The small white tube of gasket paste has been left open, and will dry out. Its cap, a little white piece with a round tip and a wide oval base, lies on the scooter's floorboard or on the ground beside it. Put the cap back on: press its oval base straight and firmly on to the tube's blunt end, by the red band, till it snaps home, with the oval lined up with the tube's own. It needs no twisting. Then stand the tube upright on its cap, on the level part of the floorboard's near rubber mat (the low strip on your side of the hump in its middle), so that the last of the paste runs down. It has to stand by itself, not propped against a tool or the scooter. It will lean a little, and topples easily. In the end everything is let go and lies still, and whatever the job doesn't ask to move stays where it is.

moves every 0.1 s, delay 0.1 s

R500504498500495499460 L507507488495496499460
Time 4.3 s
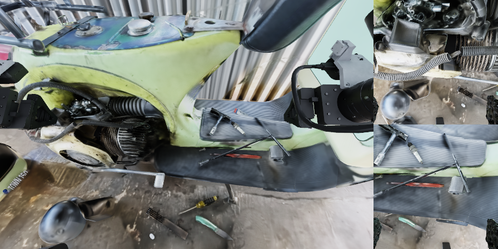C551 R567564307501587550600501497094 L415566309500589545600500500094

R500509495501490498460 L513514476490493498460
R499508495502489498472 L515515473488492497465
R499503496504487499492 L516519465487491497485
R499499499506486500500 L515522461488490498492
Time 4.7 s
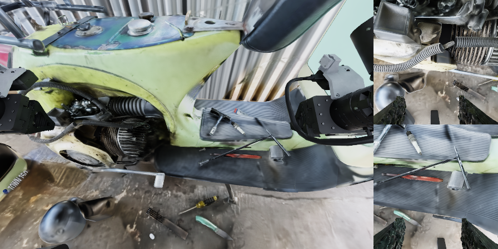C551 R567569305500589546600498503050 L419570306501592539600497503044

R499503500506485500500 L518528456487490498500
R498502500505488500500 L513520465490492498500
R497503504506487500500 L511522468491491499500
R497504507506486500500 L512526469491491499500
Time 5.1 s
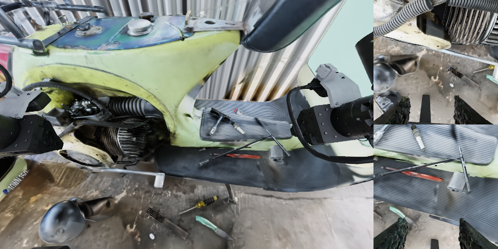C551 R568573305496588547599497514048 L424578297501595530599495510040

R499509508506485499500 L516533466490492499500
R498504508506487500500 L510522475494493499500
R497504512507487500500 L509522479496493500500
R496505516507486500500 L510525481496492500500
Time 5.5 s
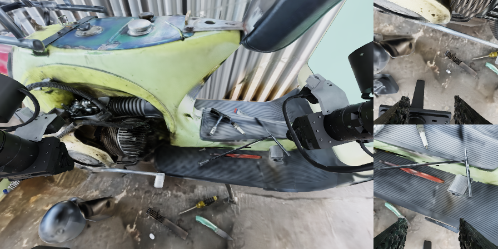C551 R568578306492588546597496524048 L429587288502598520599495515040

R497511519507485500500 L514533478495493500500
R497507516506487500500 L509524484496493500500
R497509522506487500500 L508524486497493500500
R496511527505486500500 L509527486498493500500
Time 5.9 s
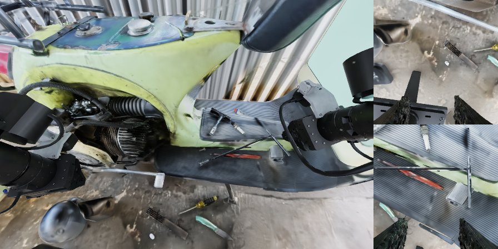C551 R569582309488587547594494534048 L433597283502599514598495520040

R497518532504485500500 L513535481496494500500
R496514525504488500500 L509525486498494500500
R496512526505488500500 L508525489498493500500
R496510529505488500500 L509528490498493499500
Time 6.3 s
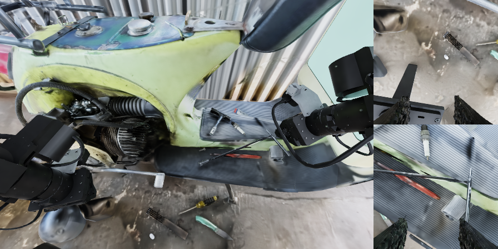C551 R569588316485587546590493543048 L437607278502600509597496523040

R497514534504488500500 L512536485496494499500
R497511527503490501500 L509527488497494499500
R497508528505490501500 L511527490498494499500
R497505530506489501500 L512530490498494498500
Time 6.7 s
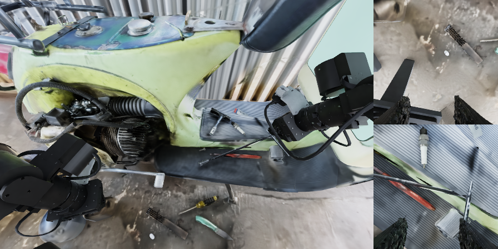C551 R569595323482588544586492551048 L440617274501600504596497527040

R497508536506489501500 L514537487496494498500
R497505530505490501500 L511528489496494498500
R497500533507490501500 L512528492497494497500
R497495536508490501500 L514532491496494497500
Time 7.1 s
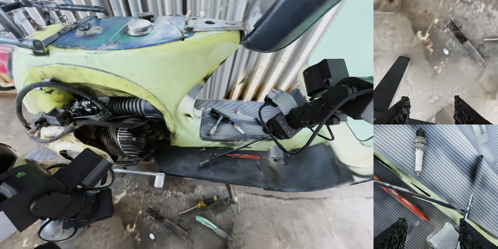C551 R569602329479589541581492558048 L443628271502600502595498531040

R497498542508490501500 L514540487494495498500
R498499534506491501500 L512530489495496498500
R498500533506491501500 L513530493497495497500
R498499534506491501500 L514532494497495496500
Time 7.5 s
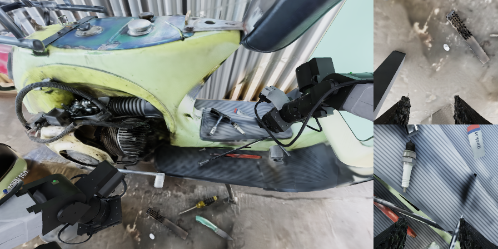C551 R569605338477588541577491563048 L446639268502600498594499534040

R497501540506490501500 L514541489494495497500
R497500533506492502500 L512530491495496498500
R498502532505491502500 L514530494497495497500
R498501533505491502500 L516532496498495496500
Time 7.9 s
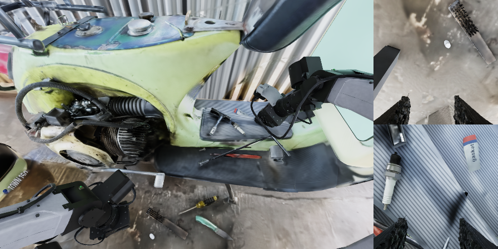C551 R569609346475588541573489568048 L449650266503600493593500537040

R498503539505490501500 L514541491495495497500
R498503530504491501500 L512531492496496497500
R497504528504491501500 L514530496497495496500
R498504531504490501500 L516532498497495495500
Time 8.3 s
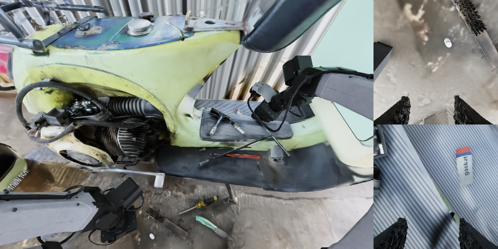C551 R569612355473588540568488572048 L451661264504599488592501540040

R498506537504490501500 L514541492494495496500
R498506528503491502500 L511531492496496497500
R498510523501491502500 L514530495497496495500
R497509523501490502500 L516532497496495495500
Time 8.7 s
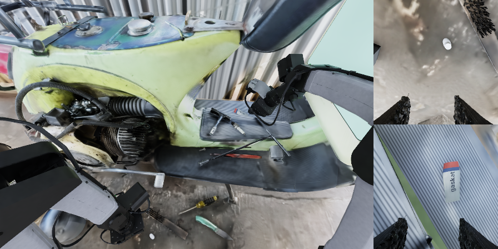C551 R569616364471586541562484577048 L454673262506599484590502544040

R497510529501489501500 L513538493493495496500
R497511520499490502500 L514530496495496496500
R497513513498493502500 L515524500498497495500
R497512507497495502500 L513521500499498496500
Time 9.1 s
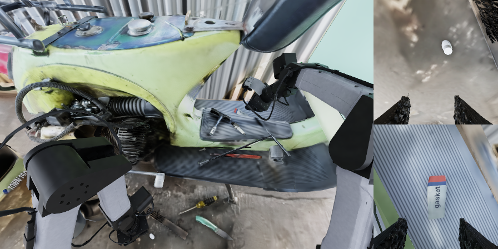C551 R569619374469586541556481580048 L456684261508598480588502547040

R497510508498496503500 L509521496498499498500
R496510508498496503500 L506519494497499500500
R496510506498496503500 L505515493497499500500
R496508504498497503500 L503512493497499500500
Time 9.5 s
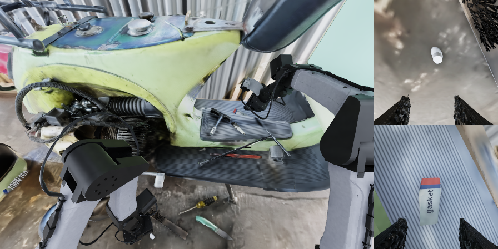C551 R569622377469586541555481582048 L459690262511598481588500548040

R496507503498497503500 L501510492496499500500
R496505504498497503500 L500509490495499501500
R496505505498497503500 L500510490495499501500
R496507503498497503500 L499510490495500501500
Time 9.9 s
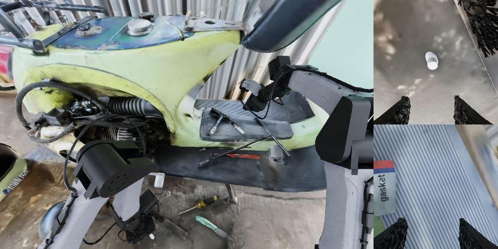C551 R569624379469586541554481582048 L460693263512598482587498549040

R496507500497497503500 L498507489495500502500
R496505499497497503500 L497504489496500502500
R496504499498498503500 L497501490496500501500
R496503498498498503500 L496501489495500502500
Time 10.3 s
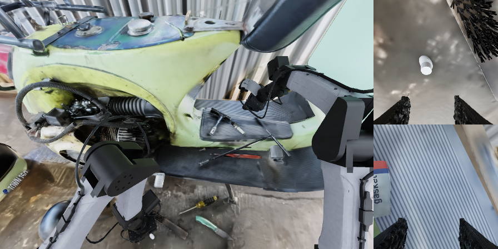C551 R569625380468586540554481582048 L462695263513598483587497549040

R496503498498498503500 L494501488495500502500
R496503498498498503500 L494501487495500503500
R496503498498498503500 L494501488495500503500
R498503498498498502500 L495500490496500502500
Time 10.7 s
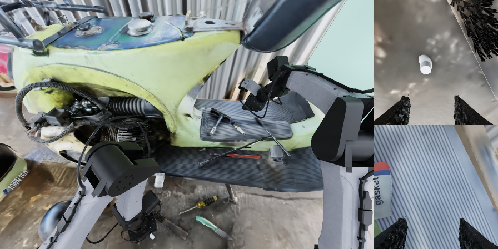C551 R568625380467586539553482583048 L462696263513597482587497549040

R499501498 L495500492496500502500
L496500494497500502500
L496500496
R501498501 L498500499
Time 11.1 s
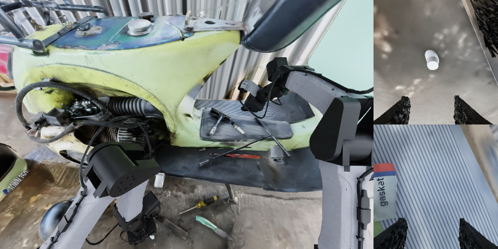C551 R567626379465586537552485584048 L461696261512597479587500549040

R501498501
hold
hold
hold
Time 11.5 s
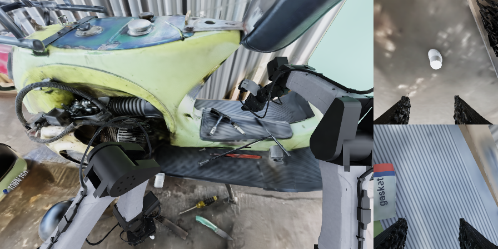C551 R567625379465586538552485584048 L460696260511597478587501549040

hold
R486501504502494501500 L500505501500500501500
R471502508504488502500 L501510501499500502500
R465503509504485502500 L500512501
R457508507504483503500 L500512500
R449511505503482503500 L500512501500500502500
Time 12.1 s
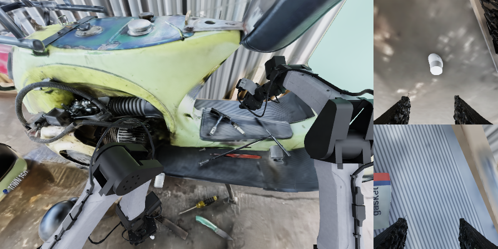C551 R564625383461584538546481587048 L461699261510597477587503549040

R445513505503481504500 L500513500
R457510503503485503500 L501510501
R460515499502486502500 L501512501
R461519496502486501500 L502514501
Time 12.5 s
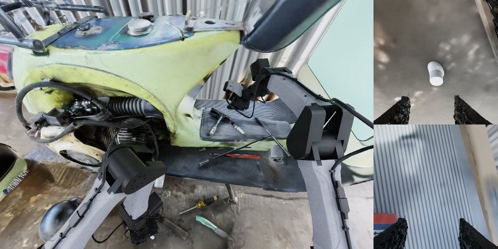C551 R551629385453581535532479592048 L461702260508596475587505549040

R469515498502489501500 L503513502
R477518497500492501500 L505512504
R487517498499495502500 L506511507503500498500
R496512499500497502500 L507511507503500498500
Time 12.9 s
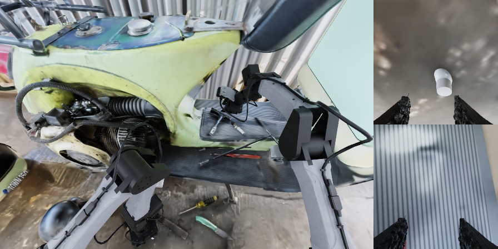C551 R544635384450581530524480595048 L460706259507596473587507549040

R501508499 L506510506503500498500
R503504498500498501500 L505507505503500498500
R507504498 L505507505503500498500
R511504500 L505505505503500498500
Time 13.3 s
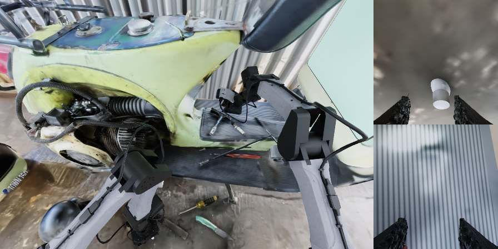C551 R544637384449581529522480596048 L460709259507596473587507549040

R512504502501499500500 L506503505503500498500
R512504503 L505502505503500498500
R510504503502499500500 L505501505503500498500
R508504502 L505501505503500498500
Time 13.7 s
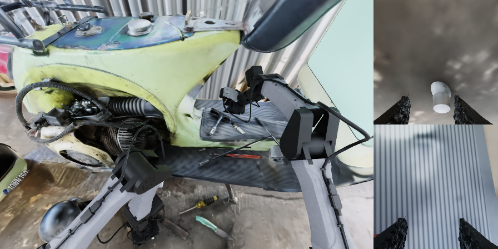C551 R548636385449580530522478595048 L460710259507596473587507549040

R507505501501499500500 L505501505503500498500
R506504501 L504501504503500498500
R506504502502499500500 L503501503
R504504502
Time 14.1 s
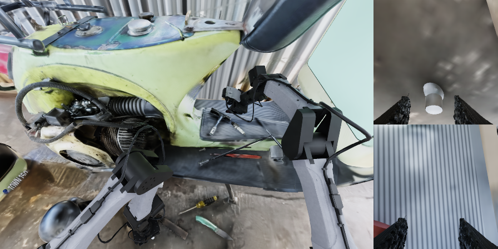C551 R551636386449580532521476595048 L461710260509597475587505549040

R502504501
R500504501 L498500499
R498504500 L497500498
R498504500 L497500498
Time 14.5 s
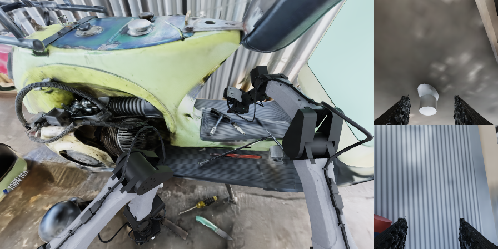C551 R553636386449580532521476595048 L462710261510597476587503549040

R498504500 L498499498
R498502501 L498499498
R498498502 L498499498
R499498501 L498499498
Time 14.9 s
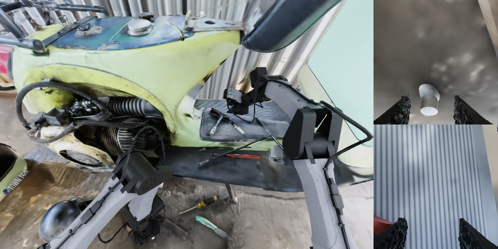C551 R552638386449580532521476595048 L462710260509597476587504549040

hold
hold
hold
hold
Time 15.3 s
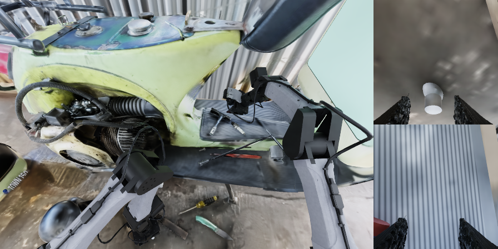C551 R552638387449579532521475595048 L461710260509597476587504549040

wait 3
R491492501501498505505 L501500502
R482486502502496511505 L500500502
R474485495497495517500 L500500503
R470487488492496522500 L500500504
R475496483487497524500 L500500504
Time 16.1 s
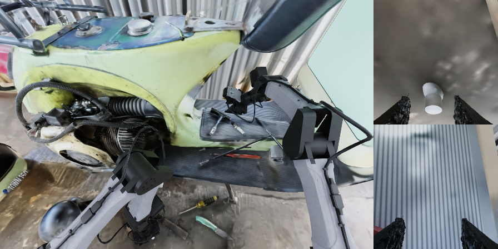C551 R549635386440574531520476595052 L461710260509597476587504549040

R480510477481498525500 L500500505
R490520480481499520500 L500500504
R499526484483501515500 L500500504
R509519489487502509500 L500500504
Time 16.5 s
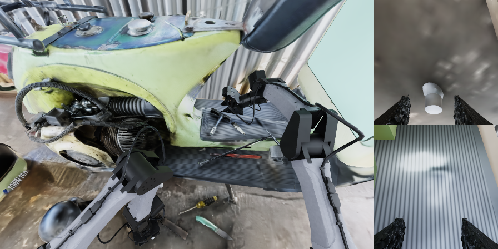C551 R542636382426563521519489598052 L461710260509597476587504549040

R514510491491502506500 L500500504
R518509491492502503500 L500500504
R519510490493502500500 L501500503
R521510490494501499500 L501500503
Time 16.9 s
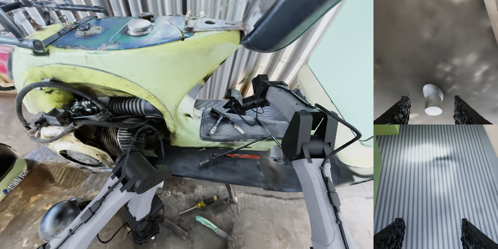C551 R546637381423560520521495598052 L461710260509597476587504549040

R521510489494500498500 L501500502
R518510489494500497500
R519509491495501497500
R517510492495501496500
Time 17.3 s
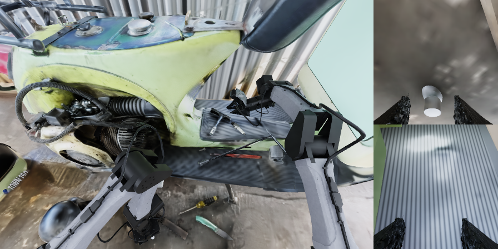C551 R550637380423560519521496598052 L461710261509597475587504548040

R516510492495501496500 L501500502
R514510492495501496500 L502500502
R516509493496501495500
R518509493496501495500
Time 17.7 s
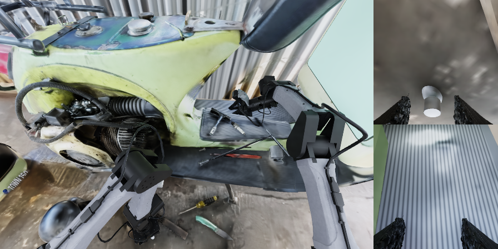C551 R552637379423561519520495598052 L461710261509597475587504548040

R520509493496502494500
R520509493496502494500
R519509494495502494500
R518509494495502494500
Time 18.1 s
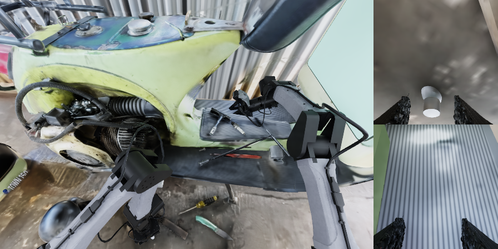C551 R552637379423561518519495598052 L461710261509597475587504548040

R518509494495503494500
R515509495495503495500
R512509495496502495500
R512509495496502495500
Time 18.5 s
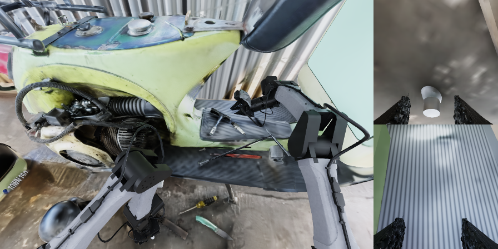C551 R554637378423562518520495598052 L461710261509597475587504548040

R511508496496502496500
R509507497497502496500
R509507497497501496500
R509507498498501496500
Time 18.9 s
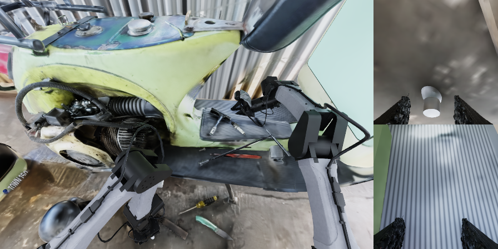C551 R555638378424562518520497598052 L461710261509597475587504548040

R507506499499501497500
R503505500
R503505501
R502505501
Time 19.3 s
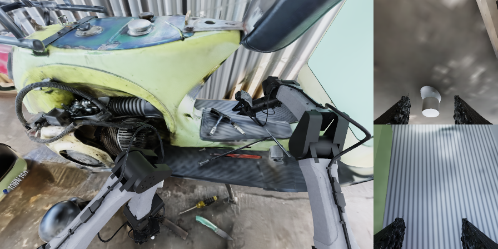C551 R556638377425564517521498598052 L461710261509597476587504548040

R502505501
R502505501
R502505501
R502505501
R502505501
R502504501
R502504501
R502505501
R504504505501502498500
R505504509502503498500
R510504513502506497500
R515504517501509495500
R522504519500513492500
R528504521500516488500
R537504522499518484500
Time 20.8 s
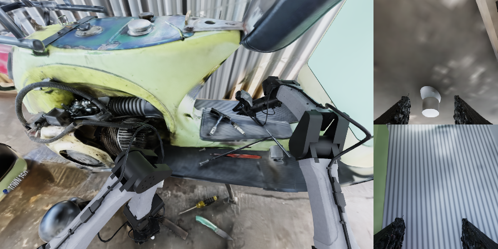C551 R557638378426565518525502597052 L461710261509597476587504548040

R543504522499520482500
R538495519498521481500
R535485516497522478500
R530478511496524479500
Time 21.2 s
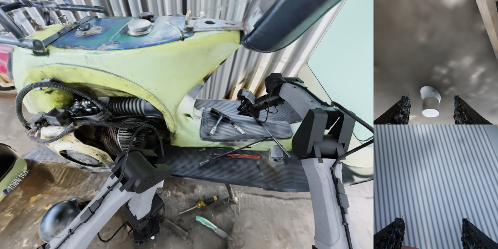C551 R564639379439576523539504592053 L461710261509597476587504548040

R520471507495525482500
R509466504494526488500
R499462505496527493500
R487462505499519500500
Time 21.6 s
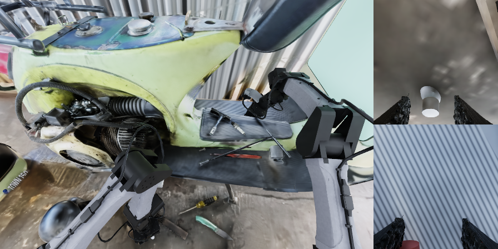C551 R576640379466591525560500580053 L461710261509597476587504548040

R479461507503511504500
R473462508505505507500
R469463508506501508500
R468462509507500508500
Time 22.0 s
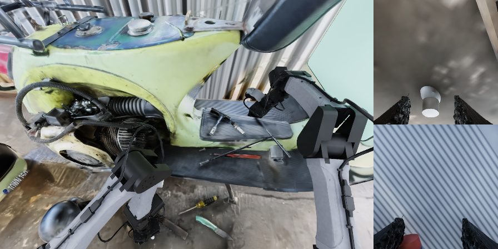C551 R580639378476594525571500571053 L461710261509597476587504548040

R468461510508499509500
R470463511508498508500
R475468511508498508500
R482479508506498508500
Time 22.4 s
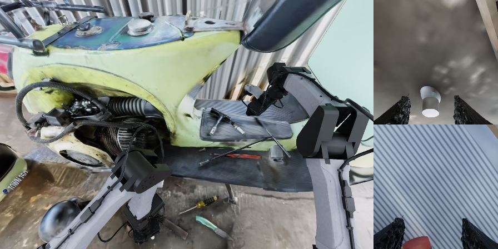C551 R576633379475593527572499570053 L461710261509597476587504548040

R490493503502498506500
R495502501500499504500
R498506500
R500508500
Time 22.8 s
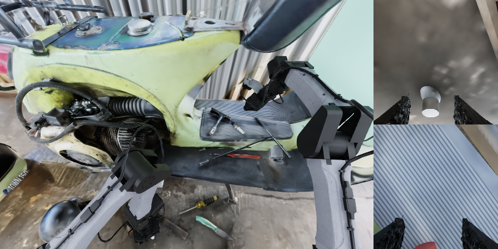C551 R572628380470590531571499571053 L461710261509597476587504548040

R501509499
R502509499
R502509499
R502509500
R501508499
R501508499
R501508499
R501510497500493496489
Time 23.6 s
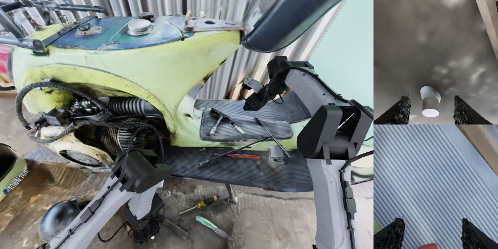C551 R572628380469590531571500571053 L461710261509597476587504548040

R502511495501486492489
R503512493501480488494
R505513490501477485500
R505514489501475484500
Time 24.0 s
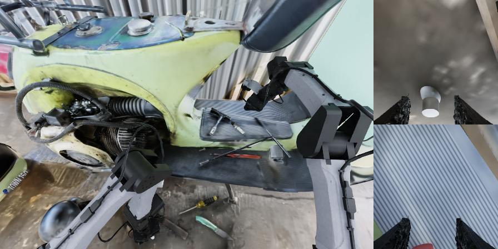C551 R572629380470590530563495578042 L461710261509597476587504548040

R505512488501474484500
R504516486500473485500
R504521483499472486500
R504527484496477489500
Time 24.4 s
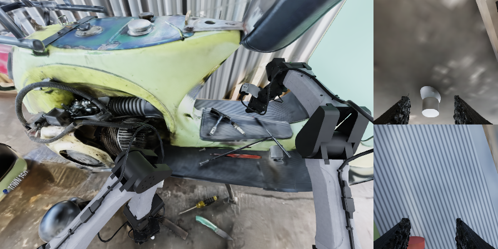C551 R573631379473593527543487589042 L461710261509597476587504548040

R504529487495484491500
R508521491496491493500
R514515491496495495500
R515508495496503495500
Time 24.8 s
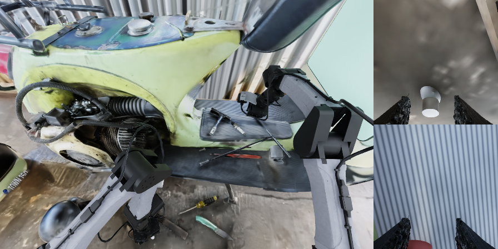C551 R574638376475595520529488595042 L461710261509597476587504548040

R515506497496509495500
R516506499496515495500
R517504501496519495500
R518504502497523495500
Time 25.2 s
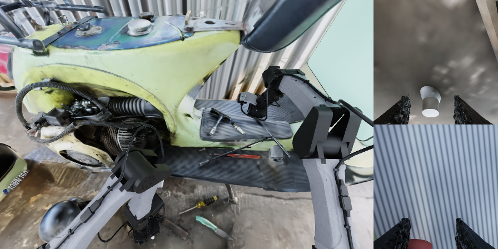C551 R575639376477595520534489593042 L461710261509597476587504548040

R519503504497526495500
R520503504498528495500
R521503505498529495500
R521503505499530496500
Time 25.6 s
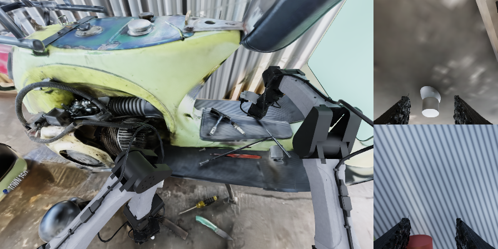C551 R577639376482596520553492584042 L461710261509597476587504548040

R521502505499531498500
R522502505499531500500
R523501505499531500500
R524501504499532500500
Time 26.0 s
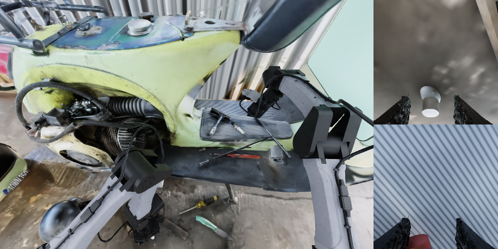C551 R580640377486597522573495568042 L461710261509597476587504548040

R524501503499532500500
R524502503499532500500
R523502503499532500500
R523502501499532499500
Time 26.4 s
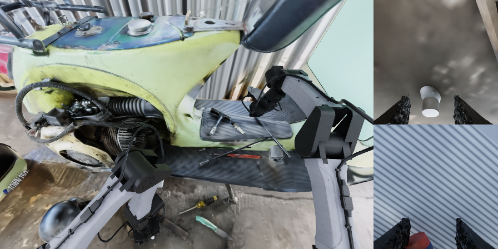C551 R583640377489597523589500545042 L461710261509597476587504548040

R523502500499531499500
R523502499499531498500
R525501498498531497500
R523502494496526496500
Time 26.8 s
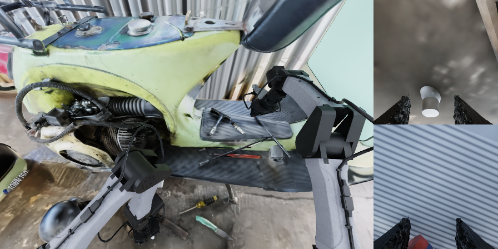C551 R584640378491596525598504521042 L461710261509597476587504548040

R520502490495520495500
R517501488494515494500
R514501486493512494500
R512501483492511494500
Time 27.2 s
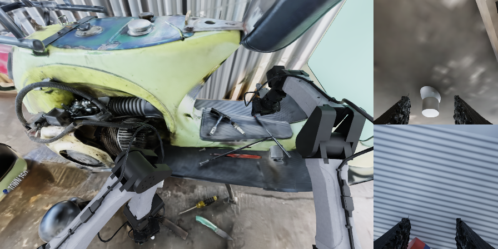C551 R586640378494597525600505505042 L461710261509597476587504548040

R510501484493509495500
R509501487494506495500
R509501488494505495500
R509501487494504495500
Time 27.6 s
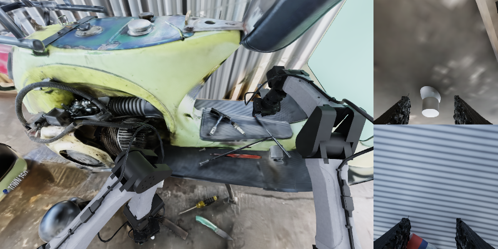C551 R587640377496597523600504499042 L461710261509597476587504548040

R509501489495503495500
R509501491496502495500
R508501493497502495500
R507500493497501495500
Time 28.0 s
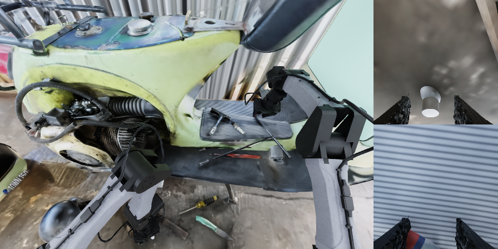C551 R587640376497598521600504497042 L461710261509597476587504548040

R507501493497501496500
R506500493497500497500
R506500493497500498500
R506500493497500498500
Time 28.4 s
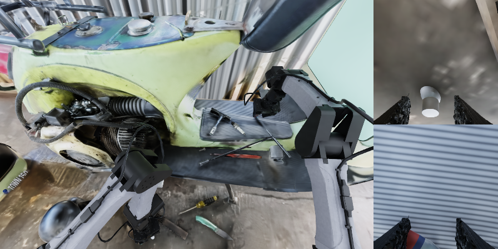C551 R587640376499598521600501496042 L461710261509597476587504548040

R505500493497500498500
R505500494
R505500494
R505500494
R503502493
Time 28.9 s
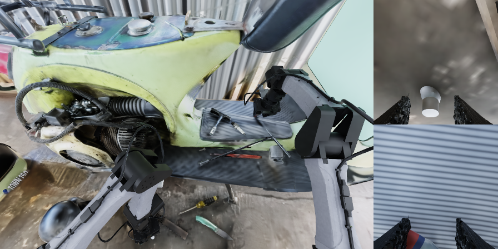C551 R588640376501598521600500496042 L461710261509597476587504548040

R502503493
R502503493
R502503493
R502503493
R502503493
R503502499500500500527
R503502505503500500527
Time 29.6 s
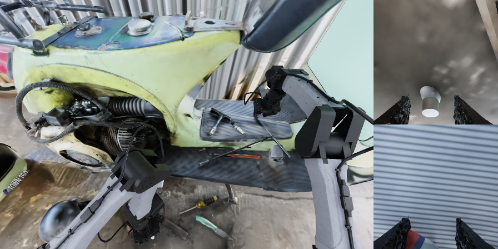C551 R588639376502598521600499496048 L461710261509597476587504548040

R496501503502498501515
R491503503501496502500
R490503504501496503500
R488504501500497504500
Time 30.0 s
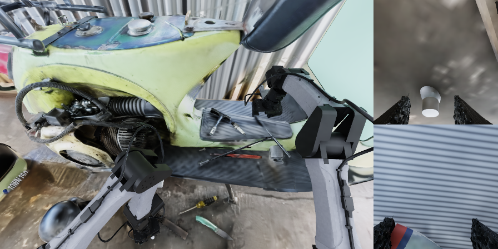C551 R589639374504598518600496497069 L461710261509597476587504548040

R486503500500498504500
R485503501500498505500
R484504500500498505500
R485504497499498505500
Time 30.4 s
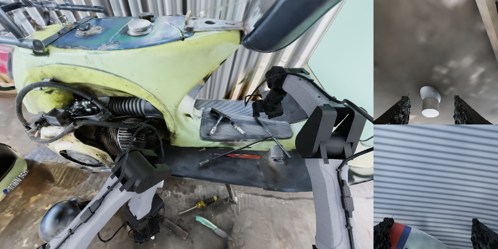C551 R589639372505599515600495498069 L461710261509597476587504548040

R486504495498498505500
R487504493497498506500
R487504494497498506500
R487504494497498505500
R487504495498498505500
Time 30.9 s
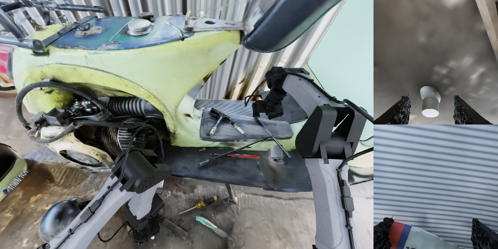C551 R589639370505599513600495498069 L461710261509597476587504548040

R487504500500499505500
R486504506503499506500
R486504507503499506500
R487504507503499506500
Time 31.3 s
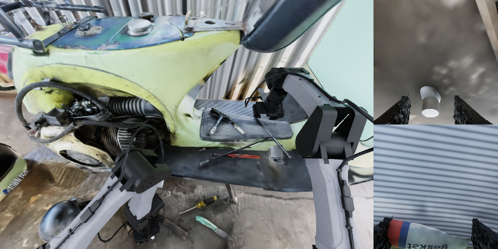C551 R589639368506599509600494498069 L461710261509597476587504548040

R487504508503499506500
R488504508503499505500
R488503508503499505500
R490503507503499505500
R492503507503500505500
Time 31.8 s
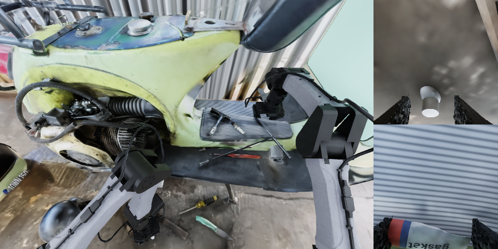C551 R589639368505599509600495499069 L461710261509597476587504548040

R492503507503500504500
R492503507503500504500
R493503507503500504500
R493503507503500504500
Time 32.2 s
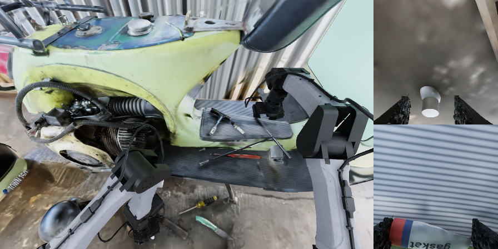C551 R589639368504599509600496499069 L461710261509597476587504548040

R493503507503500504500
R493503507503500504500
R493503507503500504500
R493503507502500504500
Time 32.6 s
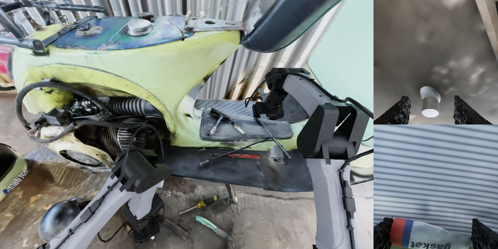C551 R589639368504599510600496499069 L461710261509597476587504548040

R493503507502500504500
R493503507502500503500
R495503507502500502500
R497503507
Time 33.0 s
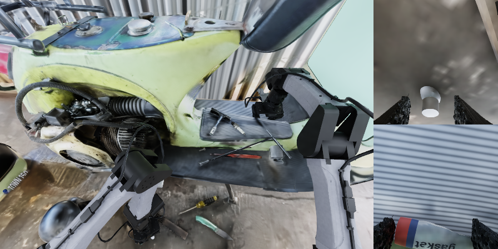C551 R588639368502600510600498499069 L461710261509597476587504548040

R498502507
R499502506
R500502504
R501502503
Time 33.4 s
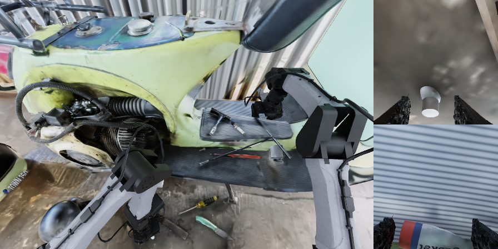C551 R587639369500599510600500499069 L461710261509597476587504548040

R501502503
R501502503
R501502502
R501502501
R501502500
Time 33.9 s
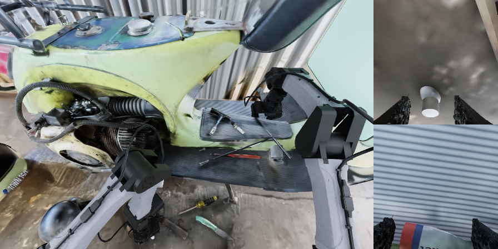C551 R587639369500599511600500498069 L461710261509597476587504548040

R501502500
R501502500
R501502500
R501502499
R501502500
R501502500
R501502500
R501502500500500500523
R501502500500500500523
R504502500500500499513
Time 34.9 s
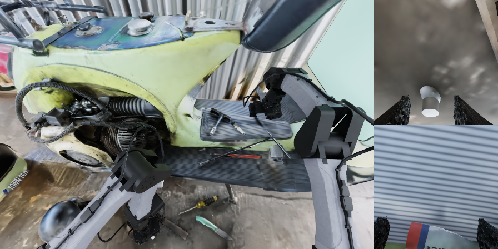C551 R585639369500599510600500500085 L461710261509597476587504548040

R509502500
R509502500
R509502500
R514501499500507500500
R519500498500512500500
R520500498500513500500
R519501493498515500500
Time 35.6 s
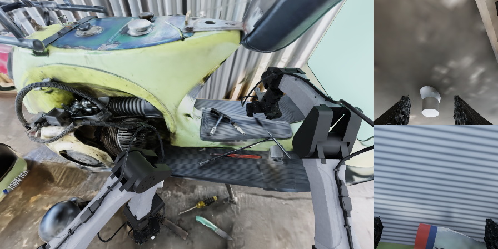C551 R584639370500599511600500497092 L461710261509597476587504548040

R518501489496515500500
R518501486495516500500
R517502482493513500500
R516503480491510500500
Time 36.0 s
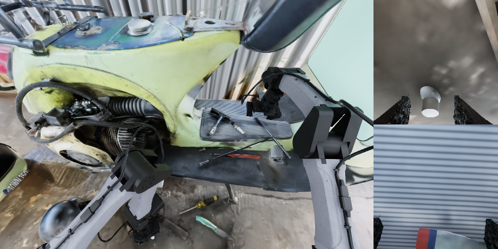C551 R584639371500599513599501488092 L461710261509597476587504548040

R516505479491507500500
R515506479491506499500
R515506479491506499500
R516506479491506499500
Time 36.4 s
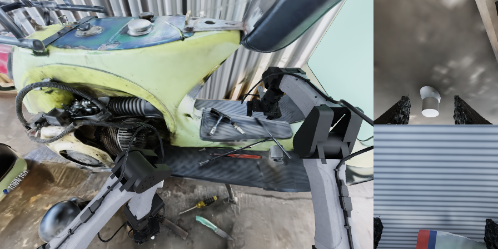C551 R584639371500599513599502486092 L461710261509597476587504548040

R515506479491506499500
R515506478491506499500
R515506478491505499500
R515506478491505499500
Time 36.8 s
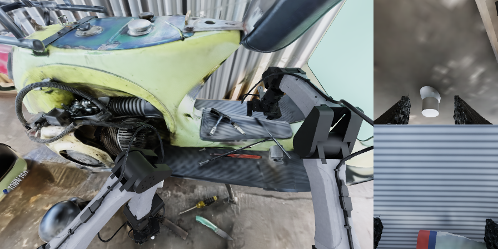C551 R584639371500599513599502485092 L461710261509597476587504548040

R516506478490505499500
R515506478490505499500
R515506478490505499500
R515506478490505499500
R515506478490505499500
R515506478490505499500
R515506478490505499500
R500500500500500500500
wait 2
R501501497
R500486503503493499460
R498471508507486497460
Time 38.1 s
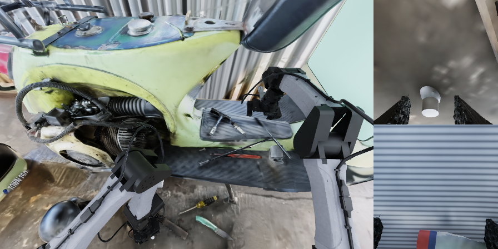C551 R584639371500599514599502485083 L461710261509597476587504548040

R498470508506463493460
R497468507506443490473
R497468506506427487482
R497471504505419485495
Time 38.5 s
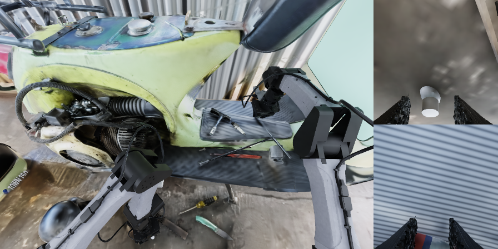C551 R585639372500599515598497517029 L461710261509597476587504548040

R497472503504415484500
R497472502504414484500
R497474498503432490500
R498475494501452496500
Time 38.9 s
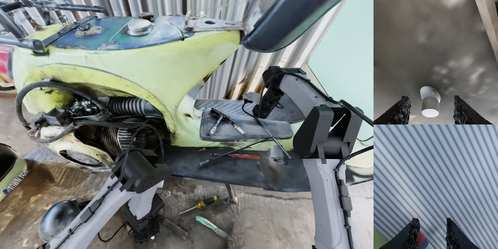C551 R585639373499599515559488580026 L461710261509597476587504548040

R499476490500469500500
R500476492500481502500
R500477489499487503500
R499478486497489504500
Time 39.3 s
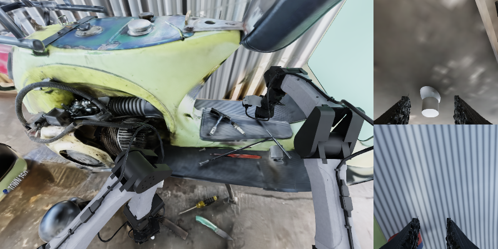C551 R586639373497599515532487594026 L461710261509597476587504548040

R499479484496489504500
R499479481495489504500
R498480483496491504500
R496480486497494504500
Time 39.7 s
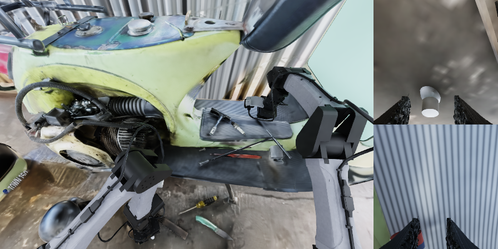C551 R587639371494599513524489596026 L461710261509597476587504548040

R496480487497495503500
R496480488497497503500
R496480488497497502500
R496480489497497502500
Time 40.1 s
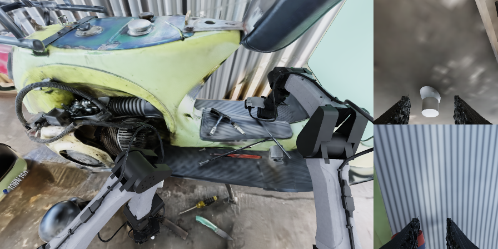C551 R587639370492599512522490597026 L461710261509597476587504548040

R496481491498498502500
R495484494
R495490496
R496491499
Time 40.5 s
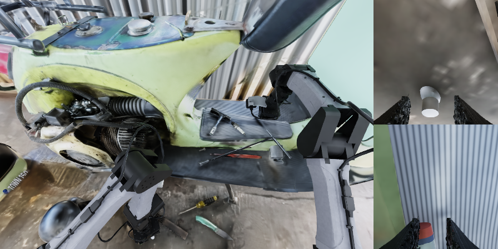C551 R587636368491599508520494598026 L461710261509597476587504548040

R497491502
R498492504503500500500
R499493504503500500500
R499493504
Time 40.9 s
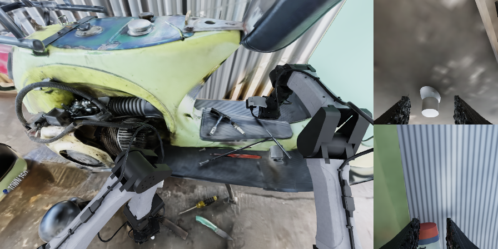C551 R586636367490599507520495598026 L461710261509597476587504548040

R499493503
R499493504
R500494503
R500496503
R500499502
R500502502
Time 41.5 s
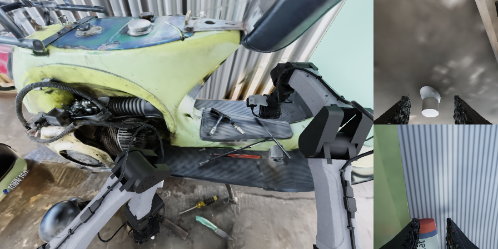C551 R586634367490599509520493598026 L461710261509597476587504548040

R500503501
R500503500
R500503499
R500503499
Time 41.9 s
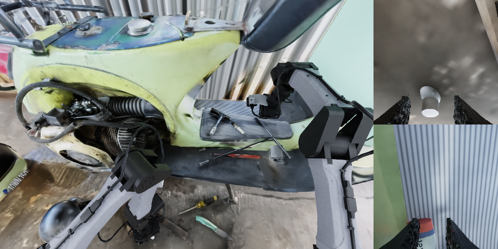C551 R586634368490599510520492598026 L461710261509597476587504548040

R500502499
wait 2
R509498496498496493500
R518497490497493485500
R523499488495492482500
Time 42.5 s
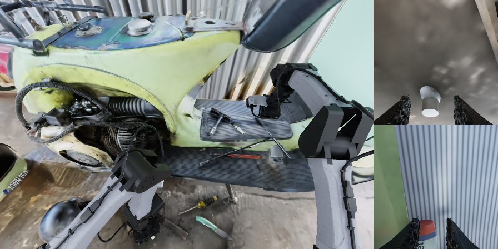C551 R587634367491599509519493598026 L461710261509597476587504548040

R526500485493491481500
R520503491494493485500
R514507491493495489500
R509510492494496493500
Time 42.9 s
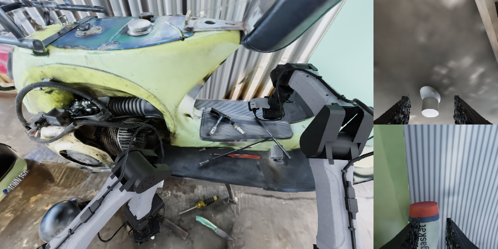C551 R592634366502600507513493599026 L461710261509597476587504548040

R506516493493497494500
R505521491492498495500
R505521492493498495500
R505521496494498495500
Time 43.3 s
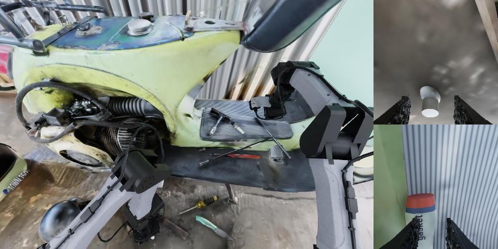C551 R592633366504600508512492599026 L461710261509597476587504548040

R505521500496498495500
R505521504498498495500
R505521506499498495500
R505521508500498495500
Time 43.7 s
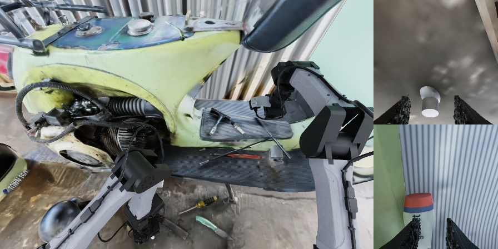C551 R593633367504599509512490599026 L461710261509597476587504548040

R505521508500499495500
R505522508500499495500
R505522508500499495500
R504522505499499495500
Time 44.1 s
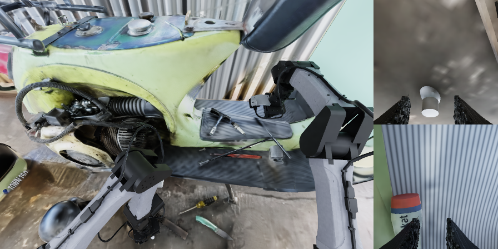C551 R593632370505599513512486598026 L461710261509597476587504548040

R504523502497499495500
R504523499496499495500
R504523498495499495500
R504523498495499495500
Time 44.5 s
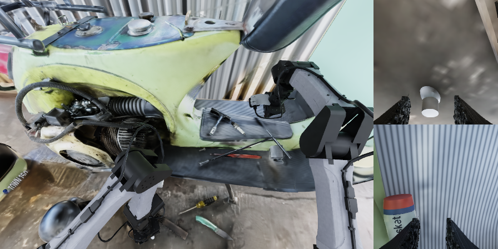C551 R593632371505599515512484598026 L461710261509597476587504548040

R503522498496499495500
R502520498496499496500
R501513499498499497500
R501508499
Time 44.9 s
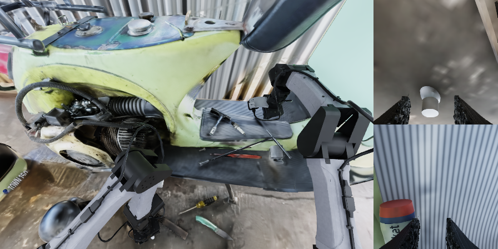C551 R594636371508599513511486598026 L461710261509597476587504548040

R501504499
R501504498
R500504497
R500503498
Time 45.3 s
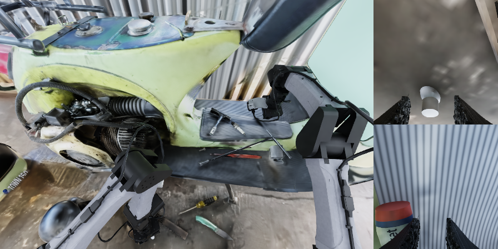C551 R594637371510599513510486599026 L461710261509597476587504548040

R500501498
hold
hold
hold
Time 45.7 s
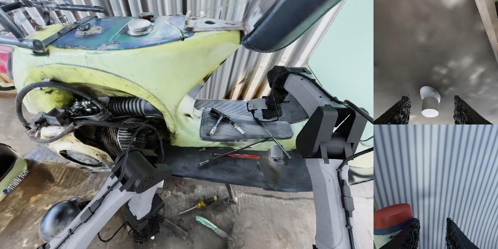C551 R594638371510599513510486599026 L461710261509597476587504548040

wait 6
R501489500501499500500
R502481500502498499500
R508473494500494498500
R514465487498490497500
R514465485497490497500
R515464486498492497500
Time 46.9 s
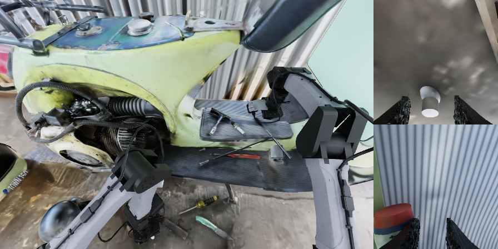C551 R594638370510599510503490599026 L461710261509597476587504548040

R516464487498494497500
R516465485498495497500
R516467484497496497500
R515470485497496497500
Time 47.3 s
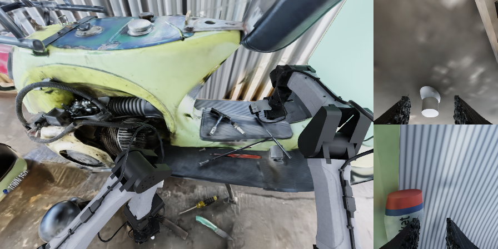C551 R596636368510599508496493600026 L461710261509597476587504548040

R513472487498497497500
R511472491500498497500
R510472494501499497500
R510472496502500497500
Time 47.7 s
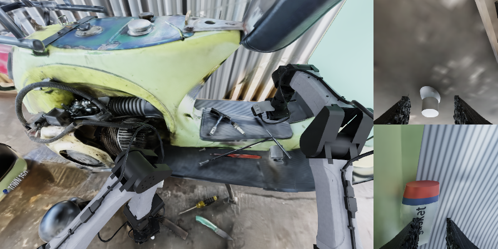C551 R597636365510599504492497600026 L461710261509597476587504548040

R509472497503501497500
R509472498503501498500
R509472498504501498500
R508474500504501498500
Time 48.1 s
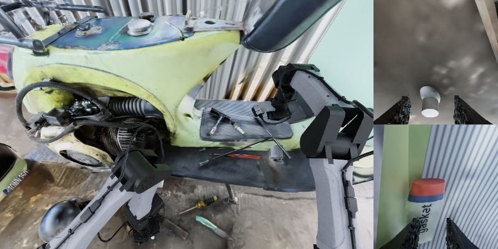C551 R598635364511599502491499600026 L461710261509597476587504548040

R505479502504500498500
R501491501
R499502501
R498506501
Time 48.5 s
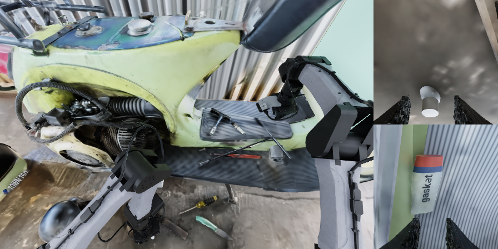C551 R600627364513599506492495600026 L461710261509597476587504548040

R498506501
R498505501
R498505501
R499505501
R499505501
R500505501
R499505501
R500505501
R500505501503524502500
R500505501506548504500
R500505501509568506500
R500505501511579506500
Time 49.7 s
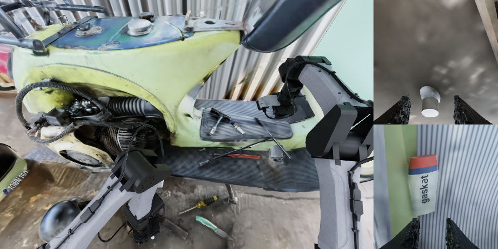C551 R600627364513599506514492599026 L461710261509597476587504548040

R499505501511584507500
R499505501512587507500
R499505501512588507500
R499505501512589507500
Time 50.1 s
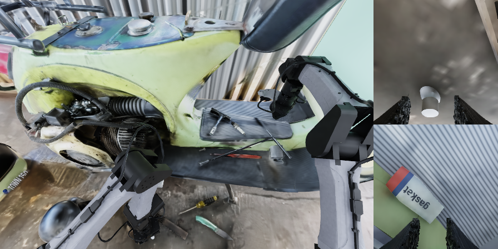C551 R600627363513599507578485561026 L461710261509597476587504548040

R496506502510569503500
R494507502507548499500
R495507502504530497500
R492509503502520495500
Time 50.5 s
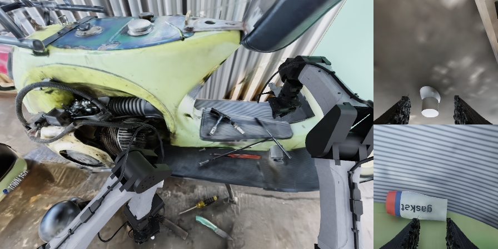C551 R599627364515599507599484503026 L461710261509597476587504548040

R491510503502516494500
R493510503501513494500
R496511502501510495500
R500511502500507497500
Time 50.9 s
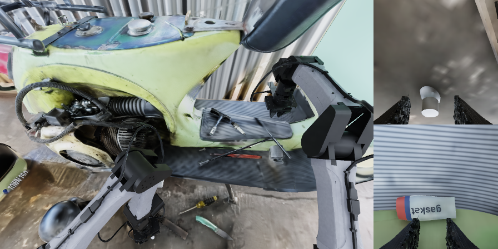C551 R597627364520598507598481491026 L461710261509597476587504548040

R502511501500505498500
R501510501499504498500
R501510502500504498500
R501509502500503499500
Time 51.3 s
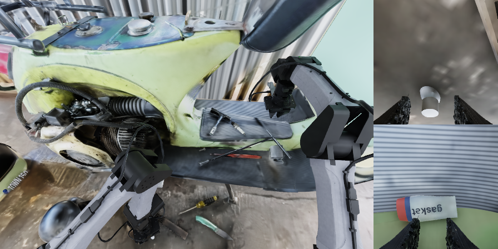C551 R597628364522597506597479488026 L461710261509597476587504548040

R500506503
R499503502
R499502501
R499502500
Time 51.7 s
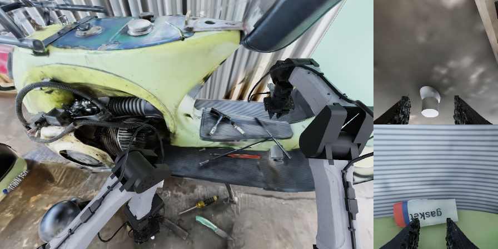C551 R597629364523597506597478485026 L461710261509597476587504548040

R499503499
R499502499
R499502499
hold
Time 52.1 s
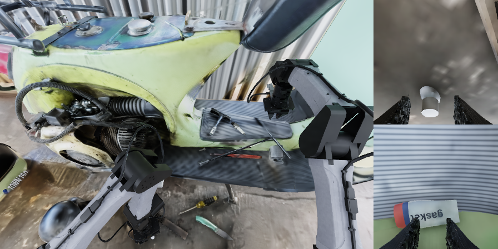C551 R597630364523597506597478485026 L461710261509597476587504548040

hold
hold
R500499500499500500540
R500500500499500500540
R500498501500500500540
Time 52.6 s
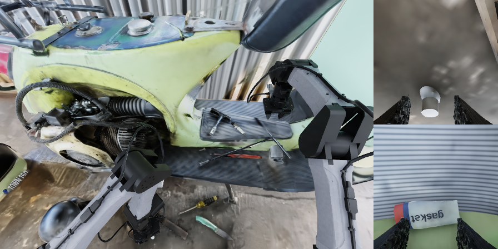C551 R597630365523597506597478485054 L461710261509597476587504548040

R500495498500500500519
R500493499501500500510
R500493499
R500493499
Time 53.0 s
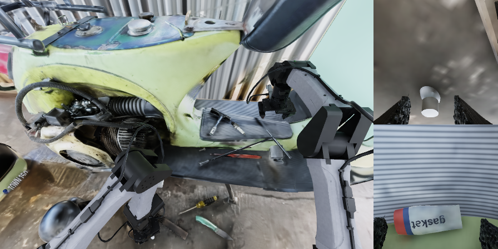C551 R597632365523597505597478486083 L461710261509597476587504548040

R500493499
R500501498499500500500
R500507498498499500500
R500509498
R500513497497499500500
R500516498496499500500
R500516500497499500500
R500516500
R500519499496499501500
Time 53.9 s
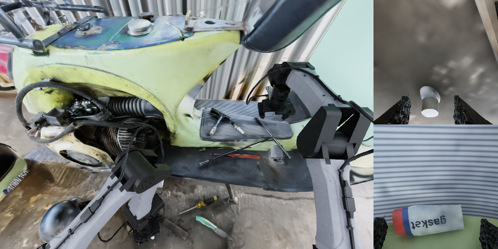C551 R597633364523597504597478486083 L461710261509597476587504548040

R499521498496499501500
R499524498495499501500
R499522497495499501500
R499520497496499501500
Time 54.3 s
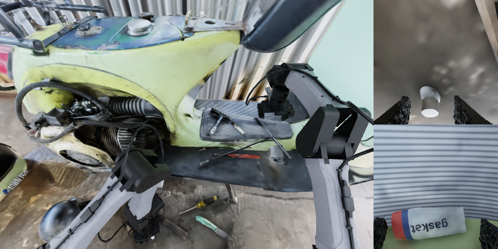C551 R597635364522597503597478486083 L461710261509597476587504548040

R499516498497499501500
R499513499497499501500
R499513499
R499512499
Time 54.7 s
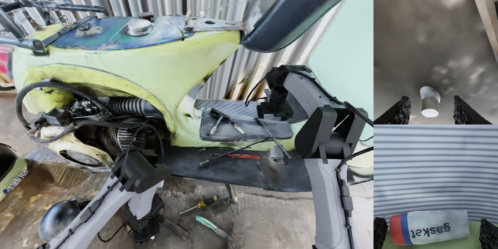C551 R597636364522597502597478486083 L461710261509597476587504548040

R499511498
R499507499
R499505499
R499504499
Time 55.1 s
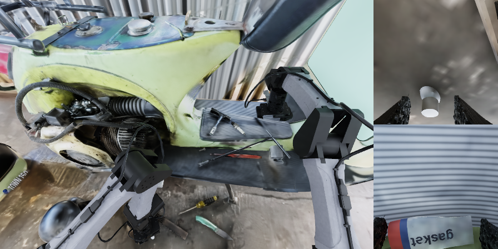C551 R597638364522597500597478487083 L461710261509597476587504548040

R499504499
R499504499
R499504499
R499504499
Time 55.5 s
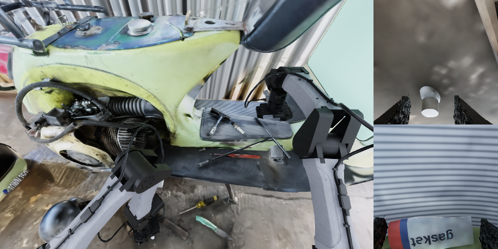C551 R597638364522597500597478487083 L461710261509597476587504548040

R499504499
R499504499
R499503499
R499504499
R499503499
R500504498500501502500
R500504498
R500504498500503503500
R501505498500503504500
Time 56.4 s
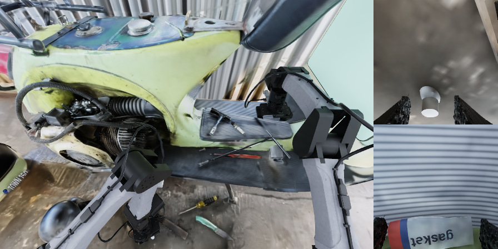C551 R597638364522597500597478487083 L461710261509597476587504548040

R501505497500504505500
R500505497500504506500
R499505498500504505500
R498505498500503504500
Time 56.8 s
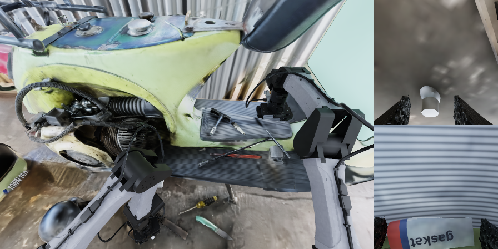C551 R597638364520598500597480487083 L461710261509597476587504548040

R498504498500503504500
R498504498500503504500
R498504498500503504500
R498505498500503504500
R498505498500503504500
R498504498500503504500
R498504498500503504500
R498504498500503504500
R498504498500503504500
R499504498500503504500
R498504498500503504500
R498504498500503504495
R498504498500503504495
R499504498500503504495
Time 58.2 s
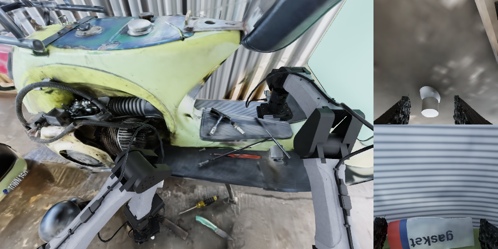C551 R597638364520598500597480487081 L461710261509597476587504548040

R498504498500503504495
R498504498500503504495
R498504498500503504495
R498504498500503504495
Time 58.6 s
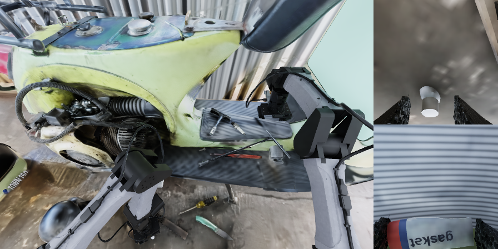C551 R597638364520598500597480487075 L461710261509597476587504548040

R498504498500503504495
R498504498500503504495
R497504498500503504495
R497504498500503504495
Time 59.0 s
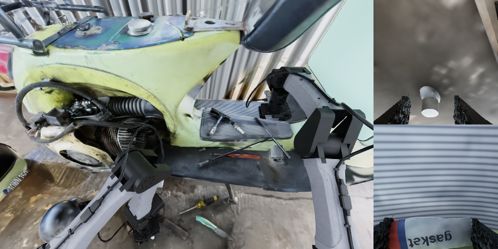C551 R597638364520598500597480486069 L461710261509597476587504548040

R497504498500503504495
R497504498500503504495
R496504498500503504508
R497504498500503504500
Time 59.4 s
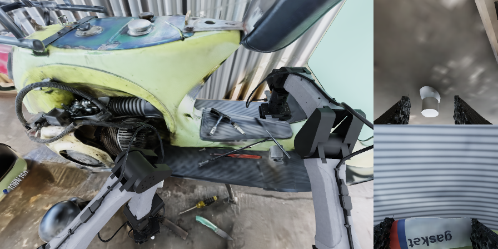C551 R597638364520598500597480486068 L461710261509597476587504548040

R496504498500503504500
R497504498500502504500
R497504498500502504500
R496504498500502504500
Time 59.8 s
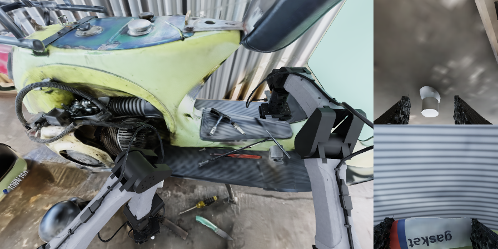C551 R597638364520598500597480486068 L461710261509597476587504548040

R496504498500502504500
R497504498500502504500
R497504498500502504500
R496504498499502504500
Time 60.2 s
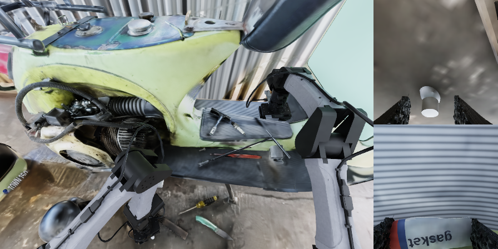C551 R597638364520598501597480486068 L461710261509597476587504548040

R496504498499502504500
R497504498499502504500
R497504498499502504500
R496498501501502503500
R496491503503501502500
R492487508506501502500
R488482513509500503500
R487480515510500503500
R485479517511500504500
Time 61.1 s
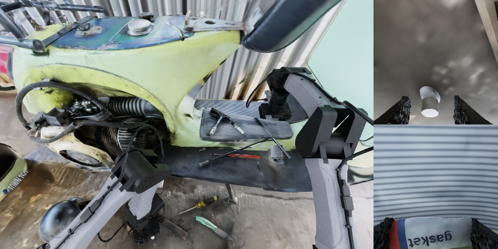C551 R597638364520598501597480486068 L461710261509597476587504548040

R484478518512500504500
R483476518512500503500
R484475519513500502500
R483473521513500502500
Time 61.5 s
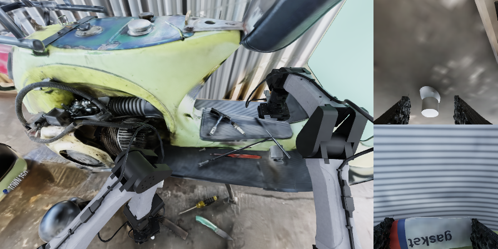C551 R596638364518598502597482485068 L461710261509597476587504548040

R482472523514500503500
R482472522514500503500
R482472522514500503500
R483472522513499502500
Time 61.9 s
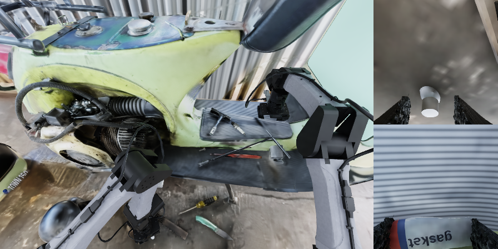C551 R595639364518598503597483485068 L461710261509597476587504548040

R484472521513499502500
R484472521513499502500
R484472521513499502500
R489472518511499500500
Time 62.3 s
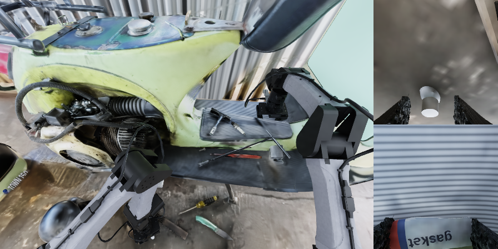C551 R592639366515599506598486485068 L461710261509597476587504548040

R500473511508500498500
R511474506506502497500
R514478504505502497500
R513486502503502497500
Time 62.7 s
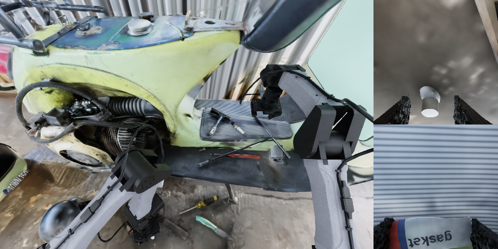C551 R587634369512598513598489486068 L461710261509597476587504548040

R512495500501502497500
R509503499499501497500
R505505499498501497500
R503505499
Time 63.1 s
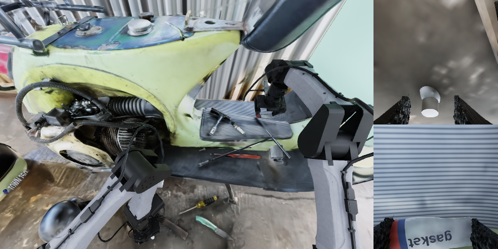C551 R589631370513598516598489484068 L461710261509597476587504548040

R501506498
R500512495496500500500
R499513494496500500500
R499513495496500500500
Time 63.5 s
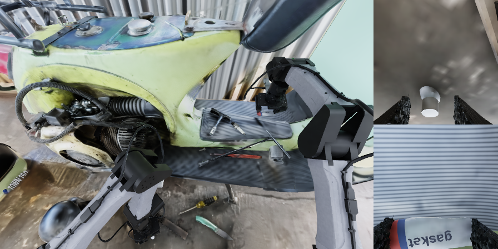C551 R590629372515597518598488483068 L461710261509597476587504548040

R499513495496500500500
R499512495496500501500
R498512496497499501500
R498509496
R498505497
hold
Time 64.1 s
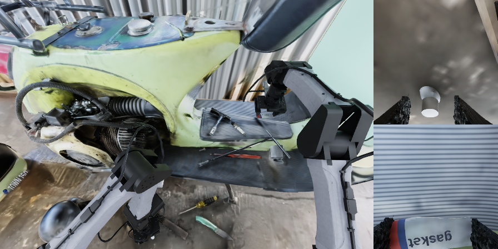C551 R590632370515598515598487484068 L461710261509597476587504548040

R499498502
R499498502
R499498501
R499498501
R499498500
R499497501
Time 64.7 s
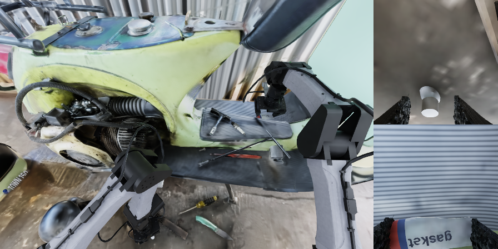C551 R590632370515598514598487484068 L461710261509597476587504548040

R499497501
R499497502
R499497502
R498481503508500501500
R497466504516500501500
R494450501524500501500
R492430509533500501500
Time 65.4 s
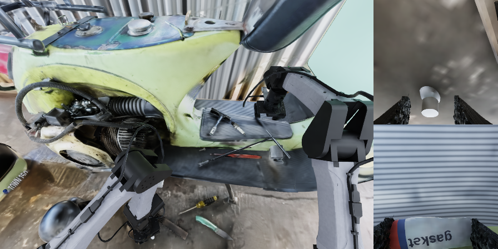C551 R590635365515598513598487484068 L461710261509597476587504548040

R486425504531500502500
R481431497525501503500
R476450486517501503500
R472465477512501503500
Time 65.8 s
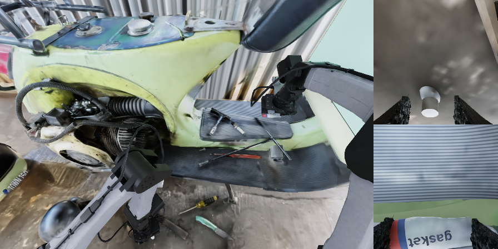C551 R588617360514593533598492482068 L461710261509597476587504548040

R476475478509501503500
R478477477508502503500
R479478477509503504500
R480480477508503503500
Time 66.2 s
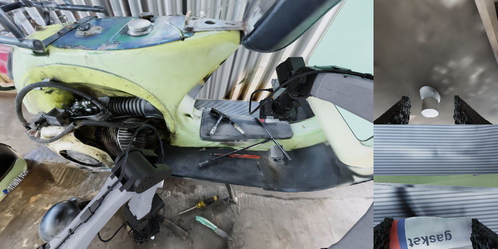C551 R581614349512593535598494484068 L461710261509597476587504548040

R478482475506503503500
R477484475505503503500
R479488475503503503500
R479492472502503503500
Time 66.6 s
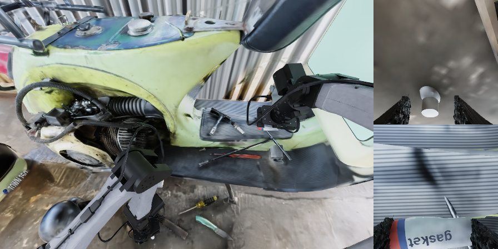C551 R575613339510593535599496484068 L461710261509597476587504548040

R480495469501503503500
R482497470500503503500
R481499470499504503500
R480503468498504503500
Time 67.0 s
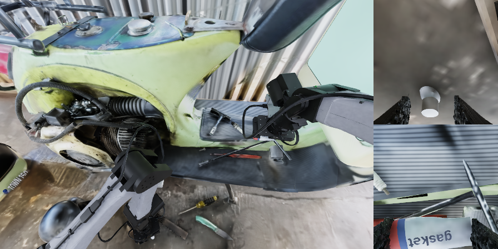C551 R569614329508594533599497485068 L461710261509597476587504548040

R482505468498504502500
R482509468497504502500
R482511469497504503500
R483511473497504502500
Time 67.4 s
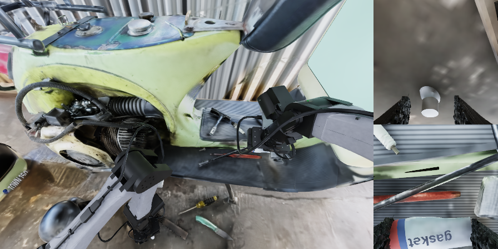C551 R563619319506596528599498485068 L461710261509597476587504548040

R482516476499504502500
R481518481500505503500
R483519484502505503500
R485517493504505503500
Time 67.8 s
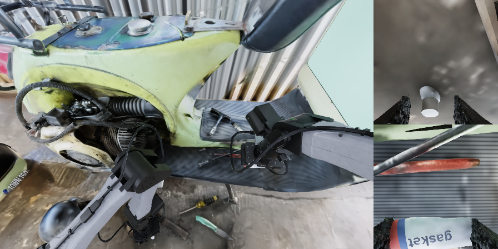C551 R558627309507598521599496485068 L461710261509597476587504548040

R486514501505504503500
R488512505506504503500
R489511506505503502500
R491512504504503502500
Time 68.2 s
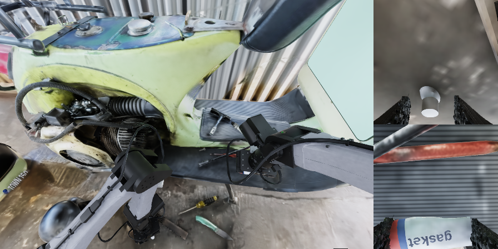C551 R555632306505597522599498484068 L461710261509597476587504548040

R492512504503503501500
R494511503502503501500
R494509503502503500500
R496509503
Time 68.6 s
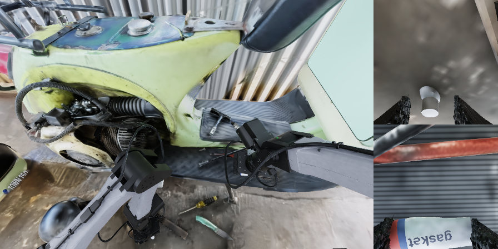C551 R553635306504597523599500483068 L461710261509597476587504548040

R497510502
R498510502
R498507502
R498504503
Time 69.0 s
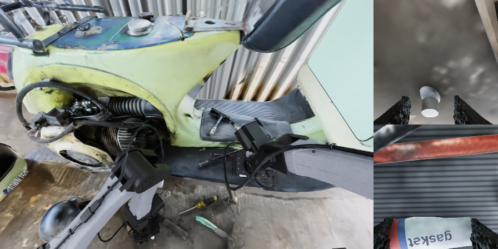C551 R553638306504597524599500483068 L461710261509597476587504548040

R498503503
R499503502
R499503501
R500502501
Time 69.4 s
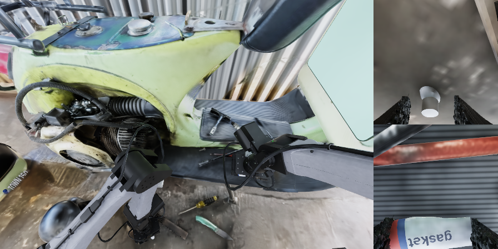C551 R552638307504597524598500482068 L461710261509597476587504548040

hold
R502500501
R502500501
R502500501
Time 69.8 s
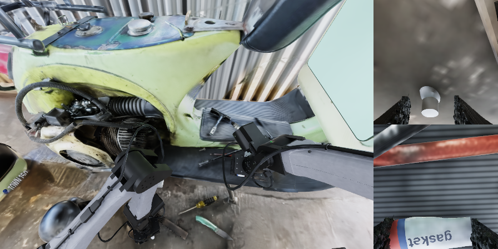C551 R552638307504597524598501481068 L461710261509597476587504548040

hold
hold
hold
hold
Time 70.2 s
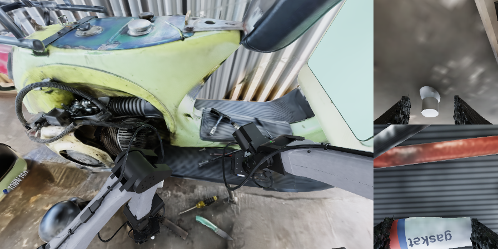C551 R552639307505597525598500481068 L461710261509597476587504548040

hold
R500500500500499500514
R500500500500499500511
R500500500500499500506
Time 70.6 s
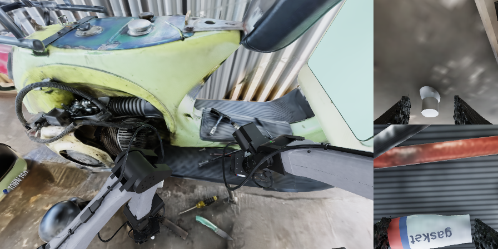C551 R552639307505597525598500481076 L461710261509597476587504548040

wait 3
R500491499498499502500
R500483499497499503500
R498475498494497508500
R495467499491495514500
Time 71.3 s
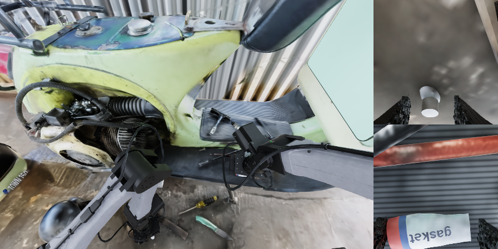C551 R553638307505597524598499481080 L461710261509597476587504548040

R493466499489494518500
R491469495487492521500
R489476490486491522500
R488482487485490522500
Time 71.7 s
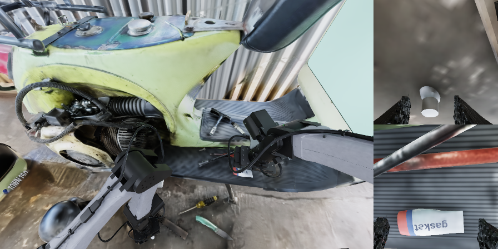C551 R554632309493599515598510483080 L461710261509597476587504548040

R488487488484513519500
R488490490482537515500
R489491492480556512500
R491490495480568510500
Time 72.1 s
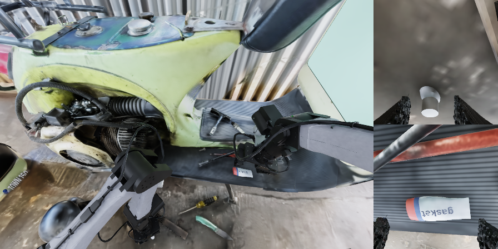C551 R553630307481598506593520468080 L461710261509597476587504548040

R493491497479574509500
R494491498478577508500
R494491498478579508500
R495491498478580508500
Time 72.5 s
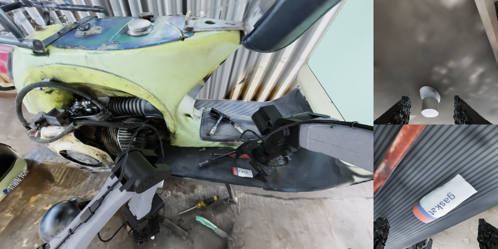C551 R552630307480598504552514416080 L461710261509597476587504548040

R495491498483559507500
R496491498488538506500
R496492498492521505500
R496492498494512505500
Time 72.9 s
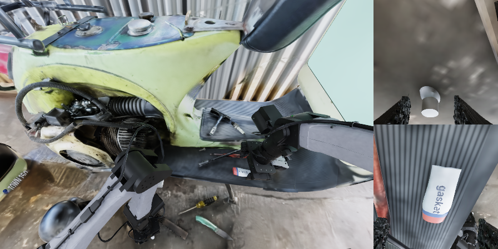C551 R552630307480598504502504400080 L461710261509597476587504548040

R496491498495508505500
R496491498496506505500
R497493497497503504500
R497496496497501503500
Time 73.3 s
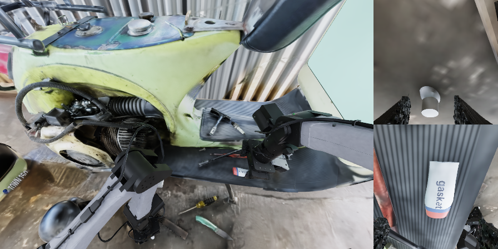C551 R551629307478597503494502400080 L461710261509597476587504548040

R498498496
R499498499
hold
hold
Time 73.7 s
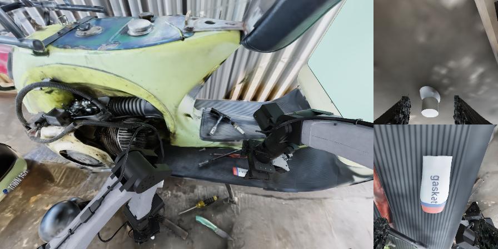C551 R550628306476597501493499400080 L461710261509597476587504548040

hold
hold
R500509500501500499495
R499516500501501499495
R499522500501501499493
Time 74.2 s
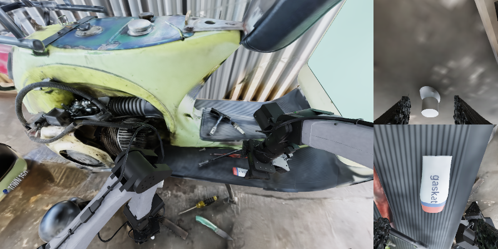C551 R550628306475597501493499400077 L461710261509597476587504548040

R499521499500501499493
R499520500500501499493
R498518501502501499493
R498519500502501499493
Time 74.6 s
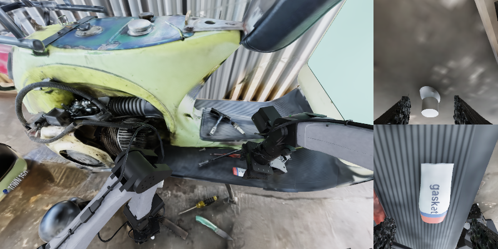C551 R550632307476597500492498400067 L461710261509597476587504548040

R499519499501501499493
R498518499501500499493
R498518499501500499493
R498517498501500499493
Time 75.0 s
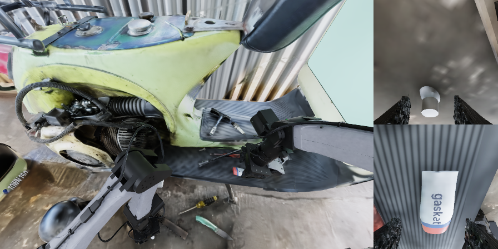C551 R550635307476597501491499400057 L461710261509597476587504548040

R498514498501500499493
R498511498501499499495
R498509497
R498509496
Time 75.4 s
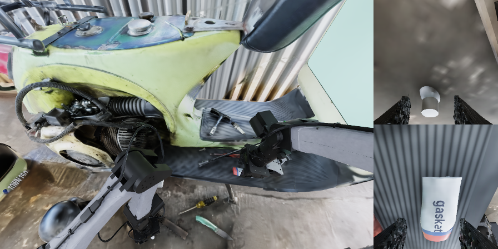C551 R550637307476597501491499400049 L461710261509597476587504549040

R498509496
R498509496
R499507497
R500505499
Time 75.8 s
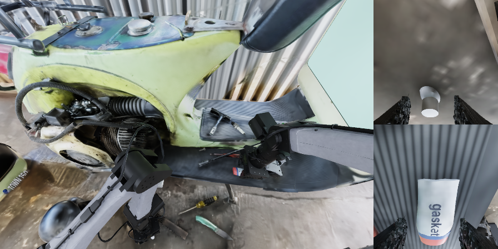C551 R550638306476597501492499400049 L461710261509597476587504549040

R501502501
hold
hold
hold
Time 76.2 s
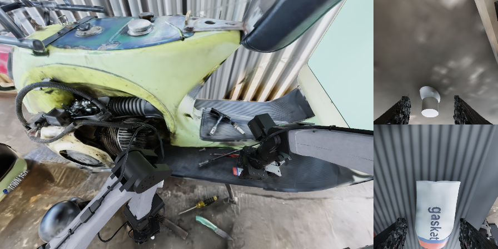C551 R550639307475597502492499400049 L461710261509597476587504549040

hold
R501500499500500500495 L500500500500500500495
R501500499500500500495 L500500500500500500495
R501500499500500500493 L500500500500500500493
R500500500500500500493 L500500500500500500493
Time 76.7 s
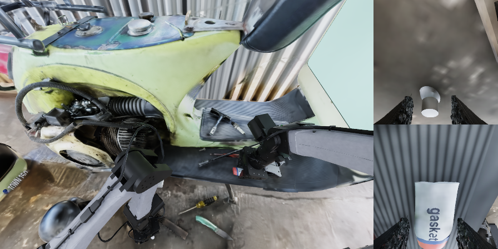C551 R550639306475597501492499400044 L461710261509597476587504549034

R500499500500500500493 L500500500500500500493
R500499500500500500493 L499500500500500500493
R500499500500500500493 L500500500500500500493
R500499500500500500493 L500500500500500500493
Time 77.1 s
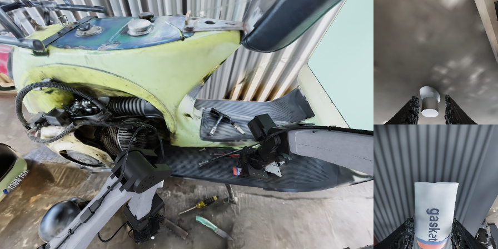C551 R550639306475597501492499400033 L461710261509597476587504549024

R500500500500500500493 L500500499500500500493
R500499500500500500493 L500500500500500500493
R500499500500500500495 L500500500500500500493
R500500500500500500495 L500500500500500500494
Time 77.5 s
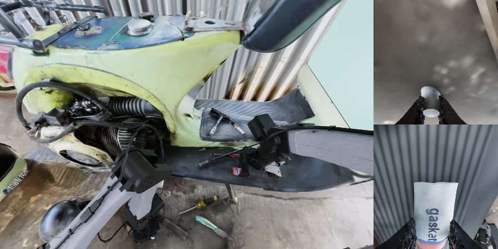C551 R550639306475597501492499400030 L461710261509597476587504548014

R500500500500500500506 L500500500500500500495
L500500500500500500495
L500500500500500500495
L500500500500500500506
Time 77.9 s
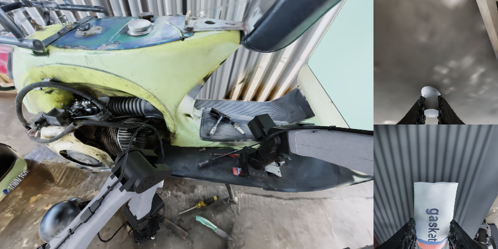C551 R550639306475597501492499400030 L461710261509597476587504548013

hold
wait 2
R501494499501499500500 L508487499
R501488498502498501500 L516475499
R501482497502496501500 L523463499
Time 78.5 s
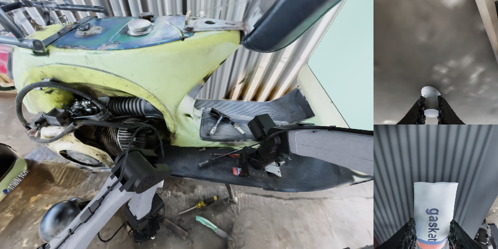C551 R550639306475597501492499400030 L462709261509597476587504548013

R501482497502496501500 L519470499
R501479496504494502500 L518472495504500498500
R500478496505491503500 L516473489507501497500
R500479496506490504500 L517472488509502496500
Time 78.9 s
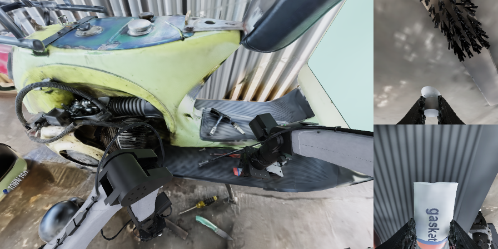C551 R550637305475597502494500400030 L470699262512597480589499546013

R499481493505489504500 L532471499513502491500
R498483489504489505500 L540470508516501488500
R497484487504489505500 L540470509517501488500
R496485485504489506500 L540468508517502488500
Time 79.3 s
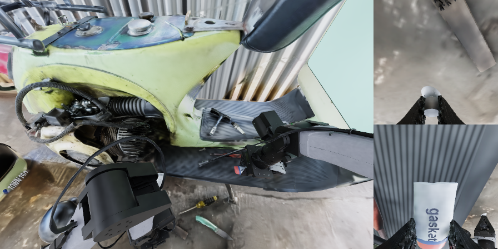C551 R550633305474596505502506400030 L476690257517598487591490540013

R495486486504489506500 L539467508517501488500
R494487486504488507500 L540465508517501488500
R494487485504488507500 L539463508517501488500
R493488485504488507500 L537462507517501489500
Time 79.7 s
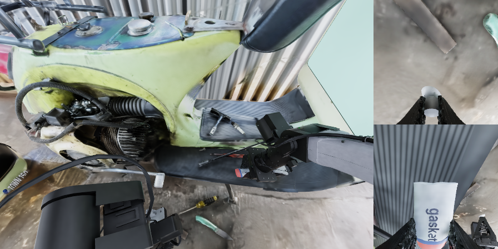C551 R549631302471595506510509401030 L487680256527596500591475532013

R492487484504488507500 L536462507517501489500
R493489488503490506500 L523473507512500493500
R493490488504491506500 L522473508512500493500
R492491486504490506500 L524469509514500492500
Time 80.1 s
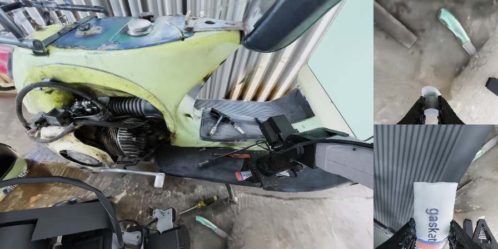C551 R549629299468594507517513402030 L496670257536593511589462525013

R491490484505489506500 L532460507516502490500
R489489485506488507500 L537454507517503487500
R488489485506487507500 L538452510518503487500
R488490486506487507500 L536454511518503487500
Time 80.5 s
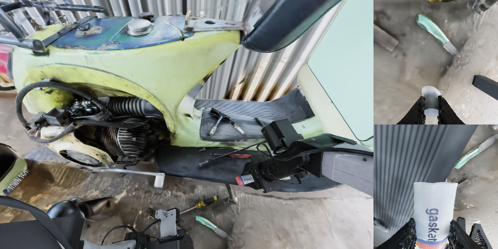C551 R548628295465594507523515404030 L501661257543588520587454517013

R487491486507487508500 L535452511519504487500
R487491485507486508500 L534449512520505486500
R487491487507487508500 L533451511519505487500
R485490489508486508500 L534447513520506485500
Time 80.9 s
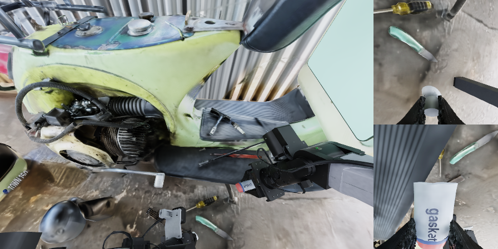C551 R546628290462592506531519407030 L508651258552580530583444506013

R485491488509486509500 L535444513522507484500
R486491490508488508500 L532448511519506484500
R486491491509487509500 L533445512521506482500
R484491493509487509500 L532445512521506481500
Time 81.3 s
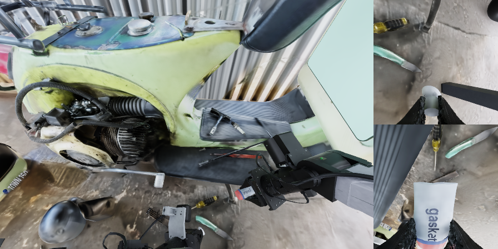C551 R545628285459591505539522411030 L512642260559572537579439492013

R485492493508488509500 L529449511519506482500
R485491494509488509500 L526451511519506481500
R485490495509488509500 L522455510518505482500
R486490496509488508500 L520458511518505482500
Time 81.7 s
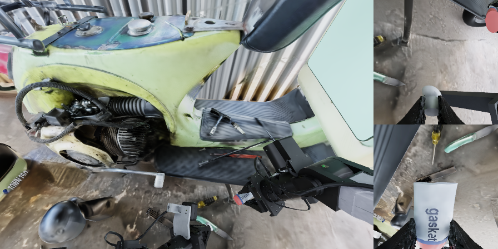C551 R543628281456590504545526415030 L517634263568560542572434478013

R487490497508490508500 L519460510515503483500
R486490498508491508500 L518465511514503484500
R486490497507492507500 L516471511512502486500
R485490496507492507500 L514475512512501487500
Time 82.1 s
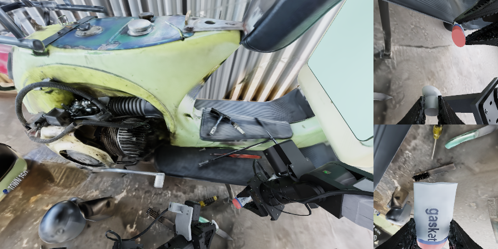C551 R541628279454589504550529418030 L521628263576549544564431467013

R485490497507493507500 L513476512511501487500
R486491496507494507500 L514475511511502487500
R487490498506495507500 L513475510510502487500
R489490500505496507500 L512477508508501488500
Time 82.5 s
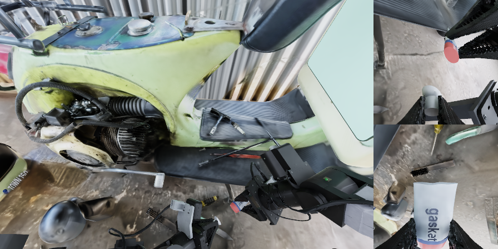C551 R539628277453588503554532422030 L522627266578542546560431460013

R490491503504497506500 L510478505506501490500
R491491503504498506500 L508480503504501491500
R491491503504498506500 L507481503504501492500
R491491503504498506500 L507482503503500492500
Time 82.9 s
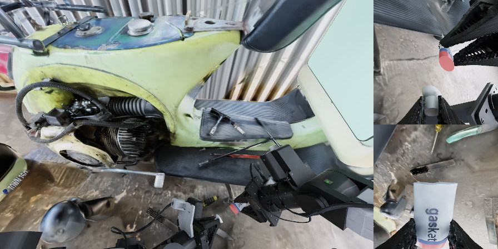C551 R539627276452588503555533423030 L523626266580538546558431458013

R491491503504498506500 L507482503503500492500
R493492503503498506500 L506484503503500493500
R495495502502499504500 L505487503502500494500
R497498501 L504491502501500495500
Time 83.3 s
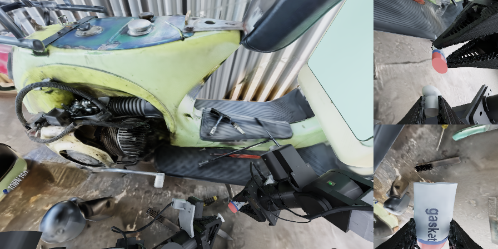C551 R537626277449586505554537424030 L524623267581534547555429456013

L502495501
hold
hold
L500502499
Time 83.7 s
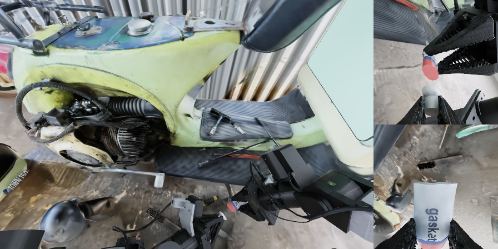C551 R536625277447585505554538425030 L525621267583530547552428455013

L500503499
L499502499
L499502500
hold
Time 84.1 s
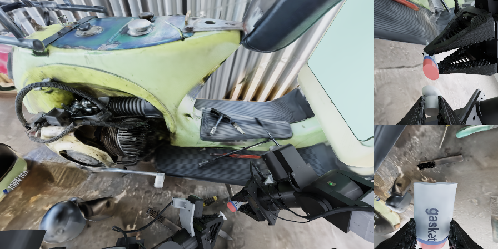C551 R536625277447585505554538425030 L525621267583531547553428455013

hold
R499499501503499501500
R497497502506497502500
R495496500506497502500
R492496499504498501500
R492497497502498500500
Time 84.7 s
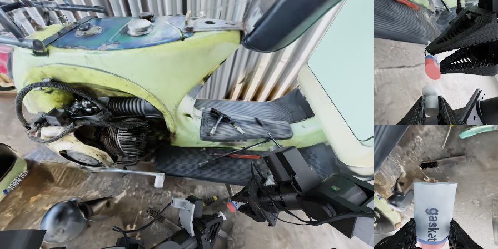C551 R535624277446584508554542427030 L525621267582531547553428455013

R492498497
R496499499
R497498500
R498499501502503499500
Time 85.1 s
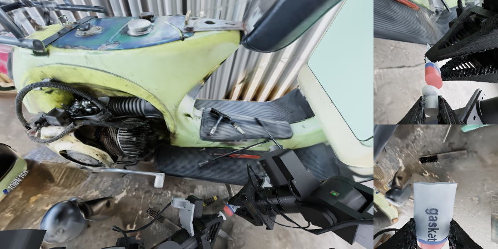C551 R533624275444583506556543429030 L525621267583531547553428455013

R498500502502502498500
R500501503502502498500
R502502505501503497500
R502502505501503497500
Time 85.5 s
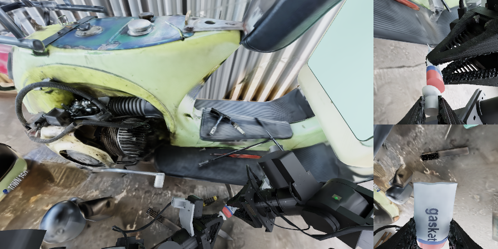C551 R532623274443582506555543429030 L525621267582531547553428455013

R502502505501502497500
R502502505502502498500
R502501504502502498500
R501501503
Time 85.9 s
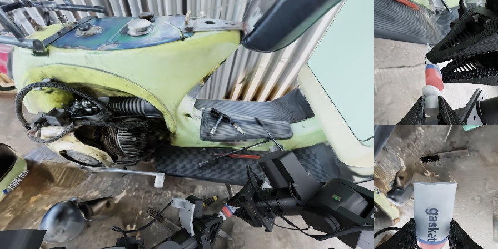C551 R532623274444583507555543429030 L525621267582531547553428455013

hold
hold
hold
hold
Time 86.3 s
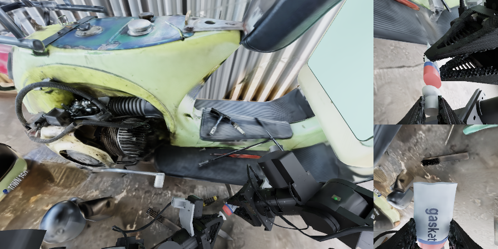C551 R532623275446583509555543428030 L525621267582531547553428455013

hold
R497500498500499501500
R495499497500499502500
R495499496
R494499496
R494498495
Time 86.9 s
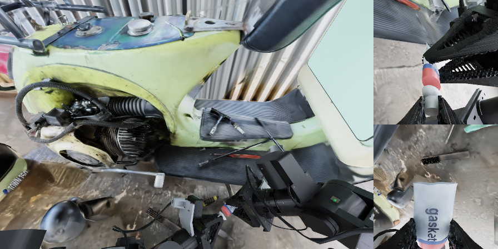C551 R531623274445583508555544429030 L525621267582531547553428455013

R495498497
R497498498
R497497498
R497497498
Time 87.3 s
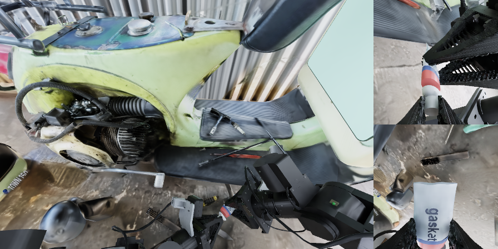C551 R531624274446584509555543428030 L525622267582531547553428455013

R497497498
R498497498
R498498498
R498499497
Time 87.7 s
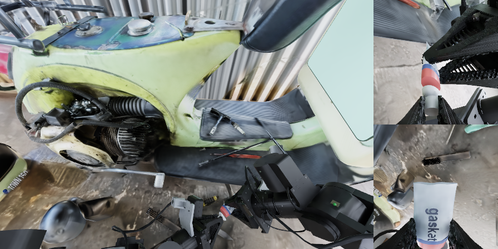C551 R530623274446583510554544429030 L525622267583531547553428455013

R498500497
R499500497
R499500497
R499500497
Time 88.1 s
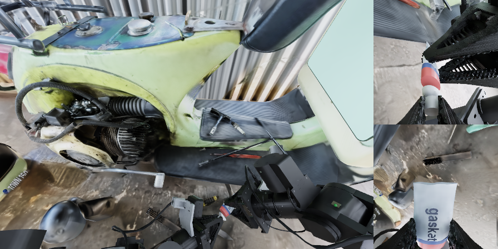C551 R530623274445583511554545429030 L525622267583532547553428455013

R499500497
R499500497
R499500497
R499500497
R499500497
R502501500
R505502502
R507503502499499502500
R508505501500497503500
R509508501502496503500
R508507502503496502500
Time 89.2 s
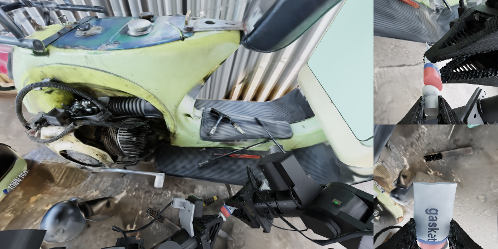C551 R531624273442581507553545428030 L525622267583532547553428455013

R504502505505497500500
R501498508507499499500
R501498508507500498500
R500498509507501498500
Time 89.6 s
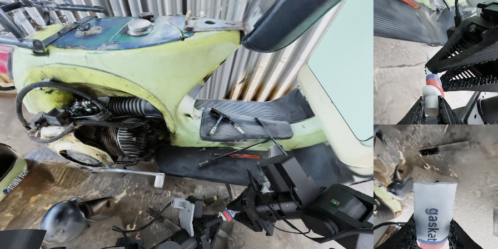C551 R532625272439579504553545428030 L525622267583531547553428455013

R500499509506501498500
R501499508505501498500
R501499508505501498500
R501499508505501498500
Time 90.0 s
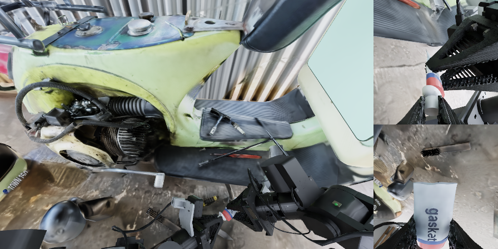C551 R532625272440579505554546429030 L525622267583531547553428455013

R501499508505501498500
R501499507504501499500
R501499507504501499500
R501499506503501499500
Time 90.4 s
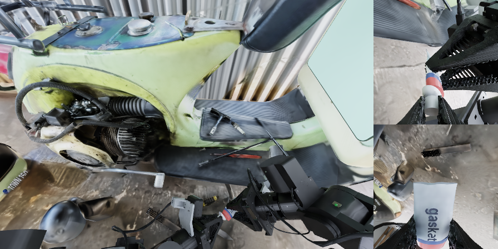C551 R531625272440580506554546430030 L525622267582531547553428455013

R501500506503501499500 L501499499
R501500505 L502499499
R502500503 L501499499
R502501501 L501499499
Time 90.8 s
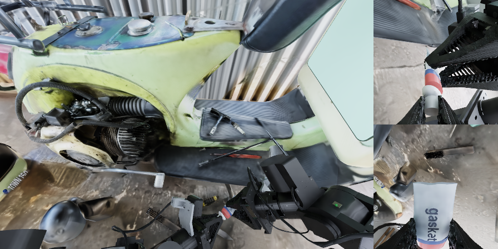C551 R531624273440579508554548431030 L525622267582531548553428455013

R502501501
R502501500
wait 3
R502501501496500496500
R502501503494500493500
R501500502494500493500
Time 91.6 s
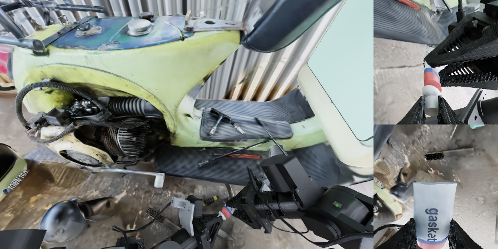C551 R531624274441580508554547430030 L525622267582531548553428455013

R500498501496500495500
R500498497498499497500
R499499495497499498500
R497498495498499498500
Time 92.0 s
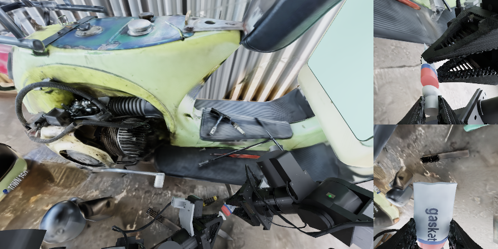C551 R531624275444583507555543429030 L525622267582531547553428455013

R497498496
R497497497
R499497499
R499497499497501499500
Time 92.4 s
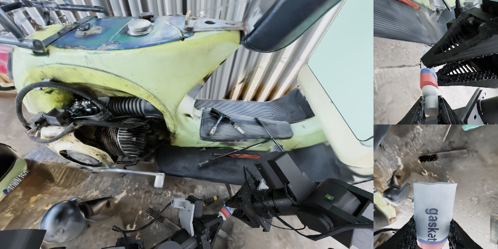C551 R531625274445583506557543430030 L525622267582531547553428455013

R499497499497501499500
R499497499497501500500
R499498499
R500500498
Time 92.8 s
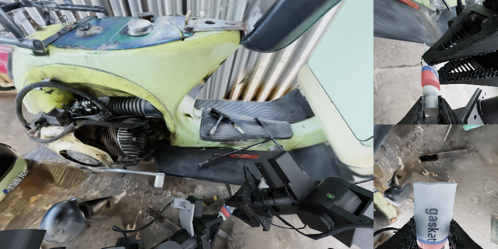C551 R531624274445583506557543430030 L525622267582531547553428455013

hold
hold
hold
hold
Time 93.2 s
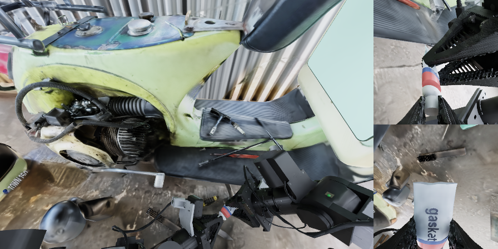C551 R531624274445584505557541429030 L525622267582531547553428455013

hold
R498499499 L501499500
R496498498500499502500 L501499501
R493496495499498503500 L501498503500499500500
R491494493498496505500 L501498505501498500500
R487491490497494507500 L502496508501497499500
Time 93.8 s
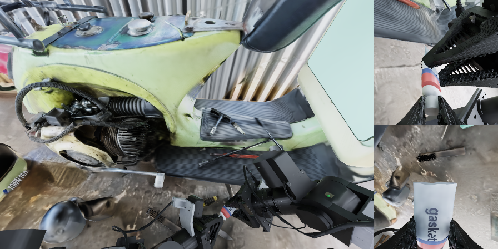C551 R531624273446584504557540428030 L525622267582532547553428455013

R484488486496492510500 L502494510501496498500
R480485483495491512500 L503494514501495498500
R477483479494489514500 L505493517501494497500
R478483480495489514500 L505493517501494497500
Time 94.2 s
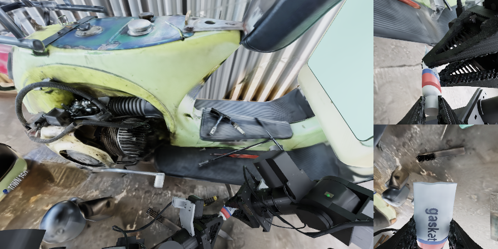C551 R531624273446584504557540428030 L525622267582532547553428455013

R478483479494489514500 L506493517501495497500
R478483479494489514500 L506493516502495497500
R477483479494489514500 L505493516502495497500
R483488485496492511500 L504495511501496498500
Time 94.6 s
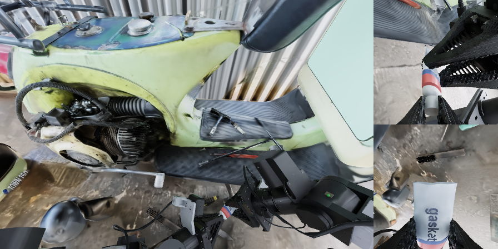C551 R531624274446584505557540428030 L525622268582532547553428456013

R488492490497495508500 L503497507501497498500
R492495493498496506500 L503498505501498498500
R495497496499498504500 L502499503501499499500
R497498498500499503500 L502499501
R499499499500499502500 L502500500501500499500
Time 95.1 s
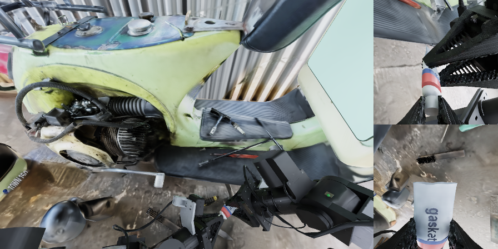C551 R531624274447585505557540428030 L525622268582532547554428456013

R501501501500500501500 L501500499
R503502502501501499500 L501501497500501500500
R503503503 L501501497
R503502502 L501501498
R503502502 L501501498
R500500500501500501500 L501501500
R498499499500499502500 L501500501501499499500
R498499499
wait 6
R498500499
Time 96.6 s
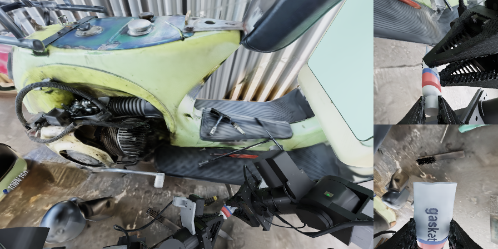C551 R531624274447585505557540428030 L525622268582532547553428456013

R498500498
R498500499
R498500499
R499500498
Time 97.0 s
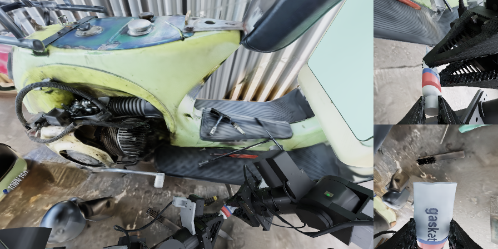C551 R531624274447585506557540428030 L525622268582532548553428456013

R499500498
R499500498
R499500498
hold
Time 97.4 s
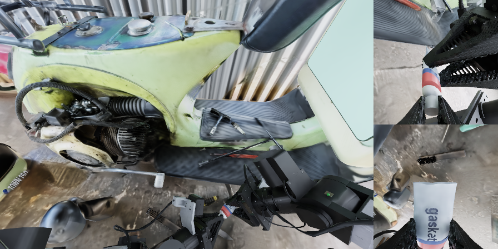C551 R531624274447584506556540428030 L525622268582531548553428456013

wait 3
R496498496499498502500 L500498502
R493495494498497503500 L500497503500499500500
R488492489497495506500 L500496506500498499500
R484488485496492509500 L500494509500497499500
R479485480494490512500 L501493512501496498500
R475481476493488514500 L503492514501495498500
R473478472492487516500 L504491517501494497500
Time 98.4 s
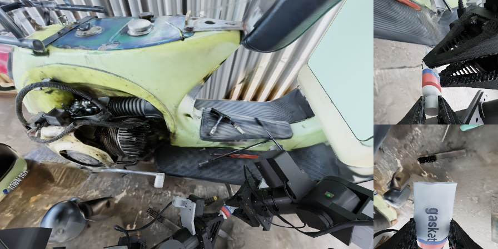C551 R531624274446584505556541428030 L525622268582531548553428456013

R470475469491485518500 L504490519501494497500
R472477471491486517500 L504491519501494497500
R473478471491486517500 L504491519501494497500
R473478471491486517500 L504491519501494497500
R473478471491486517500 L504491519501494497500
R473478471491486517500 L504491519501494497500
R473478471491486517500 L504491519501494497500
R480484479493490512500 L503493514501496498500
R486489486495493508500 L503495509500498499500
R488491488496495507500 L502496507
R492495492497497504500 L502497504500499499500
R496497496498498502500 L501498502500500500500
R499499498499500501500 L501499500
R500500499499500500500 L501500499500501500500
R502502501500501498500 L500500499
R504503503500502497500 L499501499500501501500
R506504505501503496500 L499501498499502501500
R507504505501503496500 L499501497
R507504505501503496500 L499502497
R506504504501503496500 L499502497
R504503502501502497500 L499501499
R502502501500501498500 L499500500500501500500
R502502501
R503502502
R503502502
R503502502
R503502501
R503502501
R503502502
R503502502
R502502501
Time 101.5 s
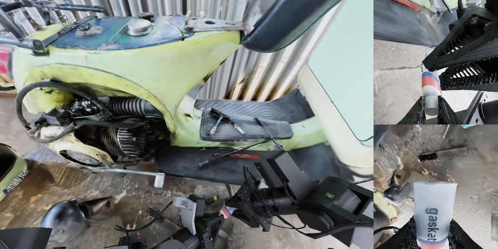C551 R530624274445583505557542429030 L526622268582531548554428455013

R502502501
R502502501
R502502501
R502502501
R502502502 L499500499499501500521
R502502501 L500501499499501500521
R502501501 L498502500500500501513
L497504502
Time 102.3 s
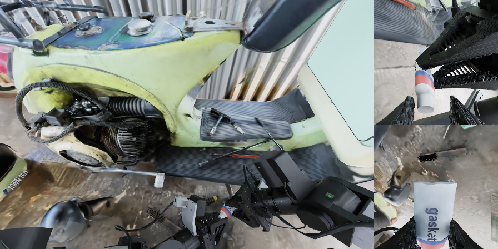C551 R531624274445583505557542429030 L527621267584530546551427455033

L496505502500498503500
L496505502500498503500
R503501502 L497505501
R506502504 L497505501
R513505510 L497504501
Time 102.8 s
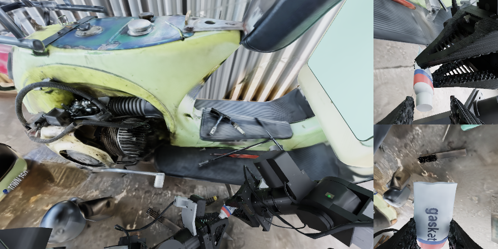C551 R531624274446584506556541428030 L527621267584530546551427455033

R521507515 L497503502
R520505516505496496500 L496500504499498500500
R514500514510493493500 L496499505498497498500
R507495512516492490500 L495497507497496497500
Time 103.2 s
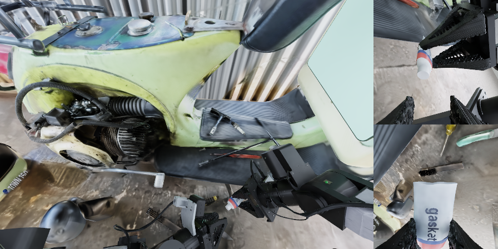C551 R538627280450586509554539425030 L526622267583532546553428455033

R507493516519494486500 L495496509496495496500
R505490518522494484500 L493494512496494495500
R506488521523496483500 L493493513495494494500
R506486525525497482500 L492493514495494494500
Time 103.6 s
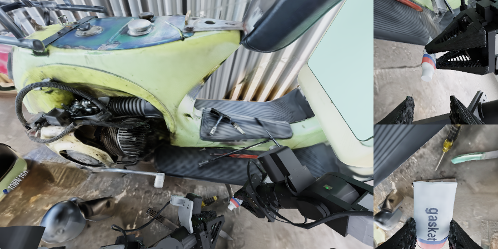C551 R540629281461591516564539434030 L524622269582532548553427458033

R505483529526498483500 L492491514495495493500
R503480533528499483500 L492490514495495493500
R502477535528499484500 L492489513495496493500
R500475536529499484500 L493489512495497493500
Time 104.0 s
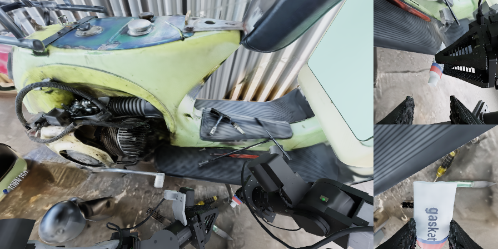C551 R542629284478593531574536443030 L520621274579531552554424463033

R499475537529500485500 L494490511495498493500
R499477536528500484500 L494493510494498494500
R499478536528500484500 L494493509494499494500
R498477535528500483500 L494493508494499494500
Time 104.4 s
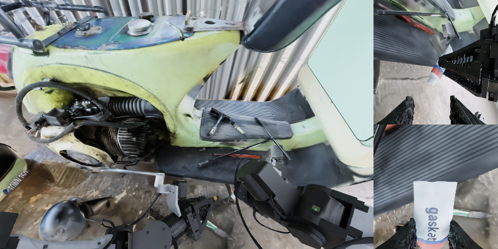C551 R543627290492587549581534452030 L517618278578529556552421468033

R498476534528499483500 L493494508494499495500
R498478532528499483500 L494496508494499495500
R498478531528499483500 L493496509494499496500
R499481528527499482500 L493497509494499496500
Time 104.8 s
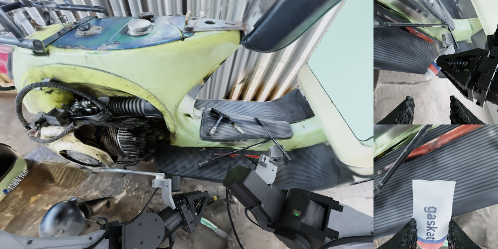C551 R543624296505575566587529461029 L514615282577527558550418472033

R501485525527500481500 L493496508494499495500
R502488522526500480500 L494497507494499495500
R502488520526500481500 L495498507494499495500
R500488519527500481500 L495497507494499495500
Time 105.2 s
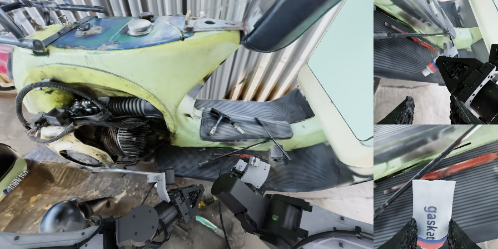C551 R542624302515559580593520468029 L511614286575526560548416477033

R500487518527500482500 L496497506494499495500
R499489515523500486500 L497497504494500496500
R499489512519501491500 L499499502495501497500
R497488510516501495500 L500500501496501497500
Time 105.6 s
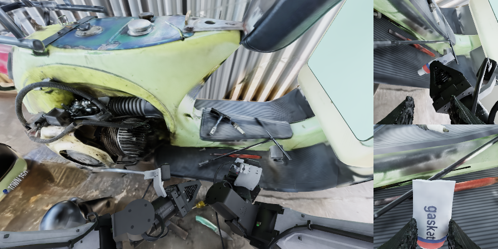C551 R543626305521540589596508473029 L509612289574526562546413481033

R497491508513501496500 L500501500496501497500
R498494506511501496500 L500501500496501497500
R499497504510501496500 L500500501496501497500
R500496503509501496500 L501499501497501497500
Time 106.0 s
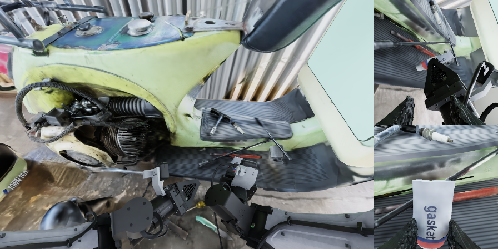C551 R542627307523532592596507474028 L508612289574526562546413483033

R500493502507501497500 L502499500497502498500
R500490501506501499500 L502499499498502498500
R501491500505501499500 L502499499498502498500
R501492500505501499500 L503499498498502498500
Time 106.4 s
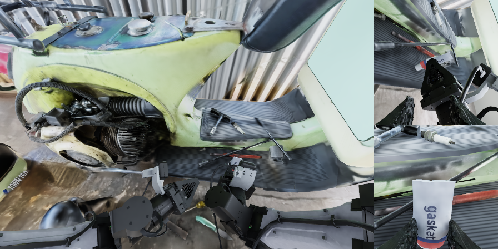C551 R542627308523528593597506475028 L508612290574527562545413483033

R502493499504501498500 L503499499498502498500
R502495499503501498500 L502499499498501498500
R502498499 L502499499
R501499500
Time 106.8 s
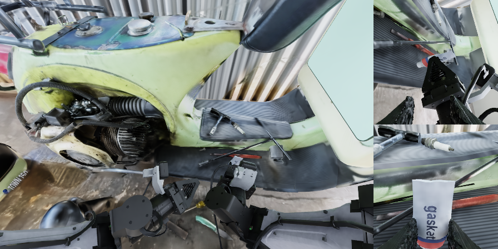C551 R542626308523525594596506474028 L508612289575527561544412484033

hold
hold
hold
hold
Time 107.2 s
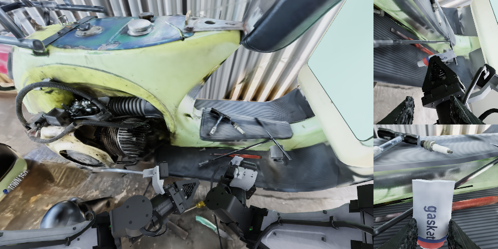C551 R542625308524524594596506474028 L508612289575527560544411485033

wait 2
R500504499
R500507499501500501500
R500509498
R500507499
R500503500502501503500
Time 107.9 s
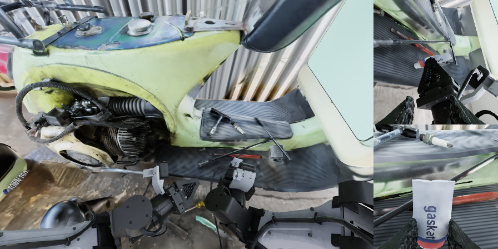C551 R542628308524524594597504474028 L508612289575527560544411485033

R499503501502501503500
R500503500502501503500
R500502500502501503500
R500500500502501503500
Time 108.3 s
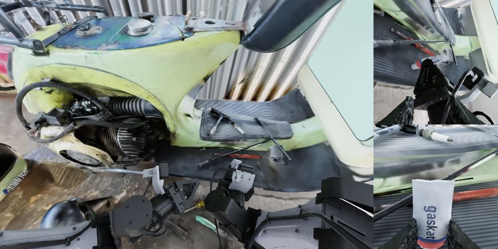C551 R542630308524524594597504474028 L508612289575527560544411485033

R500499500502501503500
hold
hold
hold
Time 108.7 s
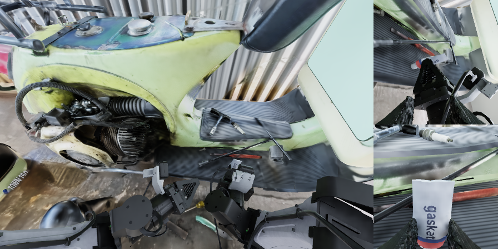C551 R542630308524523594596505474028 L508612289575527560544411485033

hold
hold
hold
R500501500500500502500
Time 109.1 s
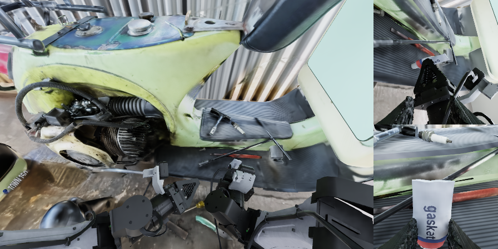C551 R542630308524523594596506474028 L508612289575527560544411485033

R501502500500500503500
R501502500
R500502500
hold
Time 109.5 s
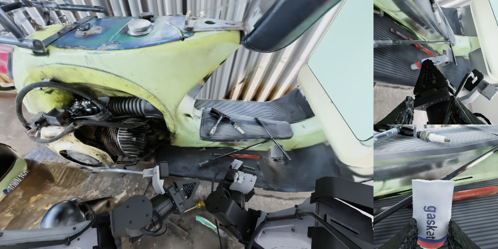C551 R543630307524523594596508473028 L508612289575527560544411485033

hold
hold
hold
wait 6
R499501501500499500514
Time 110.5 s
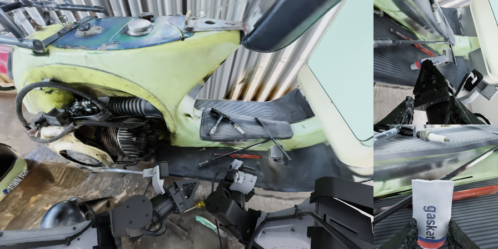C551 R543630307524523594596509473028 L508612289575526560544411485033

R499501500500499500512
R499501500500499499506
hold
hold
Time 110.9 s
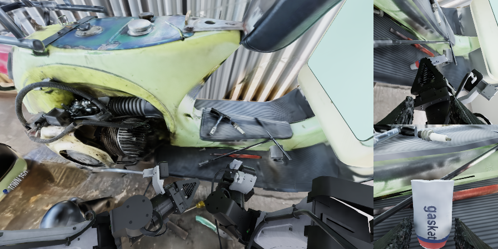C551 R542630308524523594596510474040 L508612289575527560544411485033

hold
hold
hold
hold
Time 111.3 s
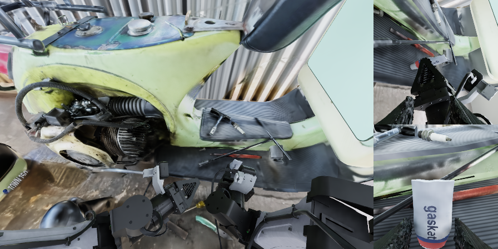C551 R542630308524523595596509474040 L508612289575526560544411485033

hold
hold
R500499499500500500520
R500499497500500501520
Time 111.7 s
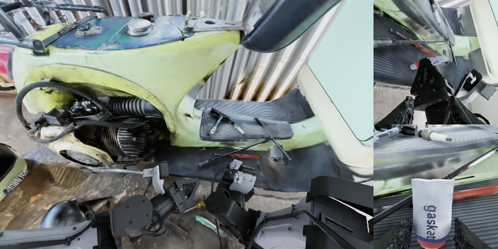C551 R542630308524523595596509474044 L508612289575526560543411485033

R498497488500501501511
R495494480
R494490473
R497485475503503502500
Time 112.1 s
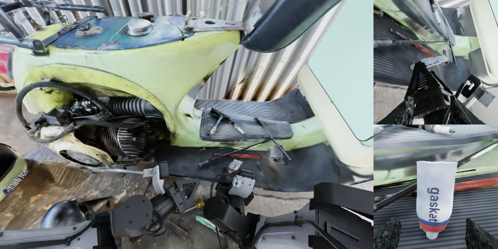C551 R541632303521525595597507477059 L508612289575526560543411485033

R500484478503505501500
R503486482504506500500
R504485485504506500500
R506485488505505500500
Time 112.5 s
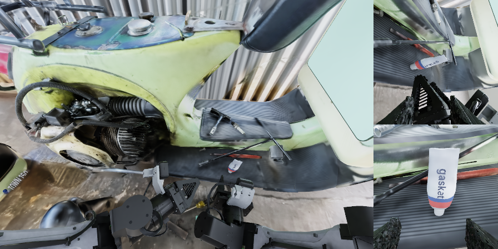C551 R538631297520527594597509477059 L508612289575526560543411485033

R506484489505504500500
R504482491505504500500
R500481492506503500500
R500480492506503500500
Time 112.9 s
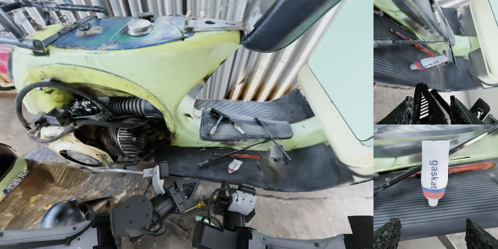C551 R538631293522528594597508475059 L508612289575526560543411485033

R502482493506502499500
R503484496506502499500
R503485499506502498500
R501485500506502498500
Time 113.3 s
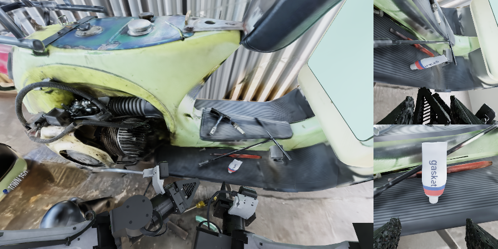C551 R538630291522528593596510474059 L508612289575526560543411485033

R500485501506501498500
R500486501506500498500
R501489500505500497500
R501491500503500497500
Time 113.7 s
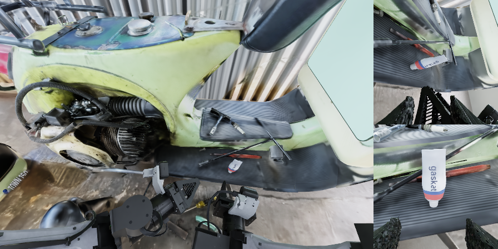C551 R538628291523525594596511473059 L508612289575526560543411485033

R500494500
R500497500
hold
hold
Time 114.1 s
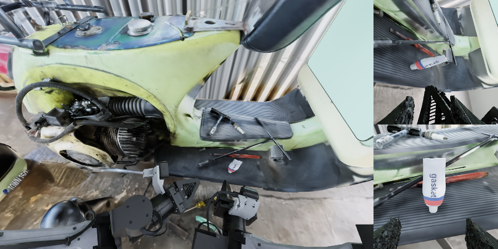C551 R538626291524522595596509474059 L508612289575526560543411485033

hold
hold
hold
hold
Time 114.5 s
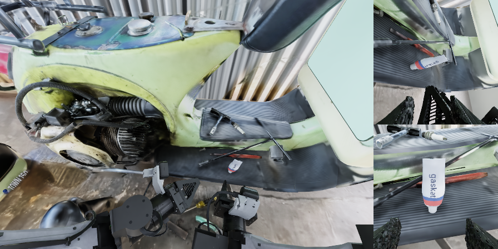C551 R538626291524522595596509474059 L508612289575526560543411485033

hold
hold
hold
hold
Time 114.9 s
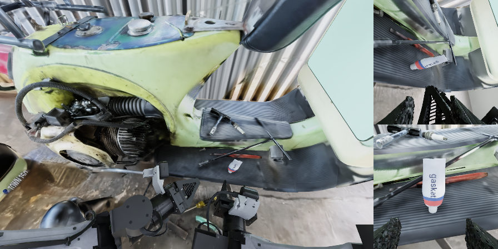C551 R538626291524522595596509474059 L508612289575526560543411485033

hold
hold
hold
hold
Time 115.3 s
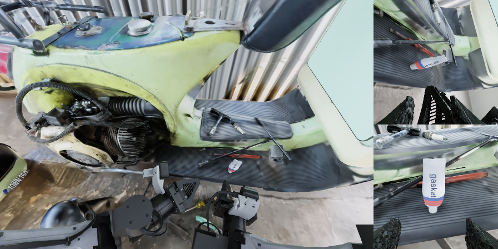C551 R538626291524522595596509474059 L508612289575526560543411485033

done
